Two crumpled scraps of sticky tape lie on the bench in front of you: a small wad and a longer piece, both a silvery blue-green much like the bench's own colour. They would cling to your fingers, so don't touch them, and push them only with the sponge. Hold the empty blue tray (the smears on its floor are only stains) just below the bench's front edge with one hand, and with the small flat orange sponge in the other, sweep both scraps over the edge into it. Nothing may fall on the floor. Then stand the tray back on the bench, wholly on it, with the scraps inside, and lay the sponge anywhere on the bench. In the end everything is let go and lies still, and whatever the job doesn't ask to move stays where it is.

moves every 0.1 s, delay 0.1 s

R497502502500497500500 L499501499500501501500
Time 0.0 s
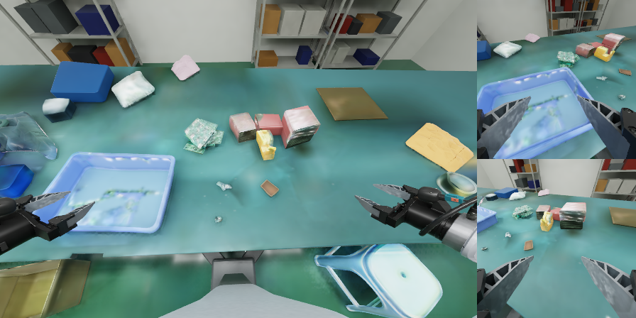C557 R597605292463557573590504543082e604537176 L399605285525558577595501468083e402521175

R493505503500494499500 L499502499499502502500
R485511507500487498500 L497505497498505505500
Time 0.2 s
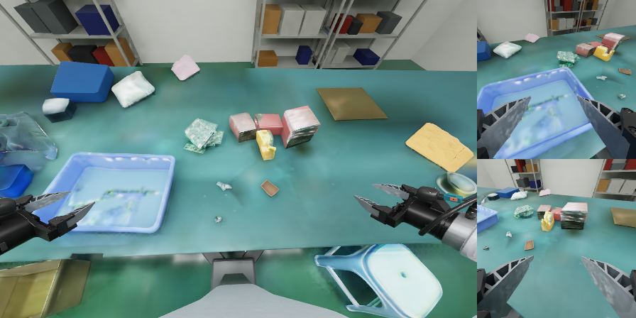C557 R596606293461557572589503546082e605537178 L399605285526559577594502467083e402520175

R479514510500481497500 L496507496497508507500
R474518514500475496500 L494509495496510509494
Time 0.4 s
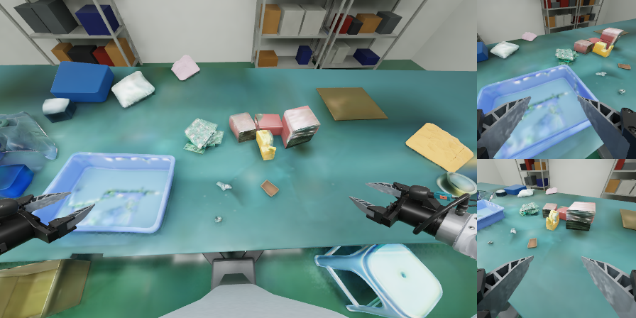C557 R593608294454557568584502555082e609538182 L399606284527561575593505463083e401520176

R469521516499472496500 L493510494496512512494
R468522517499471496500 L493512493495513513492
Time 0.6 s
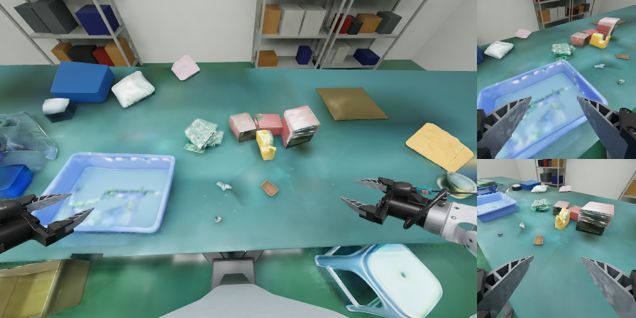C557 R587612296444559558572500569082e614538191 L398609282528565570589511455079e400519178

R468522517500470496500 L493513493494514513495
R468522517500470495500 L492512493494515513493
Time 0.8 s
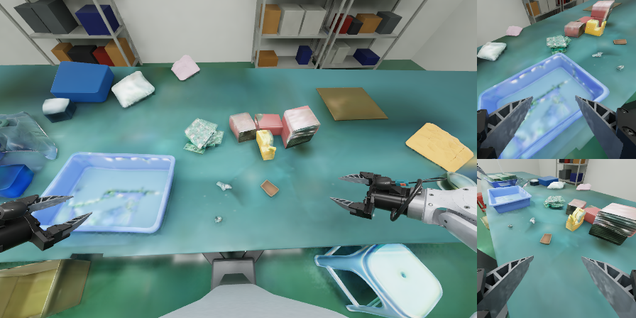C557 R581616299435560546556498583082e620537204 L396611281528571565582518446074e399518180

R468522517499470494500 L491512492495515514495
R468522516499470494500 L492513492495514514494
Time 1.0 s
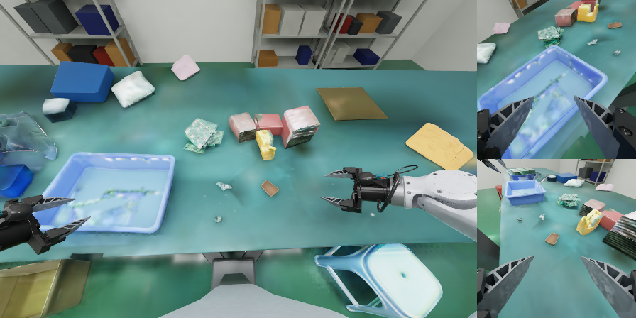C557 R574621302428562532538496593082e623535220 L395614279527576559573523436070e397518182

R468523515499470494500 L493513492494514513500
R468525513499470494500 L493512493494515513493
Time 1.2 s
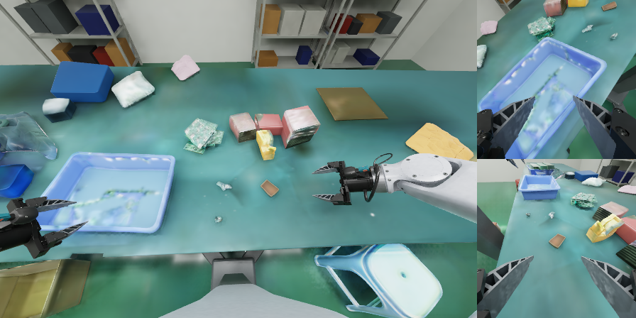C557 R568625306426565517518495598082e622531238 L393617277525581553563527428066e396517184

R468526512499469494500 L492512493495514513495
R468526513498469495500 L492513493495514513493
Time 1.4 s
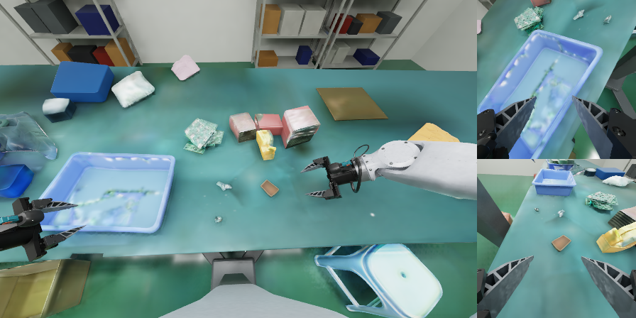C557 R562629309426567501496495600082e617530255 L391619275522586547552530420062e395516186

R467525514499470495500 L493513492494515514500
R466526514500471495500 L494513493494515513494
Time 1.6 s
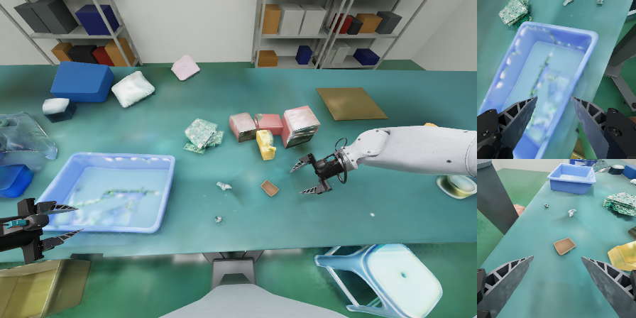C557 R556634311430570485475496597082e609532270 L389622274518590541540532414058e394516188

R466525514499471495500 L495513493495514513500
R469525511499475496500 L494512493495514513494
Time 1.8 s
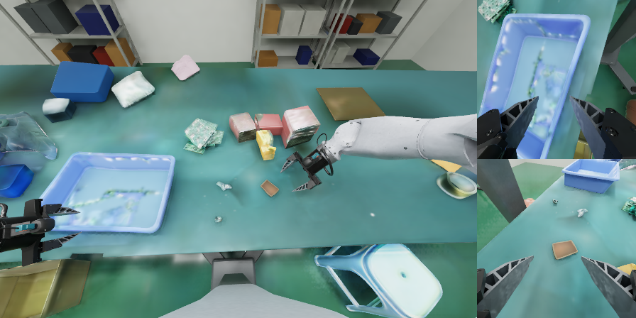C557 R550638314437572470455498589082e598537280 L387625272512593535527531409054e393516190

R471525508500479497500 L496511493495513511500
R479523503500487498500 L496509495496510509495
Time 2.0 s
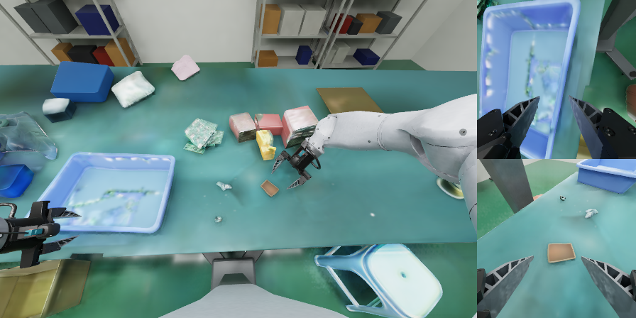C557 R545643316445573460440499580082e588542286 L386627271507595531514530406050e392515192

R484520500500493499500 L497508495497509507500
R492514497500497499500 L499505497498506505500
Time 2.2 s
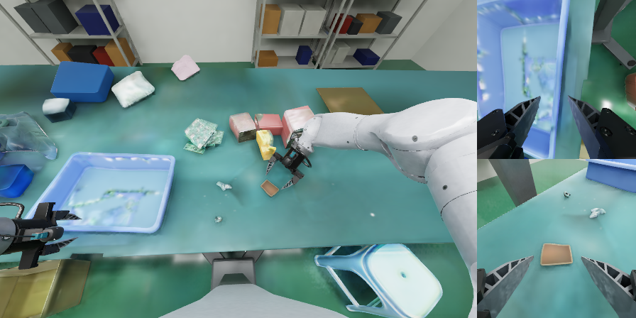C557 R541647317449574456434500575082e581547289 L385629269503596528506528404047e391515193

R495509497 L500503498498504503500
R498504499e501508497
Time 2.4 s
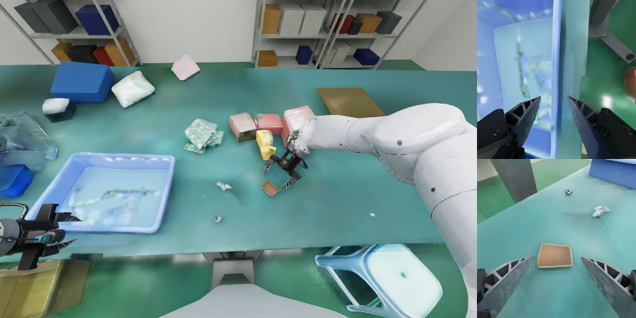C557 R540650317450574455433500574082e579549289 L384630269501596527501527404047e391515194

R500502499e502507497
hold
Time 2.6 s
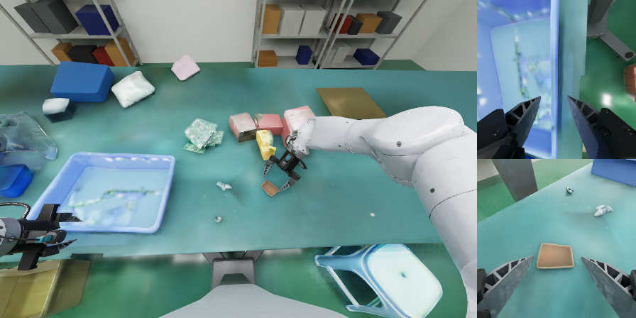C557 R539650316451575455433500574082e579550289 L384630269500597526500526403047e391515194

hold
hold
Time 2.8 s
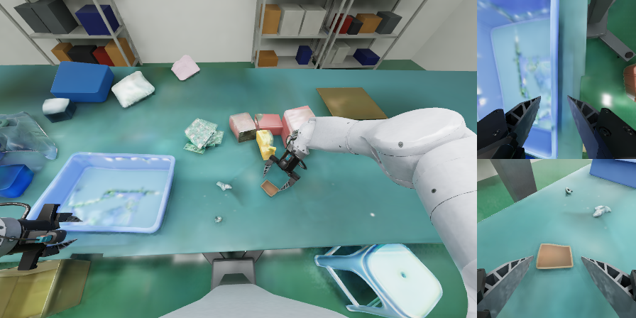C557 R539650316451575455433500574082e579551288 L384630269500597526500526403047e391515194

hold
R500502499
R500503498
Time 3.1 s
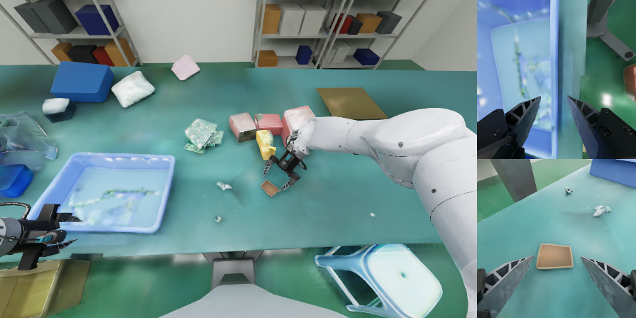C557 R539650316451575455433500574082e579551288 L384630269500597526500526403047e391515195

R500503497
R501503497500501500500
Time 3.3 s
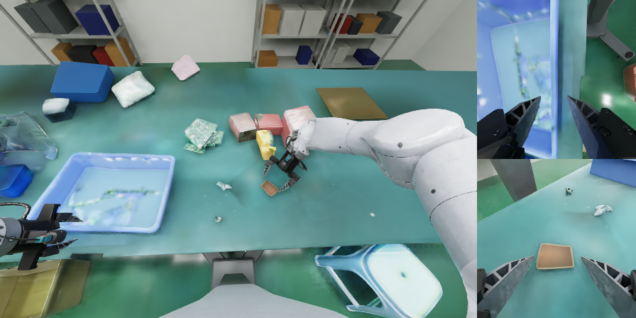C557 R539651316450575455433500574082e579551288 L384630269500597526500526403047e391515195

R501503497
R501504497
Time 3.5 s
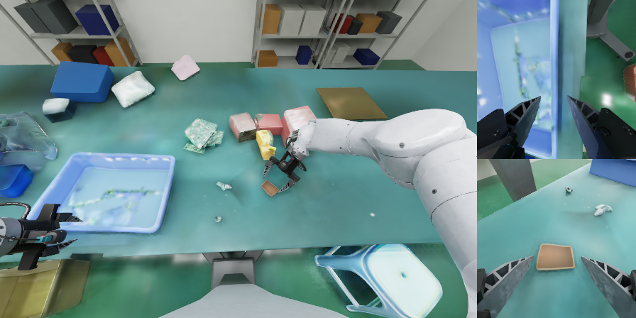C557 R539651316450575456434500575082e580551288 L384630269500597526500526403047e391515195

R500504498e502507496
R501505498e502509496
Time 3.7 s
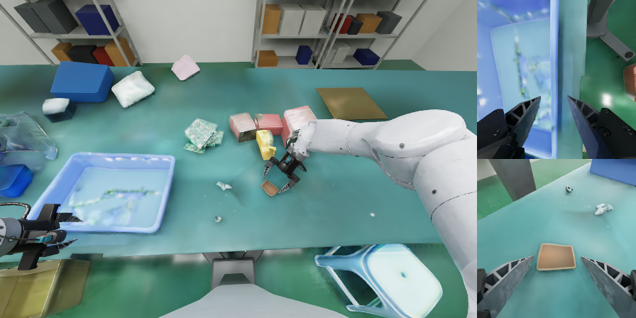C557 R539652315450575456433500575082e580552288 L384630269500597526500526403047e391515195

R499504500
R501503499
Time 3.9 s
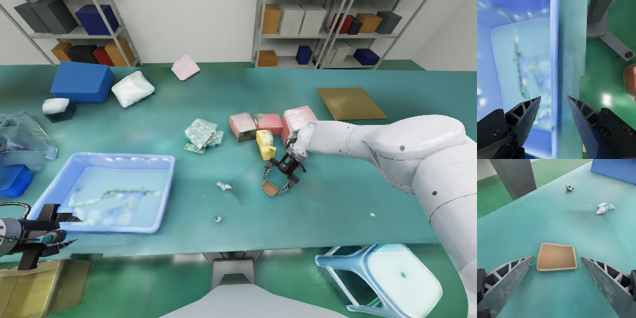C557 R539653315450575456434500575082e580553287 L384630269500597526500526403047e391515195

R500503500
R499504500
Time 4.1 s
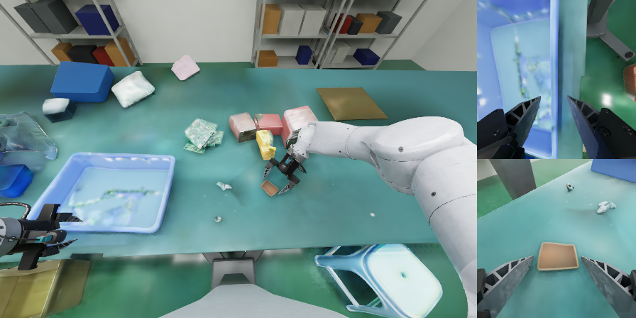C557 R540654315450575456434500575082e580554287 L384630269500597526500526403047e391515195

R499504500
R499504500
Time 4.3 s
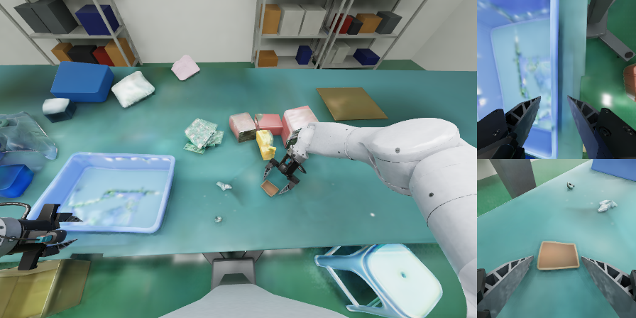C557 R540654315450575456434500575082e580554287 L384630269500597526500526403047e391515195

R499503500
R498503499
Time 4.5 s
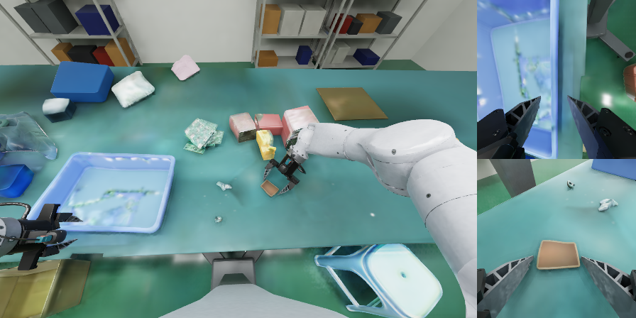C557 R540655315450575456434500575082e579555287 L384630269500597526500526403047e391515195

R498504500
R499504500e498509497
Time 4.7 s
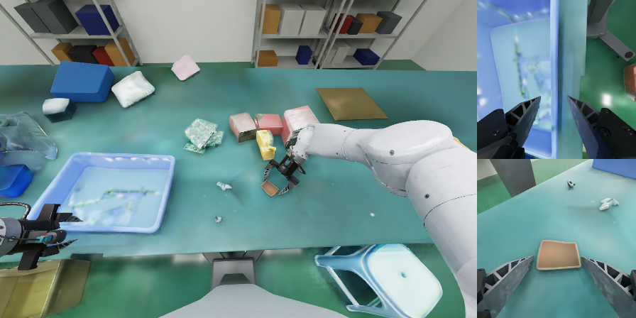C557 R540656315450575456434500575082e579556287 L384630269500597526500526403047e391515195

R500500500
R500500500500500500500
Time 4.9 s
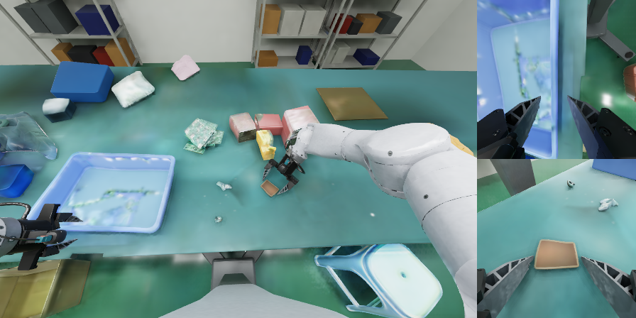C557 R539656315450575456433499575082e579557286 L384630269500597526500526403047e391515195

hold
hold
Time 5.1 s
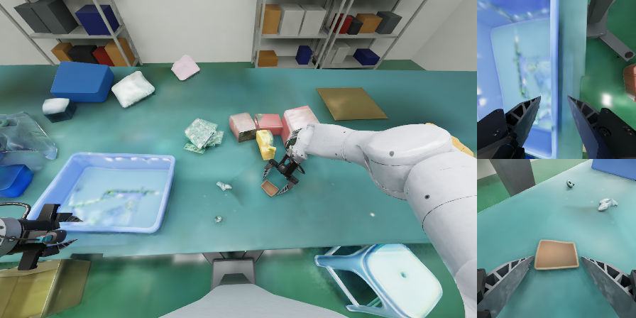C557 R539656315450575456434499575082e579557286 L384630269500597526500526403047e391515195

R500500500500500500470
R500500500500500500470
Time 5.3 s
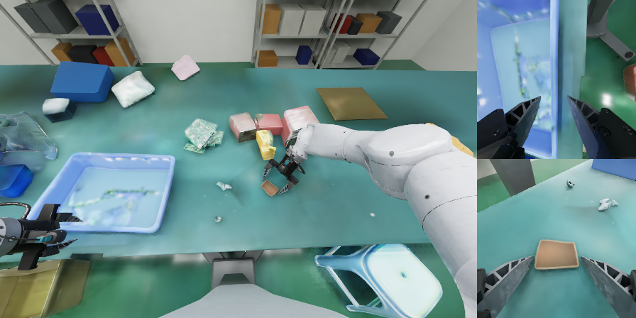C557 R539656315450575456433499575076e579557286 L384630269500597526500526403047e391515195

R500500500500500500483
R500500500500500500494
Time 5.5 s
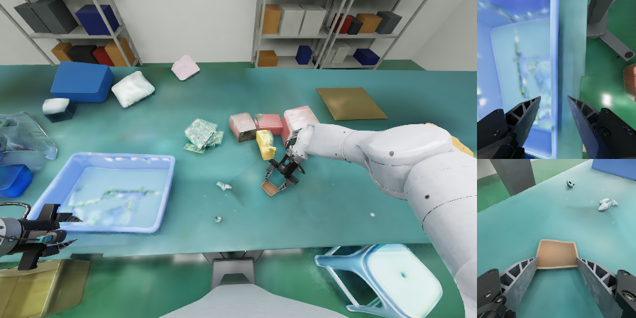C557 R539656315450575456433499575059e579557286 L384630269500597526500526403047e391515195

R500500500500500500494
R500500500500500500494
R500497500500500500504 L500503501
R500494500 L500505502
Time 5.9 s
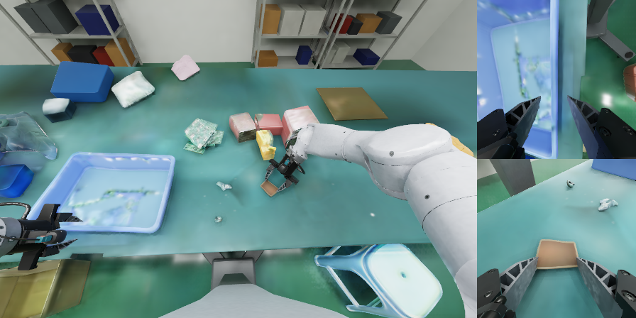C557 R539656315450575456433500575059e579557286 L384630269500597526499526403047e390515195

R500487501501500499500 L499510503
R501482501502500498500 L499514504
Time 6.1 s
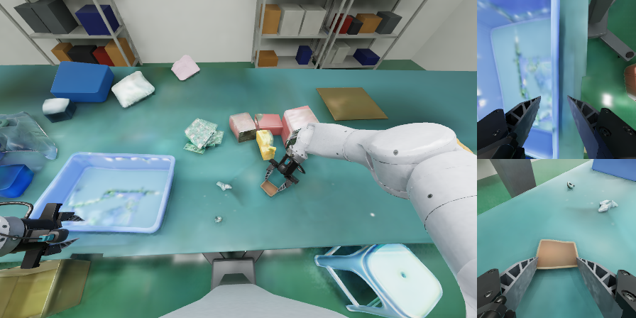C557 R539654315451575456433500574059e580555286 L384631270500597526499526403047e390516196

R501478502506499494500 L499520505
R502476502510499490500 L499524505
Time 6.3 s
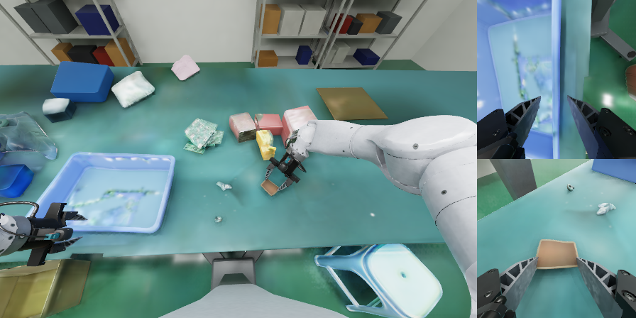C557 R540651315453578458433501574059e584550286 L384634271500596526499526404047e389518198

R500474502514499486500 L500527505
R501476503517498483500 L500527505
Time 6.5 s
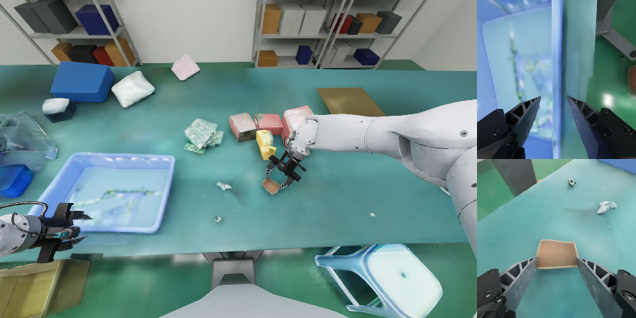C557 R540648315462585464433501574059e589542286 L384639272500596526499526404047e387520202

R499477501516497484500 L501523504
R498480500515498486500 L500519503
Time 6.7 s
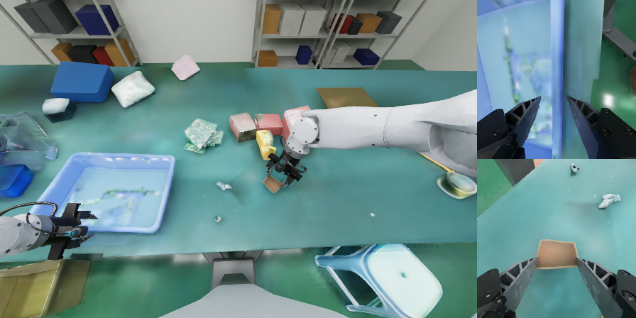C557 R541644316474593475432501573059e592534285 L384644274500596526499526404047e386523206

R498486500510499490500e506485496 L500513501
R498490499506499494500 L499508500
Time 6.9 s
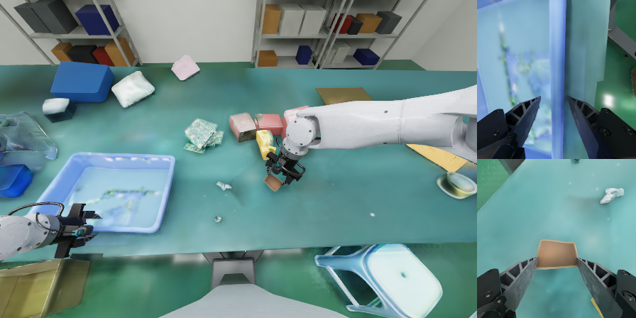C557 R541641316484597484432501573059e594530284 L384648275501597526499526403047e385524209

R498495500503500498500 L499504499500500500460
R498497500 L499502499500500500460
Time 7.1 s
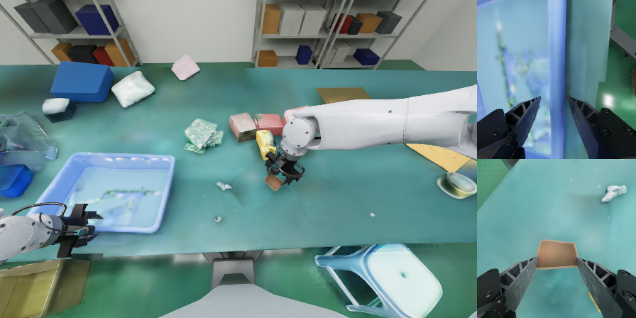C557 R541639316488598487431501573059e594528284 L384649275501597526499526403039e385525210

L500501498500500500469
L499500502501500500487
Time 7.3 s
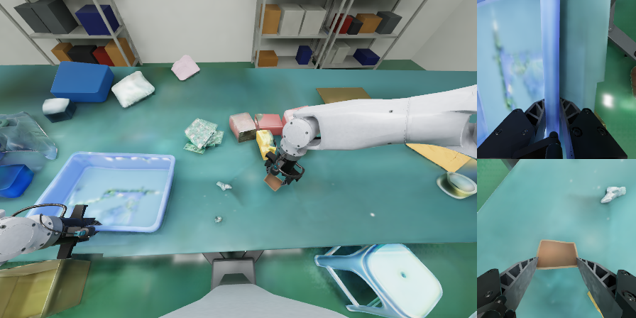C557 R541639316488598488431501573059e594528284 L384649274501597526499526403014e385525210

L499500502500500500487
L499500501500500500487
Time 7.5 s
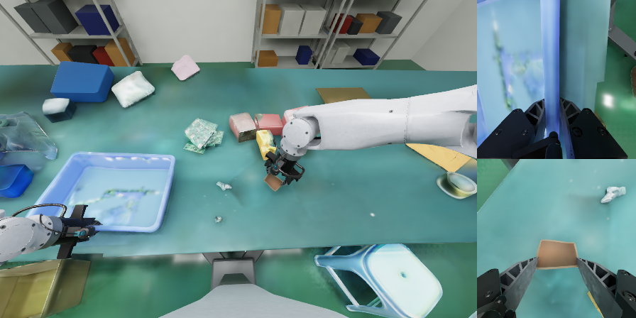C557 R541639316488598488431501573059e594528284 L384649274501597526499526403014e385525210

L499497502
L499495502
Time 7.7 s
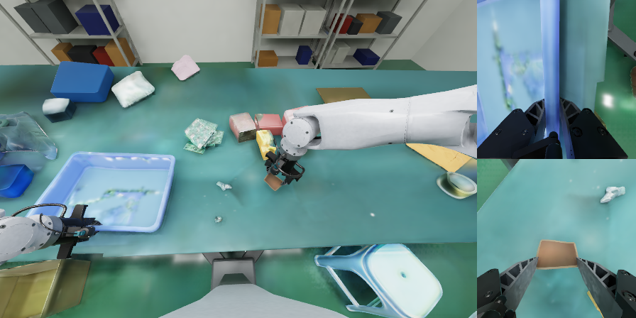C557 R541639316488598488431500573059e594528283 L384649274501597525499525403014e385525210

L499489502
L499484502
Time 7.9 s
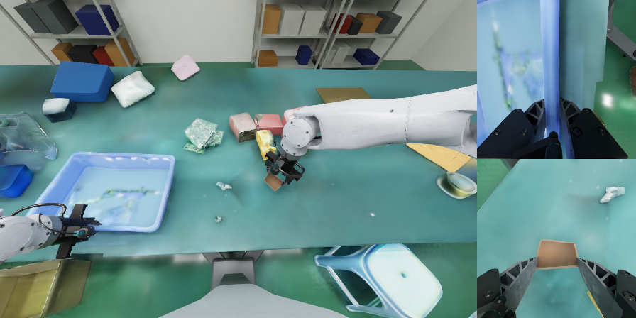C557 R541639316488598488431500573059e594528283 L384648274501597525499525403014e385524209

L499482503
L499482503
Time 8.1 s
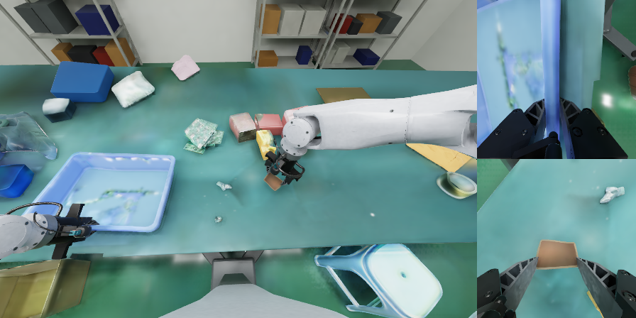C557 R541639316487598488431500573059e594528283 L384645273501597524499524403014e385523207

L499486505
L499489505
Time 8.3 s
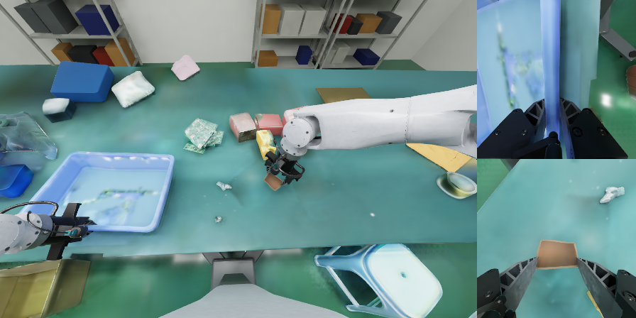C557 R541639316487598488431500573059e594528283 L384643273501597524499524403014e386522205

L499494504
L499496505
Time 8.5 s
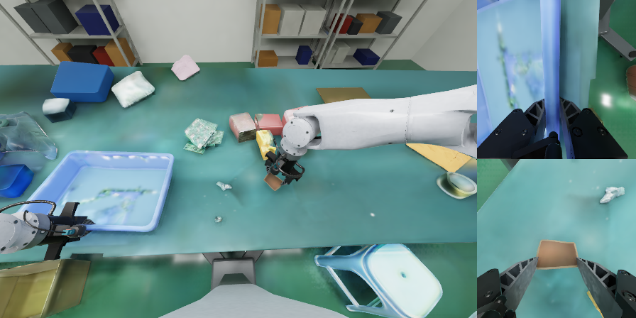C557 R540639316487598488431500573059e594528283 L384641273501597524499524403014e386522204

L499497505
L499497505
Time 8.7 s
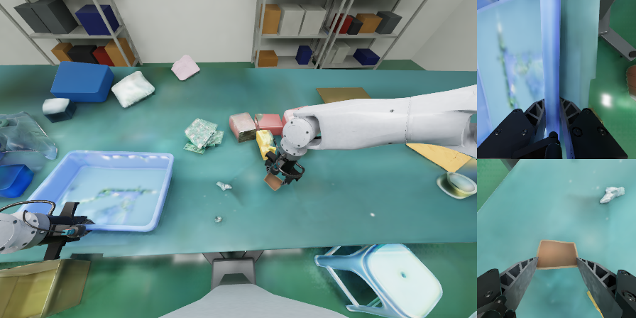C557 R540639316487598488431500573059e594528283 L384641273501597524499524403014e386522204

L499497504
L499497504
L499498503
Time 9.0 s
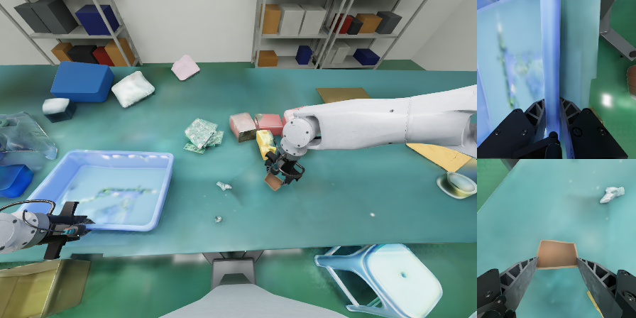C557 R540639316487598488431500573059e594528283 L384641274501597525499525403014e386522204

L499499502
hold
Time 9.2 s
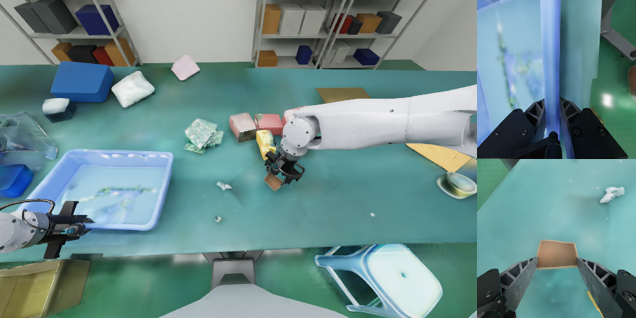C557 R540639316487598488431500573059e594528283 L384641274501597525499525403014e386521204

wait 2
R499500500 L500500494
R497501501500499500500 L500500487
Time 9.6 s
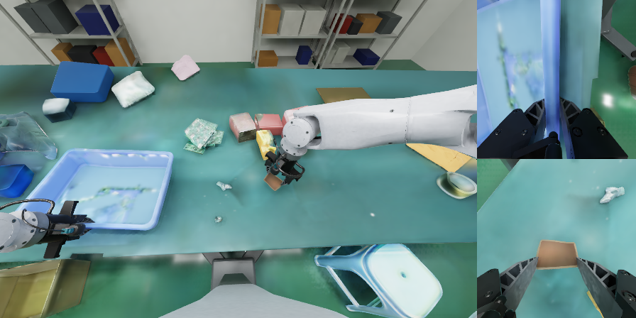C557 R540639316487598488431500573059e594528284 L384640274501597526499526403014e386521204

R494501502501498499500 L502502468
R492501503 L504503455
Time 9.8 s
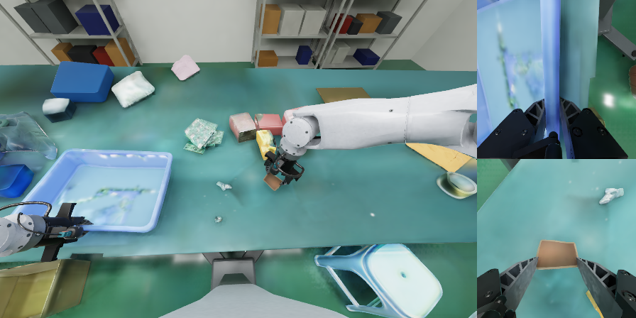C557 R540639316488599488431500572059e594528284 L384640271501596527498527404014e387520201

R488501504501498498500 L511504443
R486502505 L518503438499498500490
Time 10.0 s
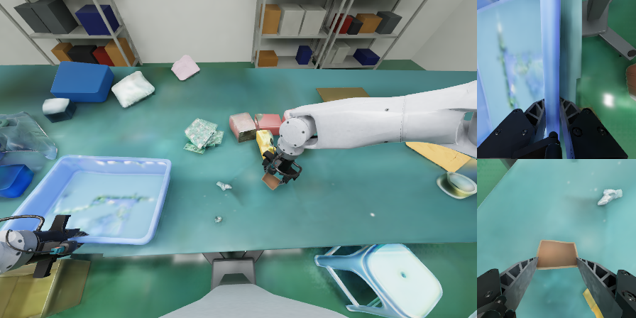C557 R538639317489599489430500572059e592528285 L385640262500596527498527404014e389516197

R482502506501497498500 L526502435
R481502507501497497500 L531502436
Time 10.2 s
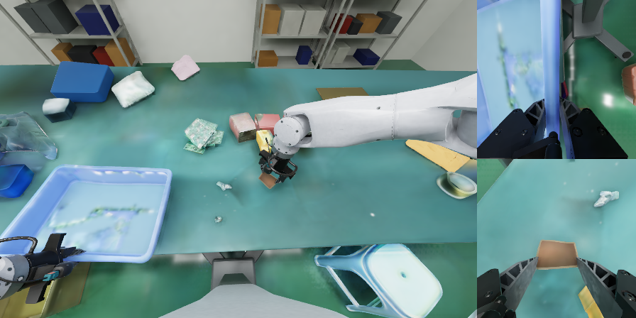C557 R535639318490599490429500571059e589528287 L389641251500596528499528404014e393512192

R477502507501496497500 L534502437498498499490
R475502508501496497500 L534502437498498499490
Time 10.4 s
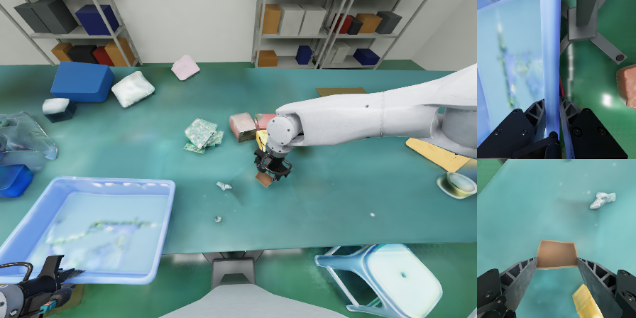C557 R531639320492599490428501569059e585529289 L395641239499596528499528404014e396507189

R474503508501496497500 L534502437498498499490
R474503508502496497500 L535502436497498499490
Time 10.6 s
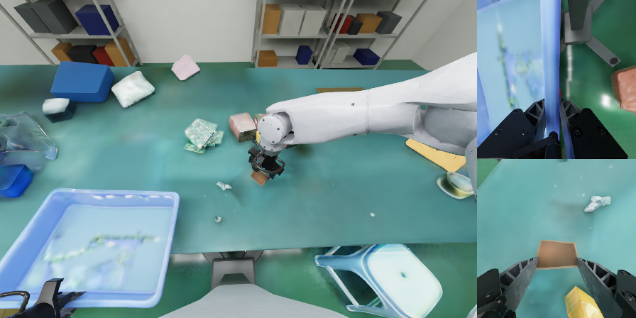C557 R526639322494599491426502567059e580530291 L402641227499596528499528404014e398504187

R474503508502496497500 L535501436497497499490
R474502508501496497500 L536501436498497498490
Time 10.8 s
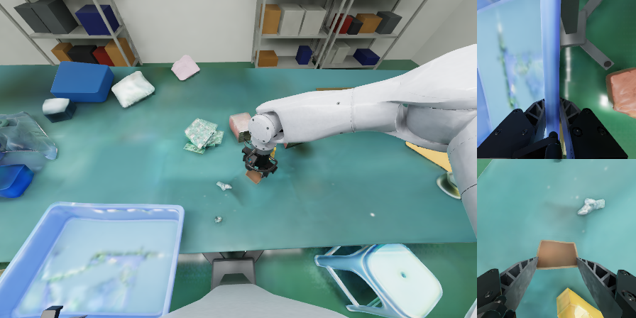C557 R521639323496600492424502565059e575530293 L408641216499596528500528404014e400502186

R473502508501496497500 L536501437498498498490
R473503508502496497500 L534501436497498499490
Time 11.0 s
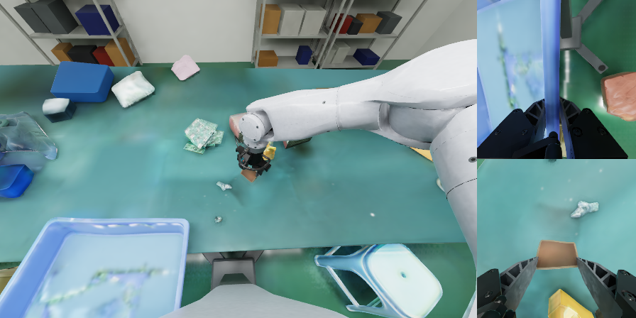C557 R516639325499600493423503563059e570531295 L415641204499596528501528404014e401502184

R475504507502496497500 L533504440
R477504507501496497500 L532507443
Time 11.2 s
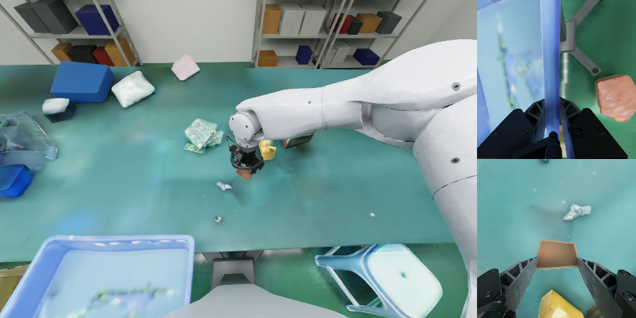C557 R511640327501600495421504561059e564532296 L422642192499596527502527404014e402504182

R480504506501497498500 L524517456
R482504505501498498500 L518527467
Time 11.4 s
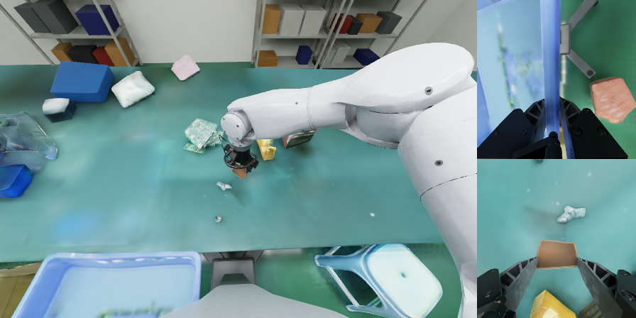C557 R506640329502600495420505560059e559534297 L427644182499596526503526404014e404508178

R486505504501498498500 L510540484
R488505503 L506548493
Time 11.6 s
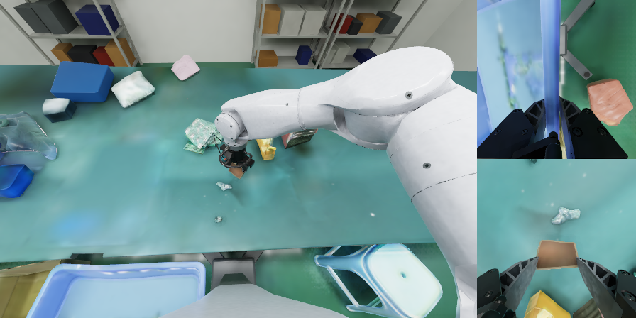C557 R503641330504600496419505559059e555535297 L430650176499597526503526403014e406514173

R492505501 L503552499
R495504501500499499500 L503553499
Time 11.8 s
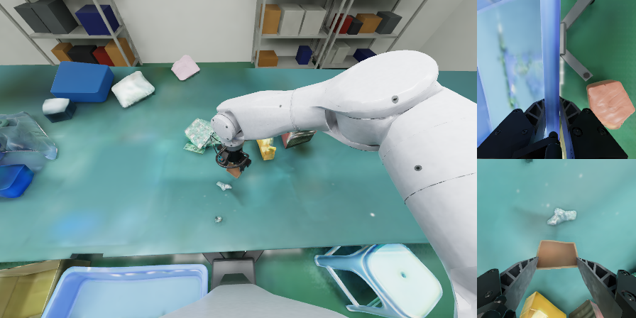C557 R501642330504600497419505558059e553536297 L430661176499597526503526403014e408523169

R497503500 L503550501
R499503500 L503547503
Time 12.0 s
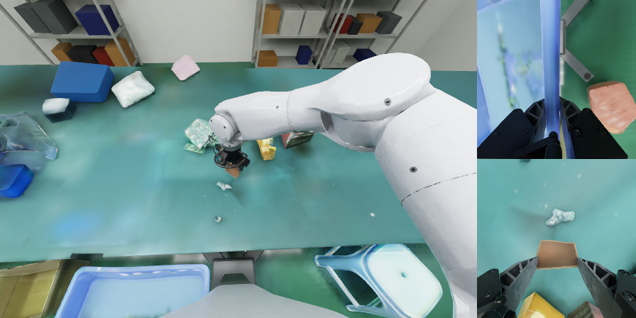C557 R500642331504600497418505558059e551536297 L430671175499597526503526403014e411533166

R501503500 L502535511
R501502500 L502524517
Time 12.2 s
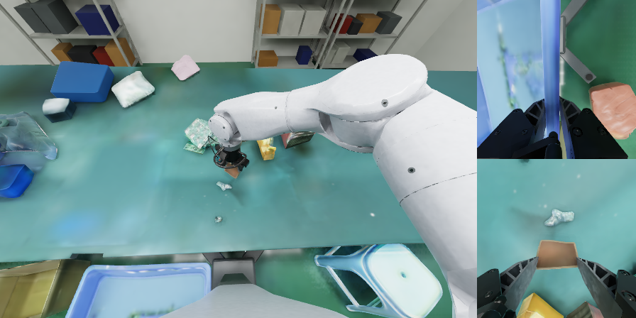C557 R500642331504600497418505557059e551537297 L430680177499597526503526403014e413541165

R501502499 L502511526
R501502499 L502502530
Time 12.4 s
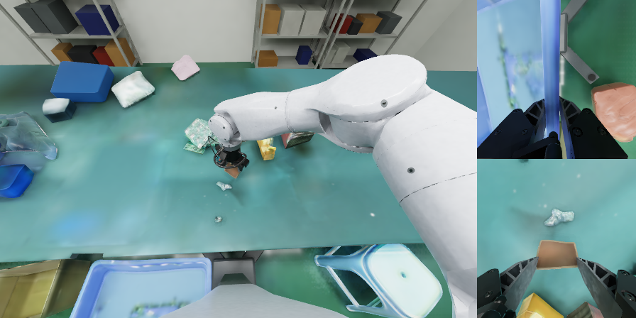C557 R500643331504600497418505557059e551537297 L430684181499597526503526403014e414545166

R501502499 L501497532
L500496530
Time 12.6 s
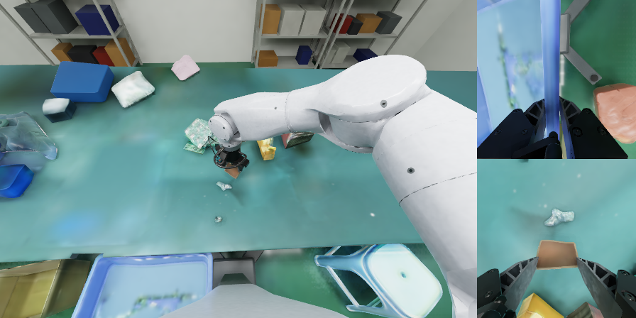C557 R500643331505600497418506557059e551537297 L430684188499597525504525403014e412546167

L501497519
L501498512
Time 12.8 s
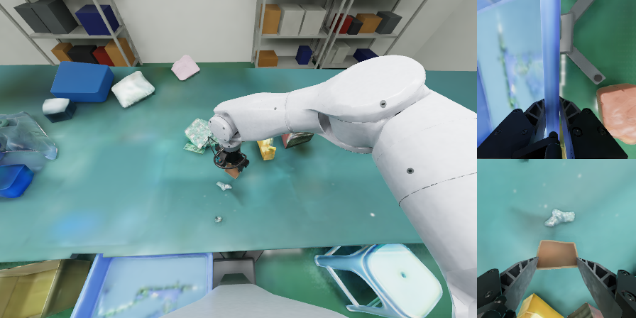C557 R500643330505600497418506557059e551537297 L430684193499597526504526403014e411546168

L502499503
hold
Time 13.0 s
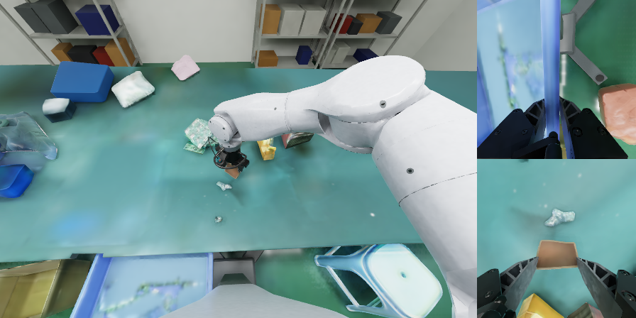C557 R500643330505600497418506557059e551537297 L430684195499597526504526404014e410546169

L501500498
L501500498
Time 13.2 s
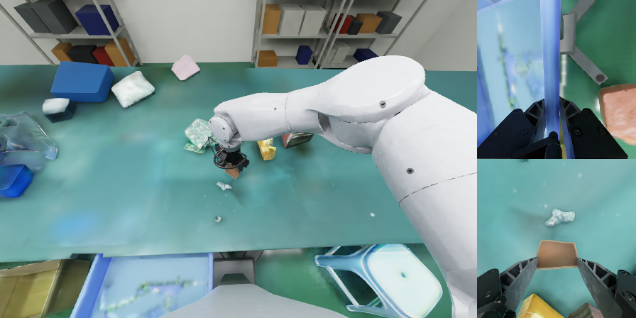C557 R500643330505600497418506557059e551537297 L430684196499597526503526403014e410546169

L501500498
L501500498
L501499498
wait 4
R500503500
R500506500
R500512498
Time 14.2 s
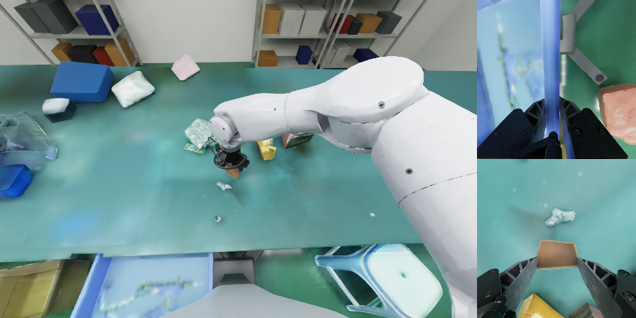C557 R500644331505600497418506557059e550537297 L430683195499597526503526403014e410546169

R499517497
R496517492500501500500
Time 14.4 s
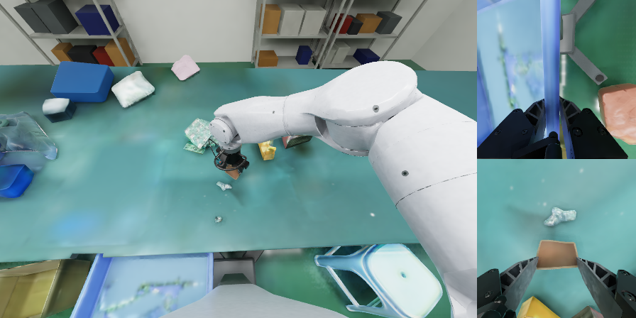C557 R500646330505600497418506558059e550539296 L430683195499597526503526403014e410546169

R493514489
R486508482
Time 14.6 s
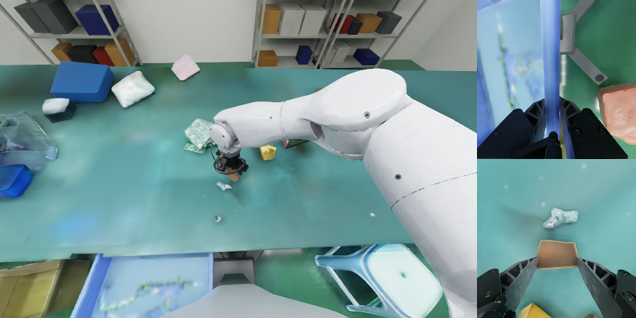C557 R499650329505600497419506559059e549541296 L430683195499597526503526403014e410546169

R481503477499498500500
R475500472499497501500
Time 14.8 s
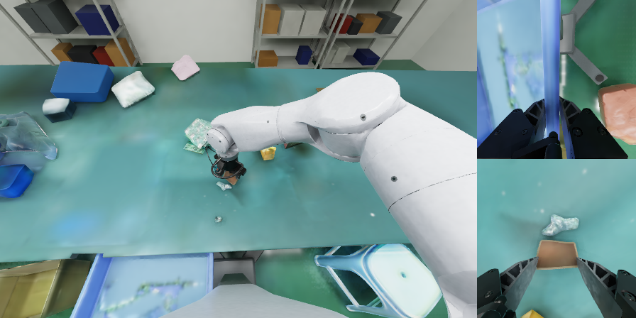C557 R497651326506600498419506559059e548542296 L430683195499597526503526403014e410546169

R473500470500497501500
R473500468499495501500
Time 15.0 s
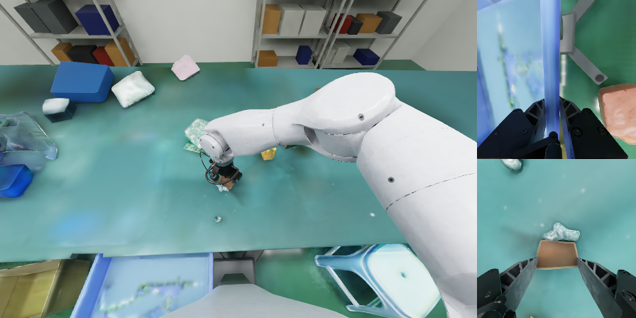C557 R493651321506600498418506558059e546542296 L430683195499597526503526403014e410546169

R473499468499494501500
R473499468499495501500
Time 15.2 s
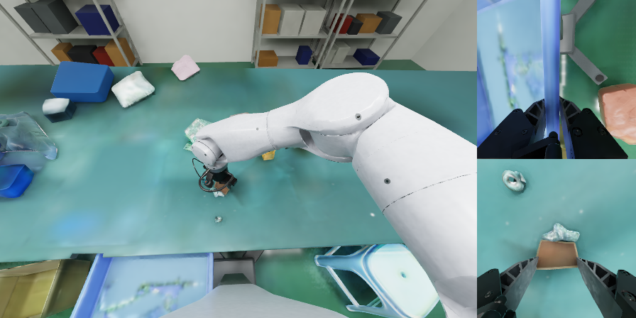C557 R488651315506600498417506555059e543542295 L430683195499597526503526403014e410546169

R473500467499495501500
R474500467499494501500
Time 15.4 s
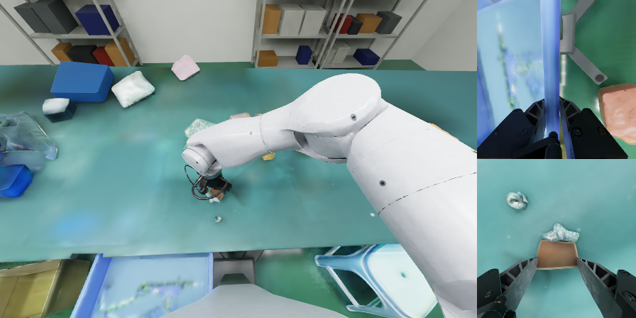C557 R483651309506600498415506552059e540542295 L430683195499597526503526403014e410546169

R475500467499493501500
R475500466499493501500
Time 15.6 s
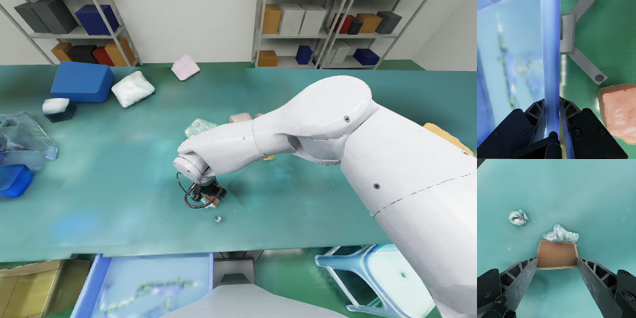C557 R479651303506600498413506549059e537543294 L430683195499597526503526403014e410546169

R475500465499493501500
R476499464499492501500
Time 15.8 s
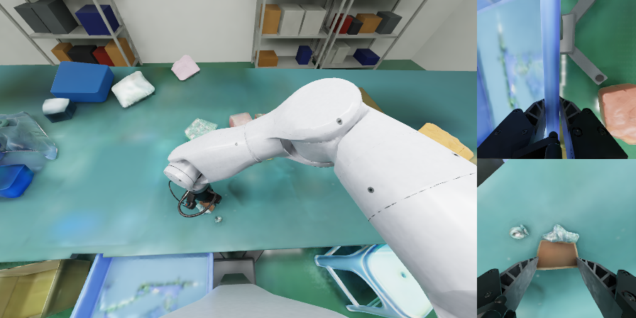C557 R474651297506600499411506546059e534543293 L430683195499597526503526403014e410546169

R477499463499492501500
R478500463499492500500
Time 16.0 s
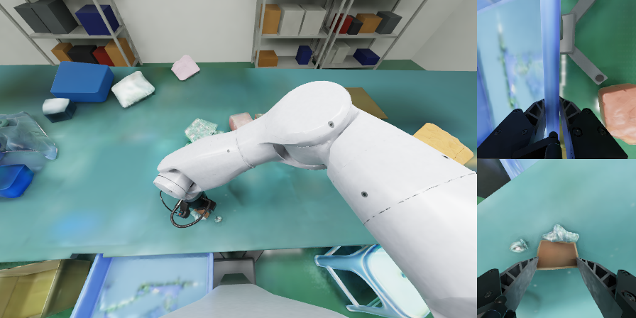C557 R470651291506600499409506541059e530544292 L430683195499597526503526403014e410546169

R479500463499491500500
R480500462499490501500e485511491
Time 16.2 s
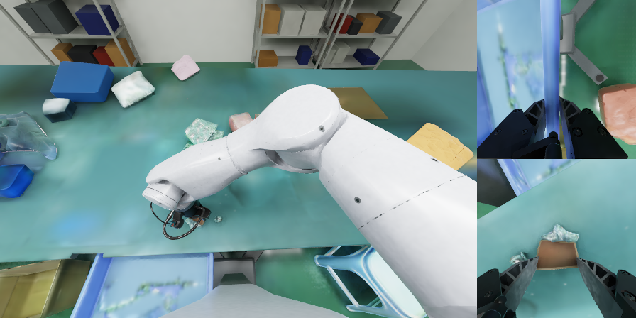C557 R466651284506600499407506536059e527544291 L430683195499597526503526403014e410546169

R482500462499489500500e487513491
R483500459498490501500
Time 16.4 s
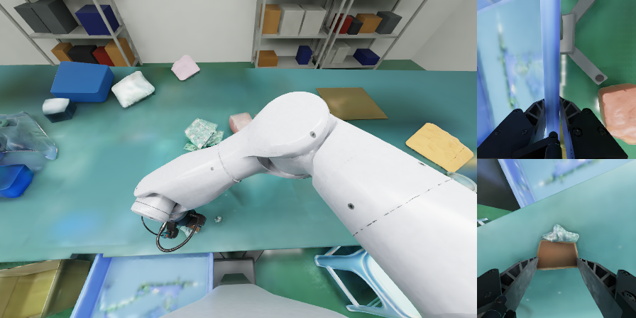C557 R463651278506600500405506529059e524546289 L430683195499597526503526403014e410546169

R483500460499490501500
R486500462499492500500
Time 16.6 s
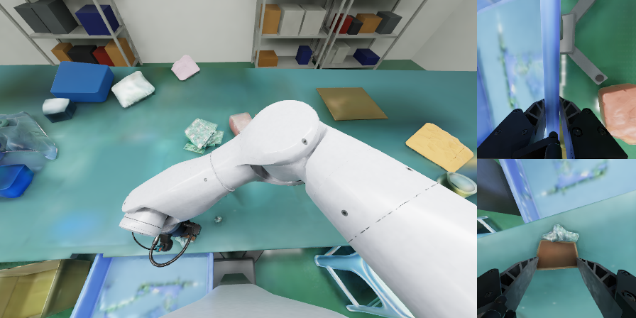C557 R459651271506600500403506523059e520548287 L430683195499597526503526403014e410546169

R488500462499494500500e489514489
R492496469499496500500e495514492
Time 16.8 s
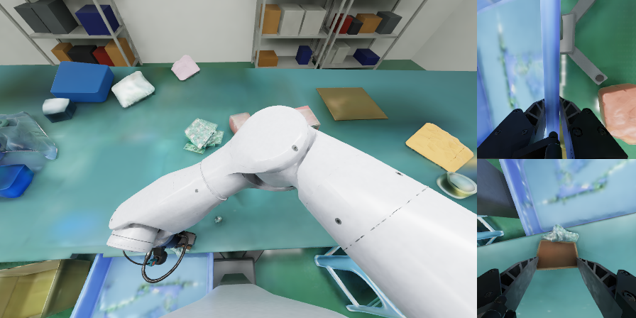C557 R457651265506600501402506518059e517549285 L430683195499597526503526403014e410546169

R493493469497498501500
R498484486499500501500
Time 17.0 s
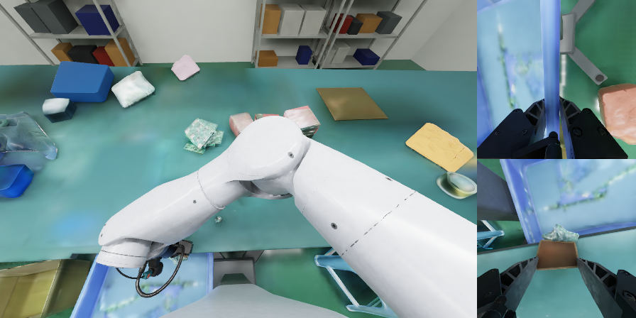C557 R456650258506600500401506516059e516551283 L430683195499597526503526403014e410546169

R503477499
R515477517500505500500e524494516
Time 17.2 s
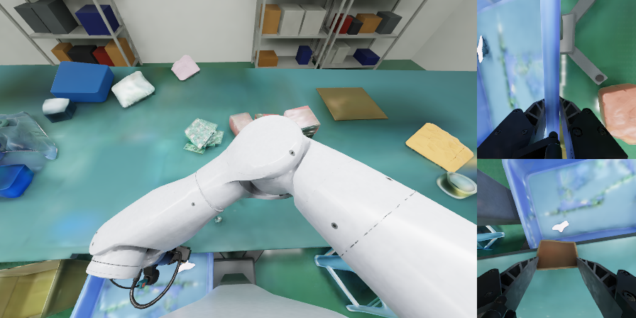C557 R456647256506600500401506516059e517551284 L430683195499597526503526403014e410546169

R525480527500509500500e536495520
R536489535499513501500
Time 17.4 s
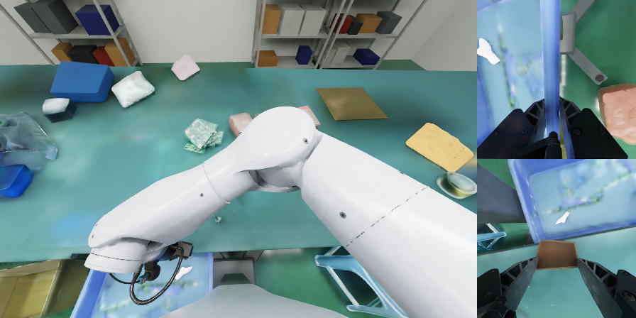C557 R459643259506600500402506520059e522549287 L430683195499597526503526403014e410546169

R542495540500515501500
R546499544500517500500
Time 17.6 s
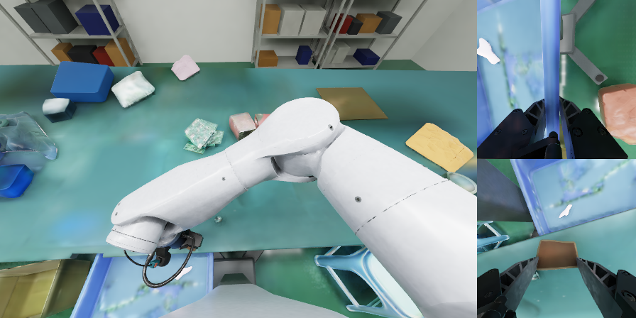C557 R466641266505600499404506529059e531548291 L430683195499597526503526403014e410546169

R546499543500516500500
R546499543500516500500
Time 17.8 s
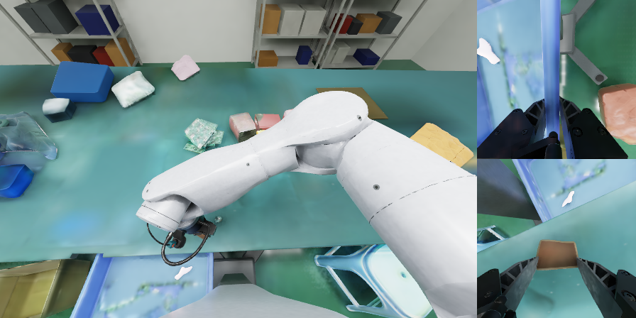C557 R476641275505600498408506539059e541547294 L430683195499597526503526403014e410546169

R545499542500516500500
R538501535500514500500
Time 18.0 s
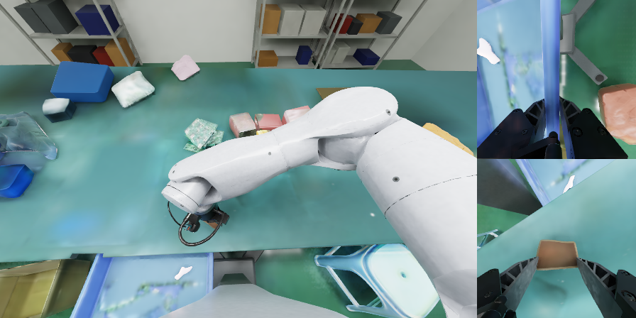C557 R485641283506600497413506549059e551546295 L430683195499597526503526403014e410546169

R530503528500511501500
R518504517500506501500
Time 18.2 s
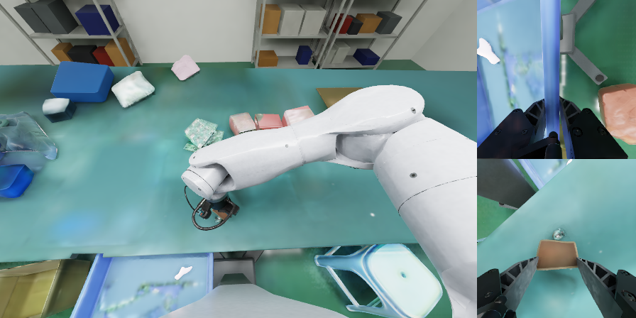C557 R492642290505600497418506557059e558545295 L430683195499597526503526403014e410546169

R509504509500503500500
R503502503
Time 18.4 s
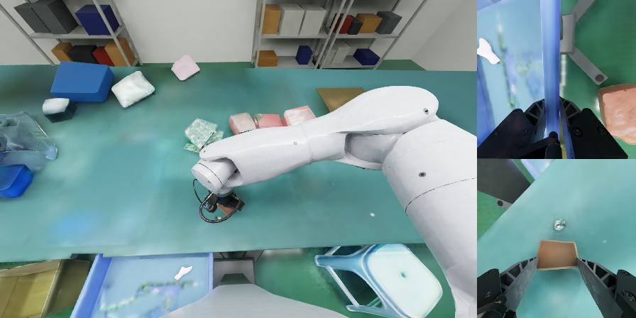C557 R495643293505600497420506560059e562545295 L430683195499597526503526403014e410546169

hold
hold
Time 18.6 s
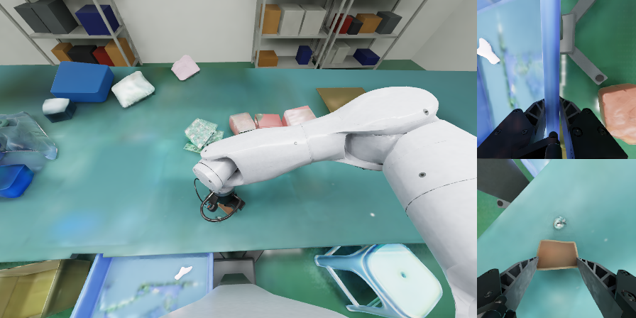C557 R495643293505600497420506560059e562546295 L430683195499597526503526403014e410546169

hold
R500503500
R501506500
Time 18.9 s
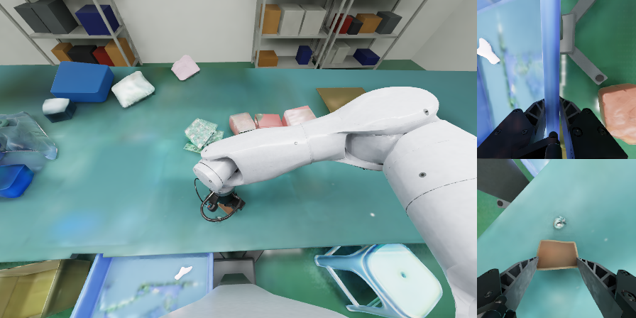C557 R495643293505600497420506560059e562546295 L430683195499597526503526403014e410546169

R502512500500501500500
R502516499
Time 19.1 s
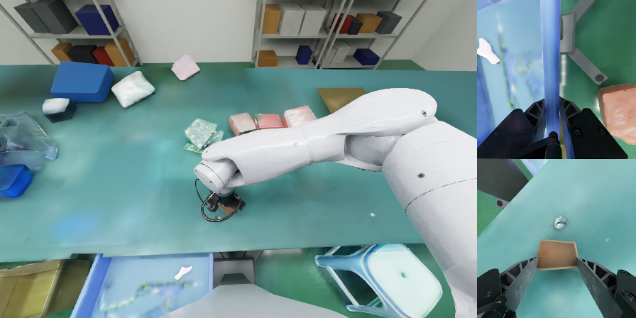C557 R496645293505600497421506560059e562547294 L430683195499597526503526403014e410546169

R499516495
R496514493500501500500
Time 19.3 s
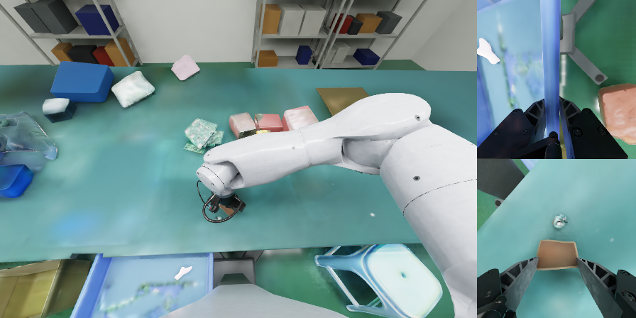C557 R496648293505600497421506561059e562548294 L430683195499597526503526403014e410546169

R489509487
R484504481
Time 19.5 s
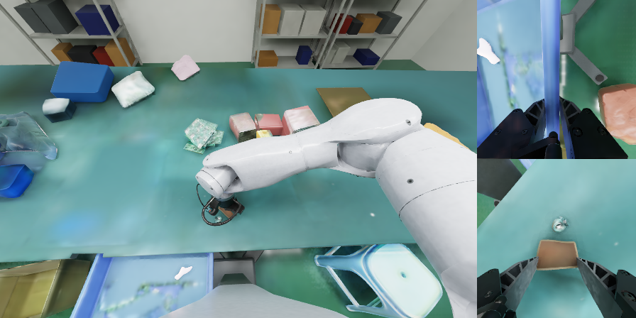C557 R495650292505600497422505562059e560550293 L430683195499597526503526403014e410546169

R477501476
R474500473
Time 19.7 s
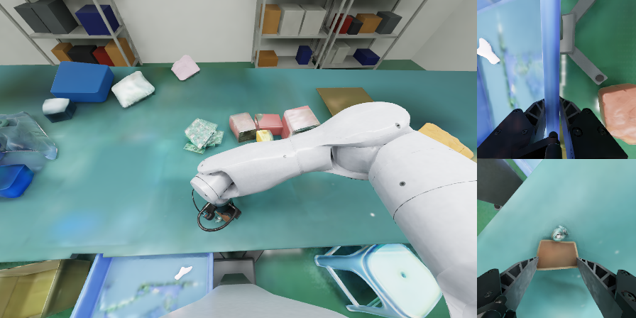C557 R492651288505600498422506562059e558552293 L430683195499597526503526403014e410546169

R472499471
R472499470
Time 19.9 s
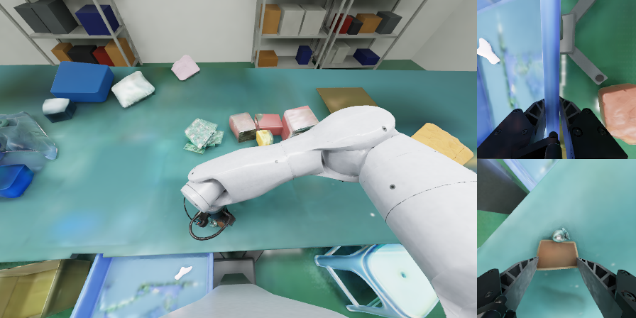C557 R487651283505600498422506562059e553554293 L430683195499597526503526403014e410546169

R473499471
R473499471
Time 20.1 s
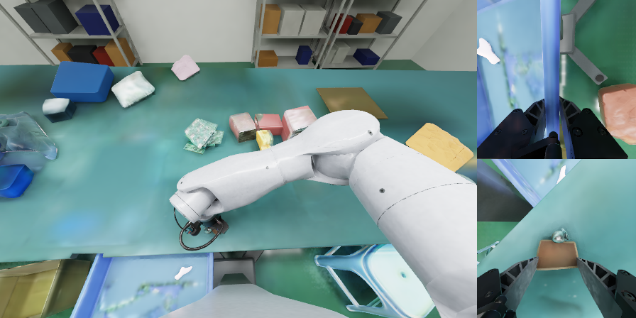C557 R482651277505600498422505562059e549556292 L430683195499597526503526403014e410546169

R474499471
R474499471
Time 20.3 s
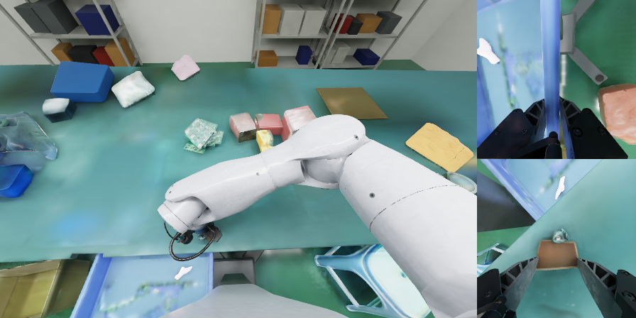C557 R477651272505600498422505562059e544557291 L430683195499597526503526403014e410546169

R474499472
R474499472
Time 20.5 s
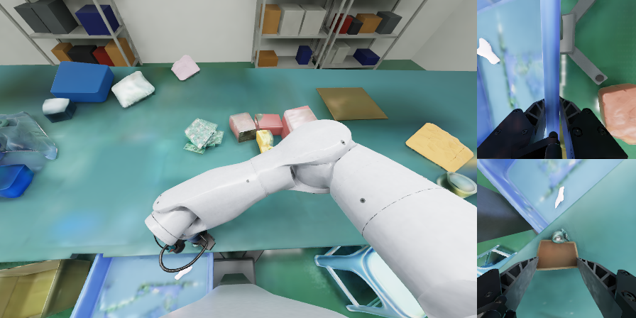C557 R472651267505600498422505562059e539559289 L430683195499597526503526403014e410546169

R475499472
R476499473
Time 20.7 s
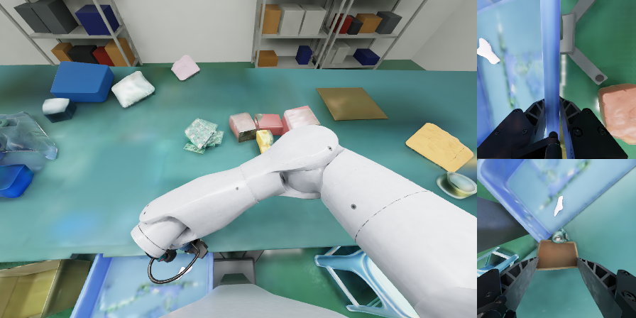C557 R468651262505600498422505562059e534561287 L430683195499597526503526403014e410546169

R482494479
R488488485
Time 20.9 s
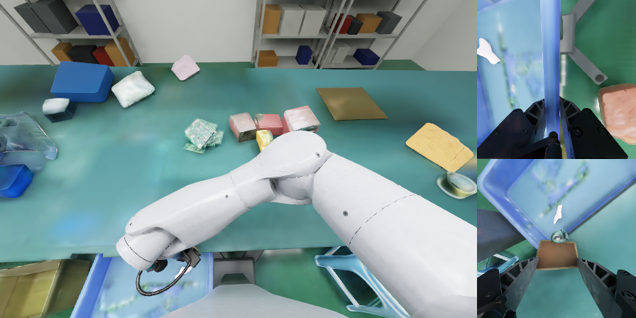C557 R463651257505600498422505562059e529561285 L430683195499597526503526403014e410546169

R494480495
R498475500
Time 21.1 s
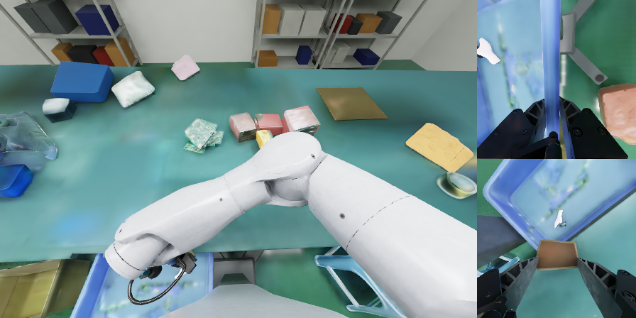C557 R462648255505600497422506562059e527561285 L430683195499597526503526403014e410546169

R500479503
R501485504
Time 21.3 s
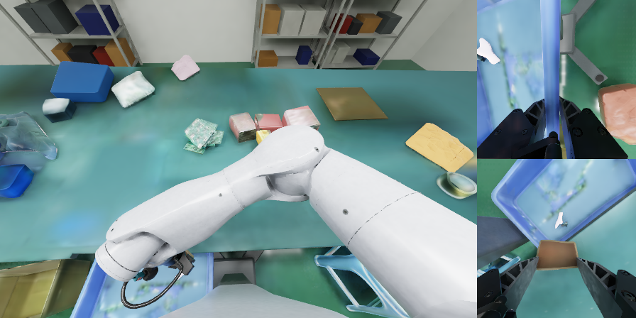C557 R462644254505600496421506561059e527558286 L430683195499597526503526403014e410546169

R500491504
R500496504e496488503
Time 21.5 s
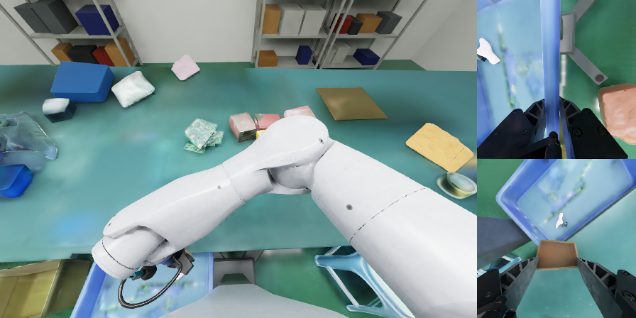C557 R462641254505600495422507562059e527554288 L430683195499597526503526403014e410546169

R500499503
hold
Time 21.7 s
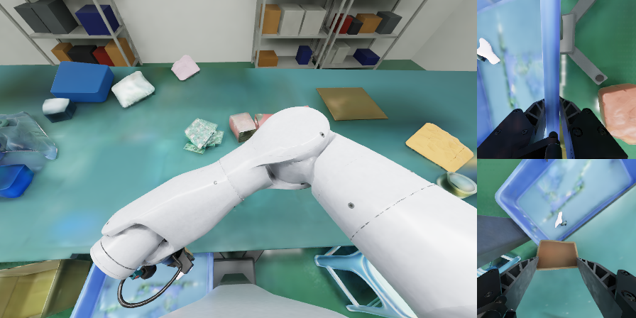C557 R462641255505600497422506562059e526551288 L430683195499597526503526403014e410546169

hold
hold
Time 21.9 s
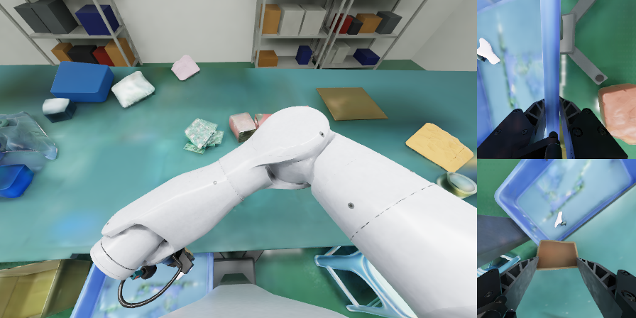C557 R462641255505600497422506562059e526551288 L430683195499597526503526403014e410546169

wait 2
R505500503499502502500 L500501496
R510501507498504504500 L501501491
R523503516495509508500 L501501479
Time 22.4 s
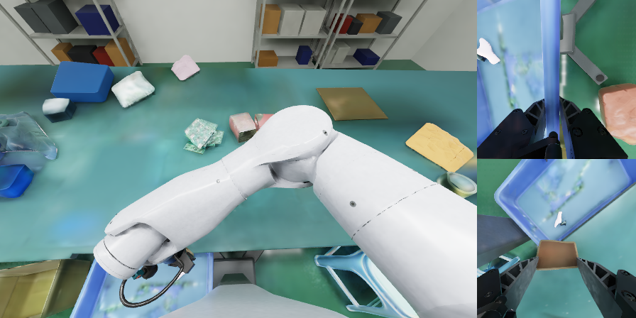C557 R463641256503600497422504563059e529551289 L430684195499597526503526404014e410546169

R532505520493512511500 L502501470
R544507528491516513500 L501500462
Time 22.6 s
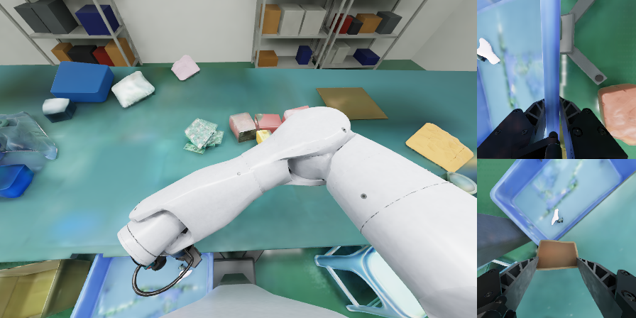C557 R467641259495600493426501567059e540554291 L430684191499596527503527404014e411545168

R549507531490518515500 L502497461
R553508534490520515500 L501486467
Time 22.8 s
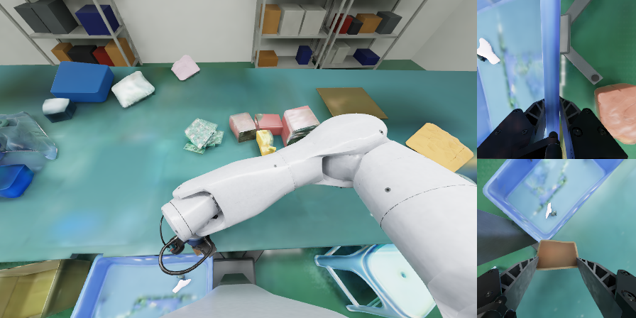C557 R475642265483598488433498574059e558557291 L431683184499596527503527404014e413544166

R554508533490520515500e590496469 L501476474
R555509534490520515500e579491463 L500462486
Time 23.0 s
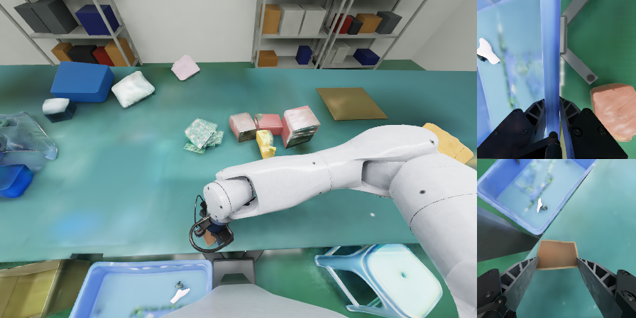C557 R484643271469594483443496582059e577558286 L431680178500597526503526404014e413541165

R556509536491520515500 L499453494
R552511534492520513500 L500448498
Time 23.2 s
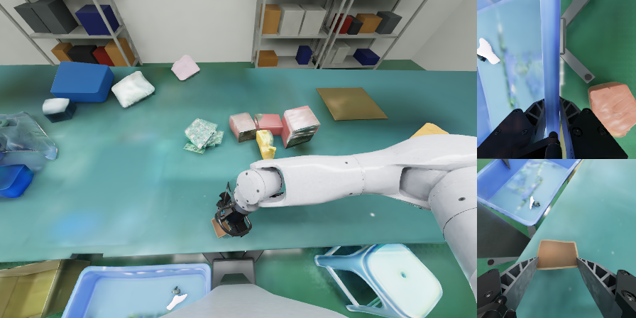C557 R493644277455587481454496589059e591556279 L431672176499597526503526404014e411533166

R549512532492518512500 L500447498
R537513523494513509500 L498449501
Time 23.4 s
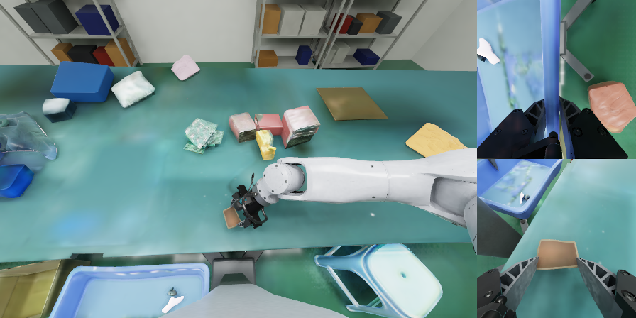C557 R502645284444581482466497594059e601555272 L431661176499596526503526404014e408524169

R530516517496510505500 L496452504
R514516507498505503500 L489464517
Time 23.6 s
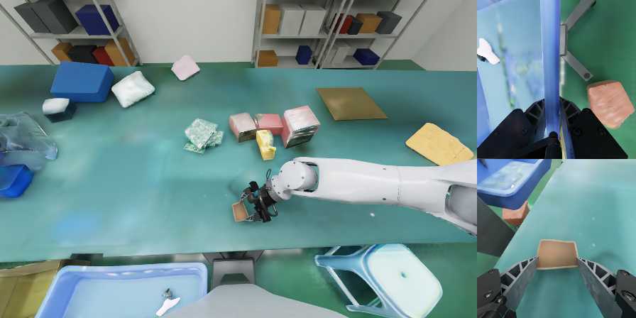C557 R509648288438577484473499596059e605555268 L430651177499596526504526404014e405515173

R508518504 L483475528
R501514500 L475487544
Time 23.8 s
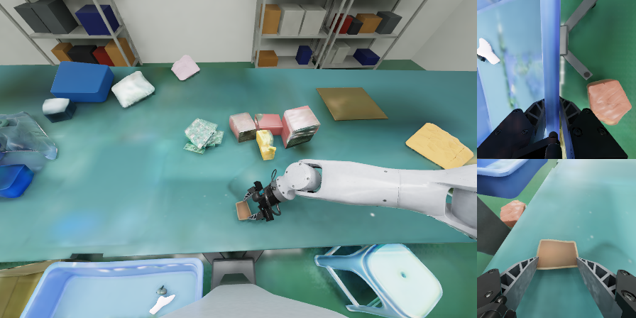C557 R511651290436575485476499597059e605556266 L428644181499597526504526403014e403509178

R501512499 L471494551
R501508499499500500514 L469497557501502500490
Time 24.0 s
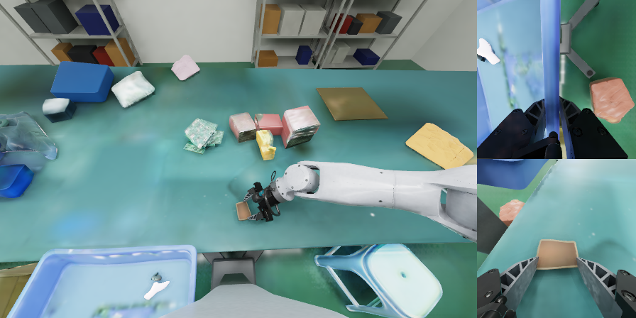C557 R511653290436575485476499597059e604557267 L422642190499597525504525403014e400505184

R501505499 L468498557
R500503499500500500512 L467498558501503501490
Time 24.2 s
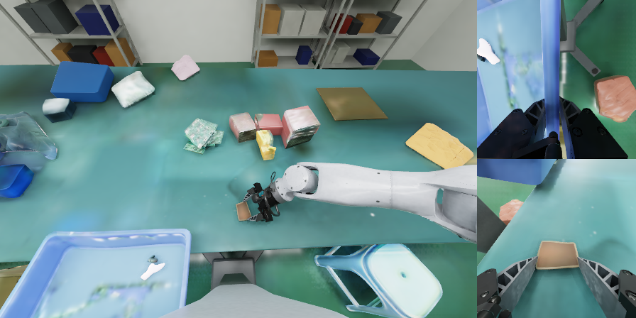C557 R511654290436575485476500597067e604558267 L416642201500597525504525403014e399503188

R500502499 L466498560502503501490
R502501499500500499506 L465498560
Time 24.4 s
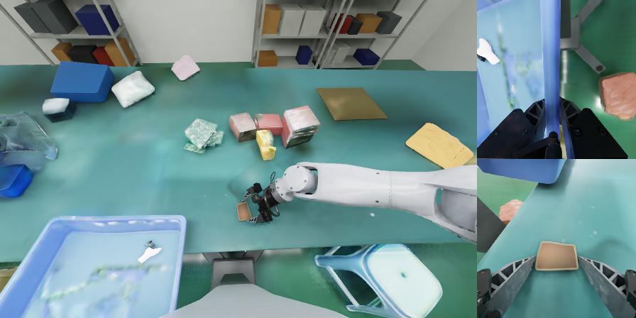C557 R511655290436575485476499597074e603558267 L410642212501597525503524403014e398502189

R502500499 L464498560
R506491501 L464498561502502502490
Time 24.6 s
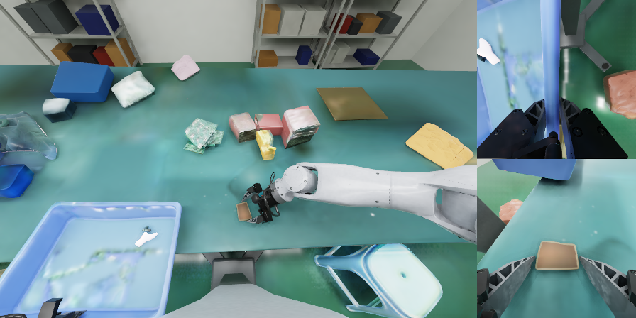C557 R511655290436576485476500597077e604558267 L403642223501597525502525403014e397503190

R511484503 L465498562502502502490
R517472506 L467499562
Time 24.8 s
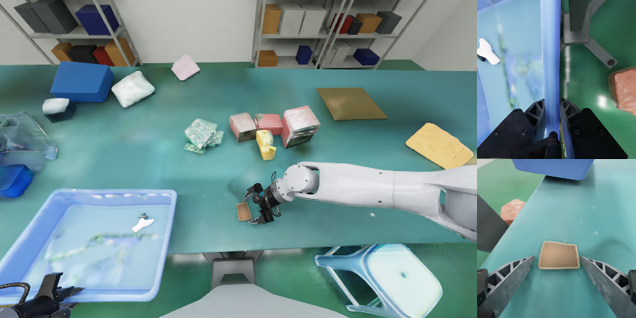C557 R512653289437576484476500597078e605556266 L396642235501597525501525403014e395506191

R521464507 L469498562502502501490
R522463509 L476499561
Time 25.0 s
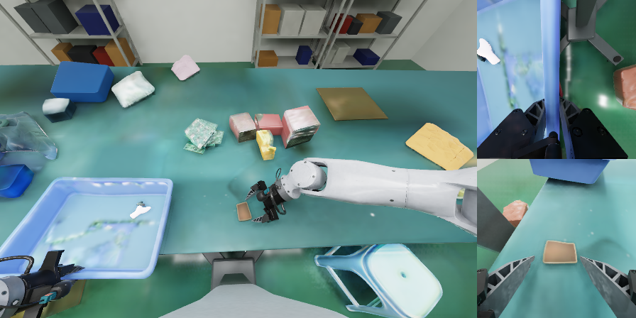C557 R516647289437576483475501597078e608553264 L390642246500597524501524403014e392510194

R521465509 L482500559
R516475508 L491503550
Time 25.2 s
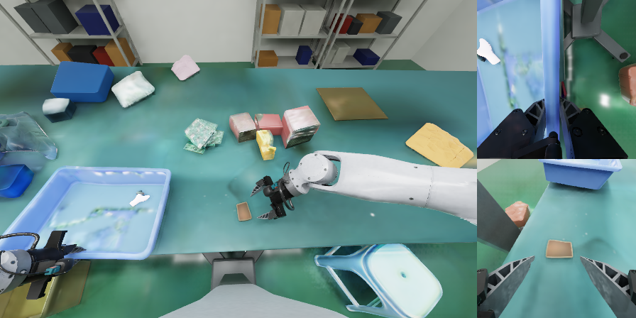C557 R520640290437576484476501597078e611548261 L386642257501597525500525403014e389514198

R511484506 L495506542
R505492503 L498510527
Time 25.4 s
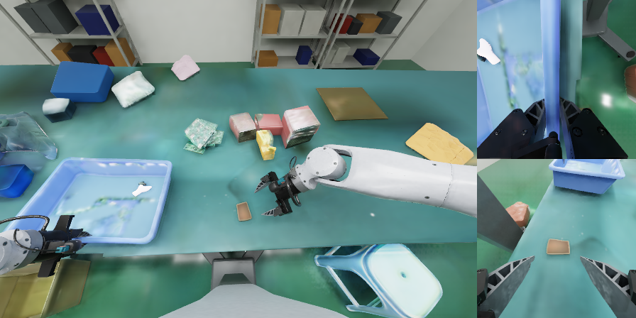C557 R523635292437576484476500597078e613546259 L385643266500597525499525403014e387518203

R502496502 L498511518
L497510508
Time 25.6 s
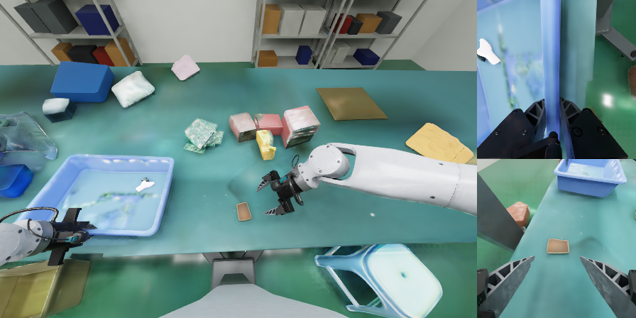C557 R523634292437576485476500597078e614545259 L385646271500597526499526403014e386521206

L497508503
L498505501
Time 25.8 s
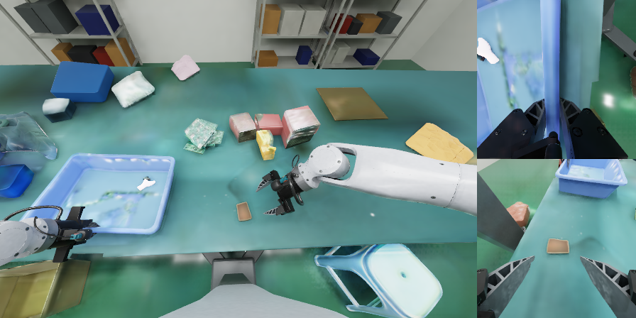C557 R523634292437576485476500597078e614545258 L385647272500596526499526404014e385523208

L498503500
L498502501
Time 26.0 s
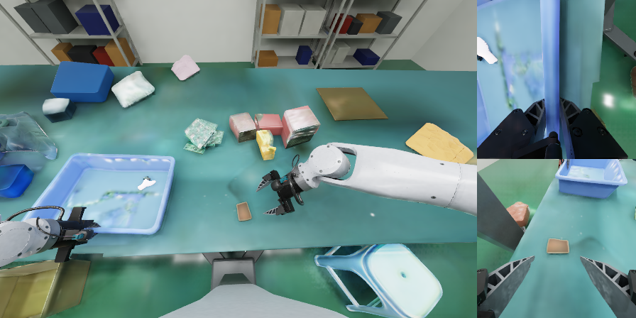C557 R523634292437576485476500597078e614545258 L385648272500597526499526404014e385523209

L498501500
L498500501
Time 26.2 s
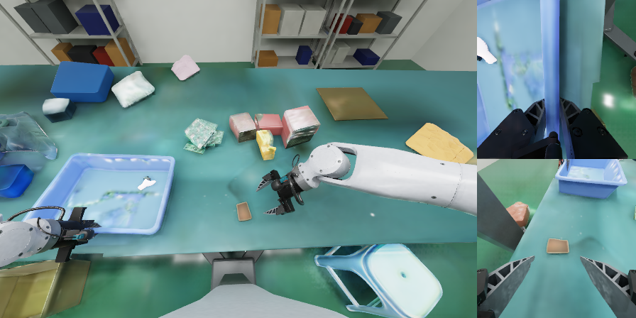C557 R523634292437576485476500597078e614545258 L385649272500597526499526403014e385523209

L498499500
L498499500
L498499501
L498499501
L498499501
hold
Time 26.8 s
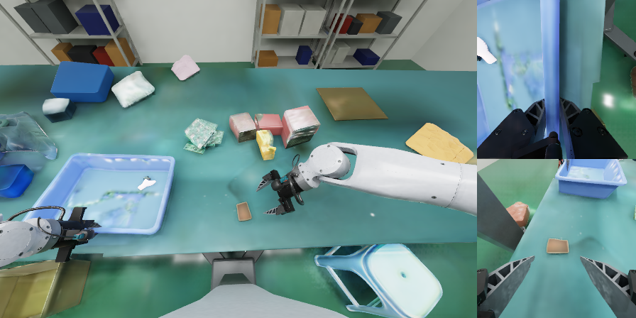C557 R524634292437576485476500597078e614545258 L385649272500597526499526403014e385523209

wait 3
L499500500500500500532
L500500500500500500532
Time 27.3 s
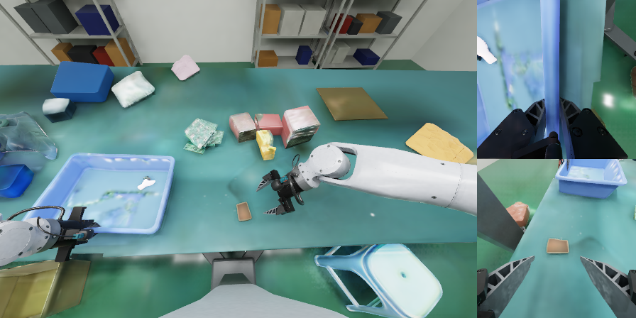C557 R524634292437576485476500597078e614545258 L384649273500597526499526403018e385523209

L501501499500500500524
L502501498499500499505
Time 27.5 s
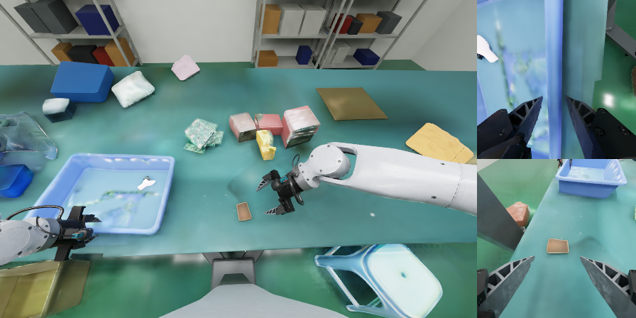C557 R524634292437576485476500597078e614545258 L384648273500596527499527404043e385523209

L502501497
hold
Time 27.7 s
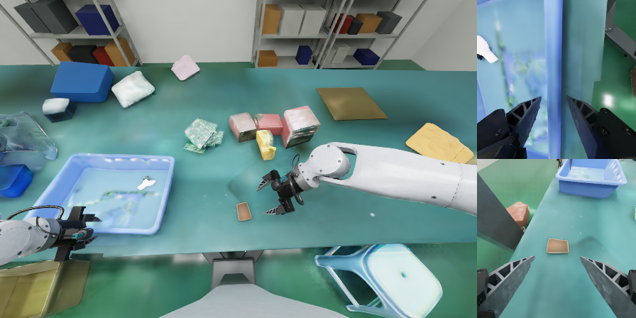C557 R524634292437576485476500597078e614545258 L384648273500597526499526403045e385523209

hold
L500497498
L500492497
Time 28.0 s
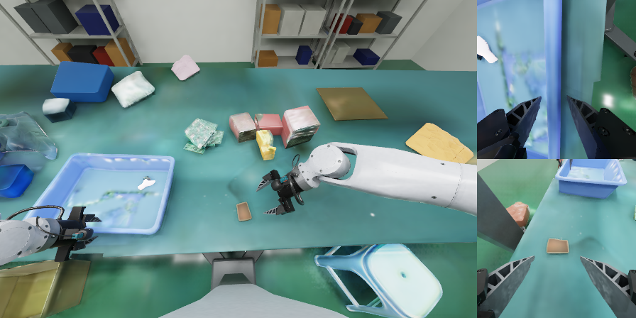C557 R524634292437576485476500597078e614545258 L384648272500597526499526403045e385523209

L500482496
L500474495
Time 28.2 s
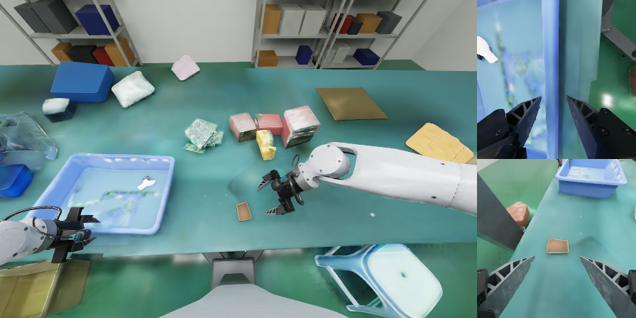C557 R524634292437576485476500597078e614545258 L384646271501597525499525403045e386522207

L500465493
L500460491
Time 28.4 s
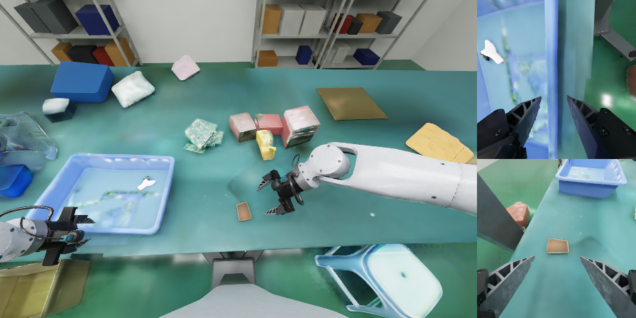C557 R524634292437576485476500597078e614545258 L384641270501597525499525403045e387519203

L499463492
L499468494
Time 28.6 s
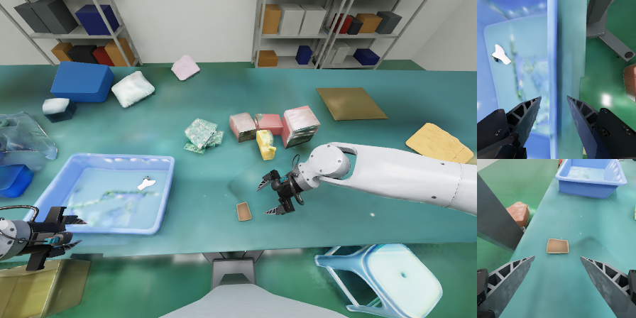C557 R524634292437576485476500597078e614545258 L384633268501597525499525403045e390515197

L499478496
L499486498
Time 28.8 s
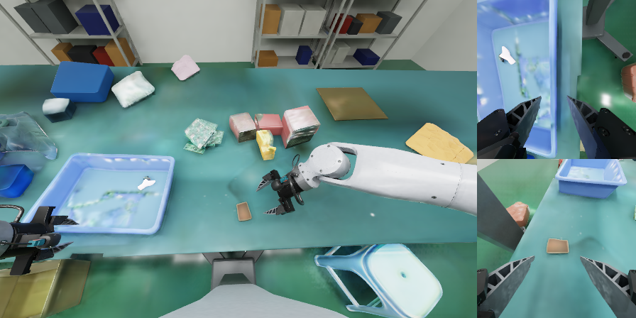C557 R524634292437576485476500597078e614545258 L384627266501597525499525403045e392512193

L500493499
L501497501
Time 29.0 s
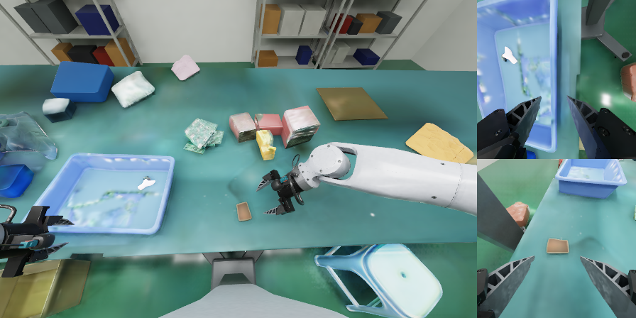C557 R524634292437576485476500597078e614545258 L384625266500597526500526403045e393511192

hold
hold
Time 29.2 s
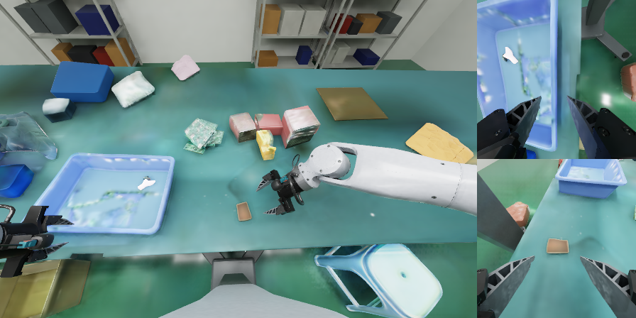C557 R524634292437576485476500597078e614545258 L384625266500597526500526403045e393511191

hold
hold
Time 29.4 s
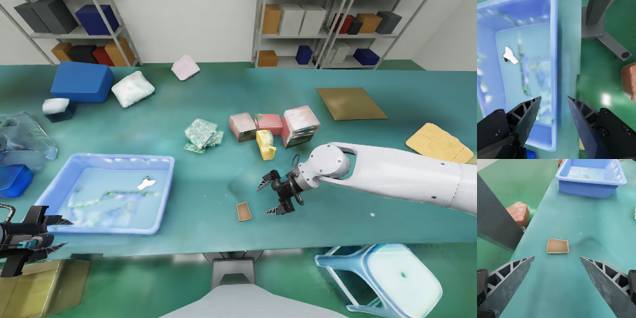C557 R524634292437576485476500597078e614545258 L384625266500597526500526403045e393511191

hold
hold
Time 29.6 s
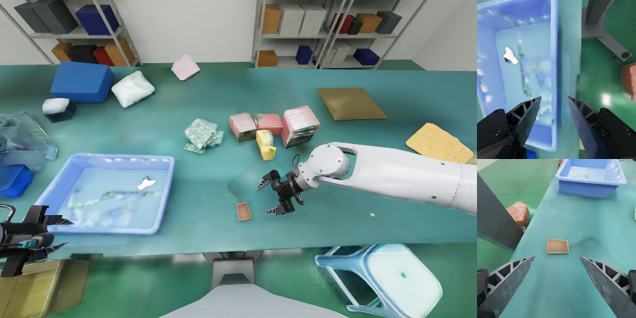C557 R524634292437576485476500597078e614545258 L384625266500597526500526403045e393511191

hold
hold
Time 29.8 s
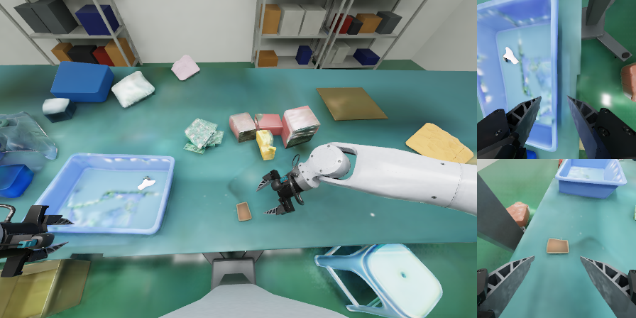C557 R524634292437576485476500597078e614545258 L384625266501597526499526403045e393511191

hold
hold
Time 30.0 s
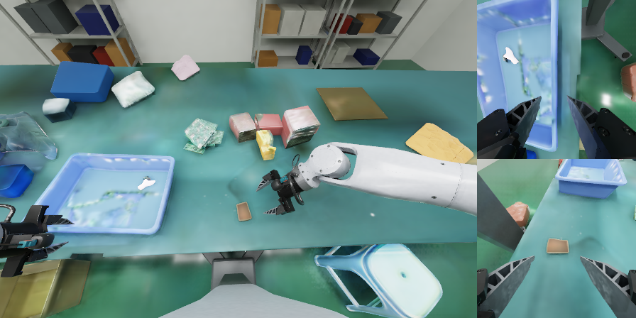C557 R524634292437576485476500597078e614545258 L384624266501597526499526403045e393511191

hold
hold
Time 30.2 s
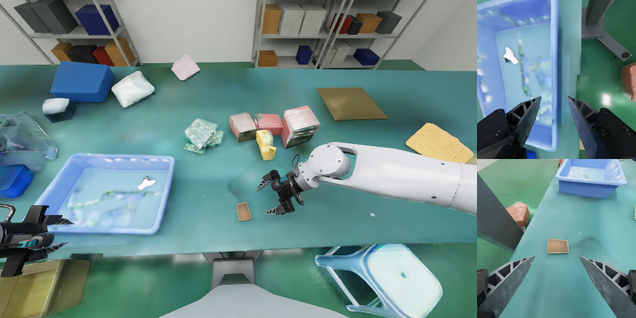C557 R524634292437576485476500597078e614545258 L384624266501597526499526403045e393511191

done
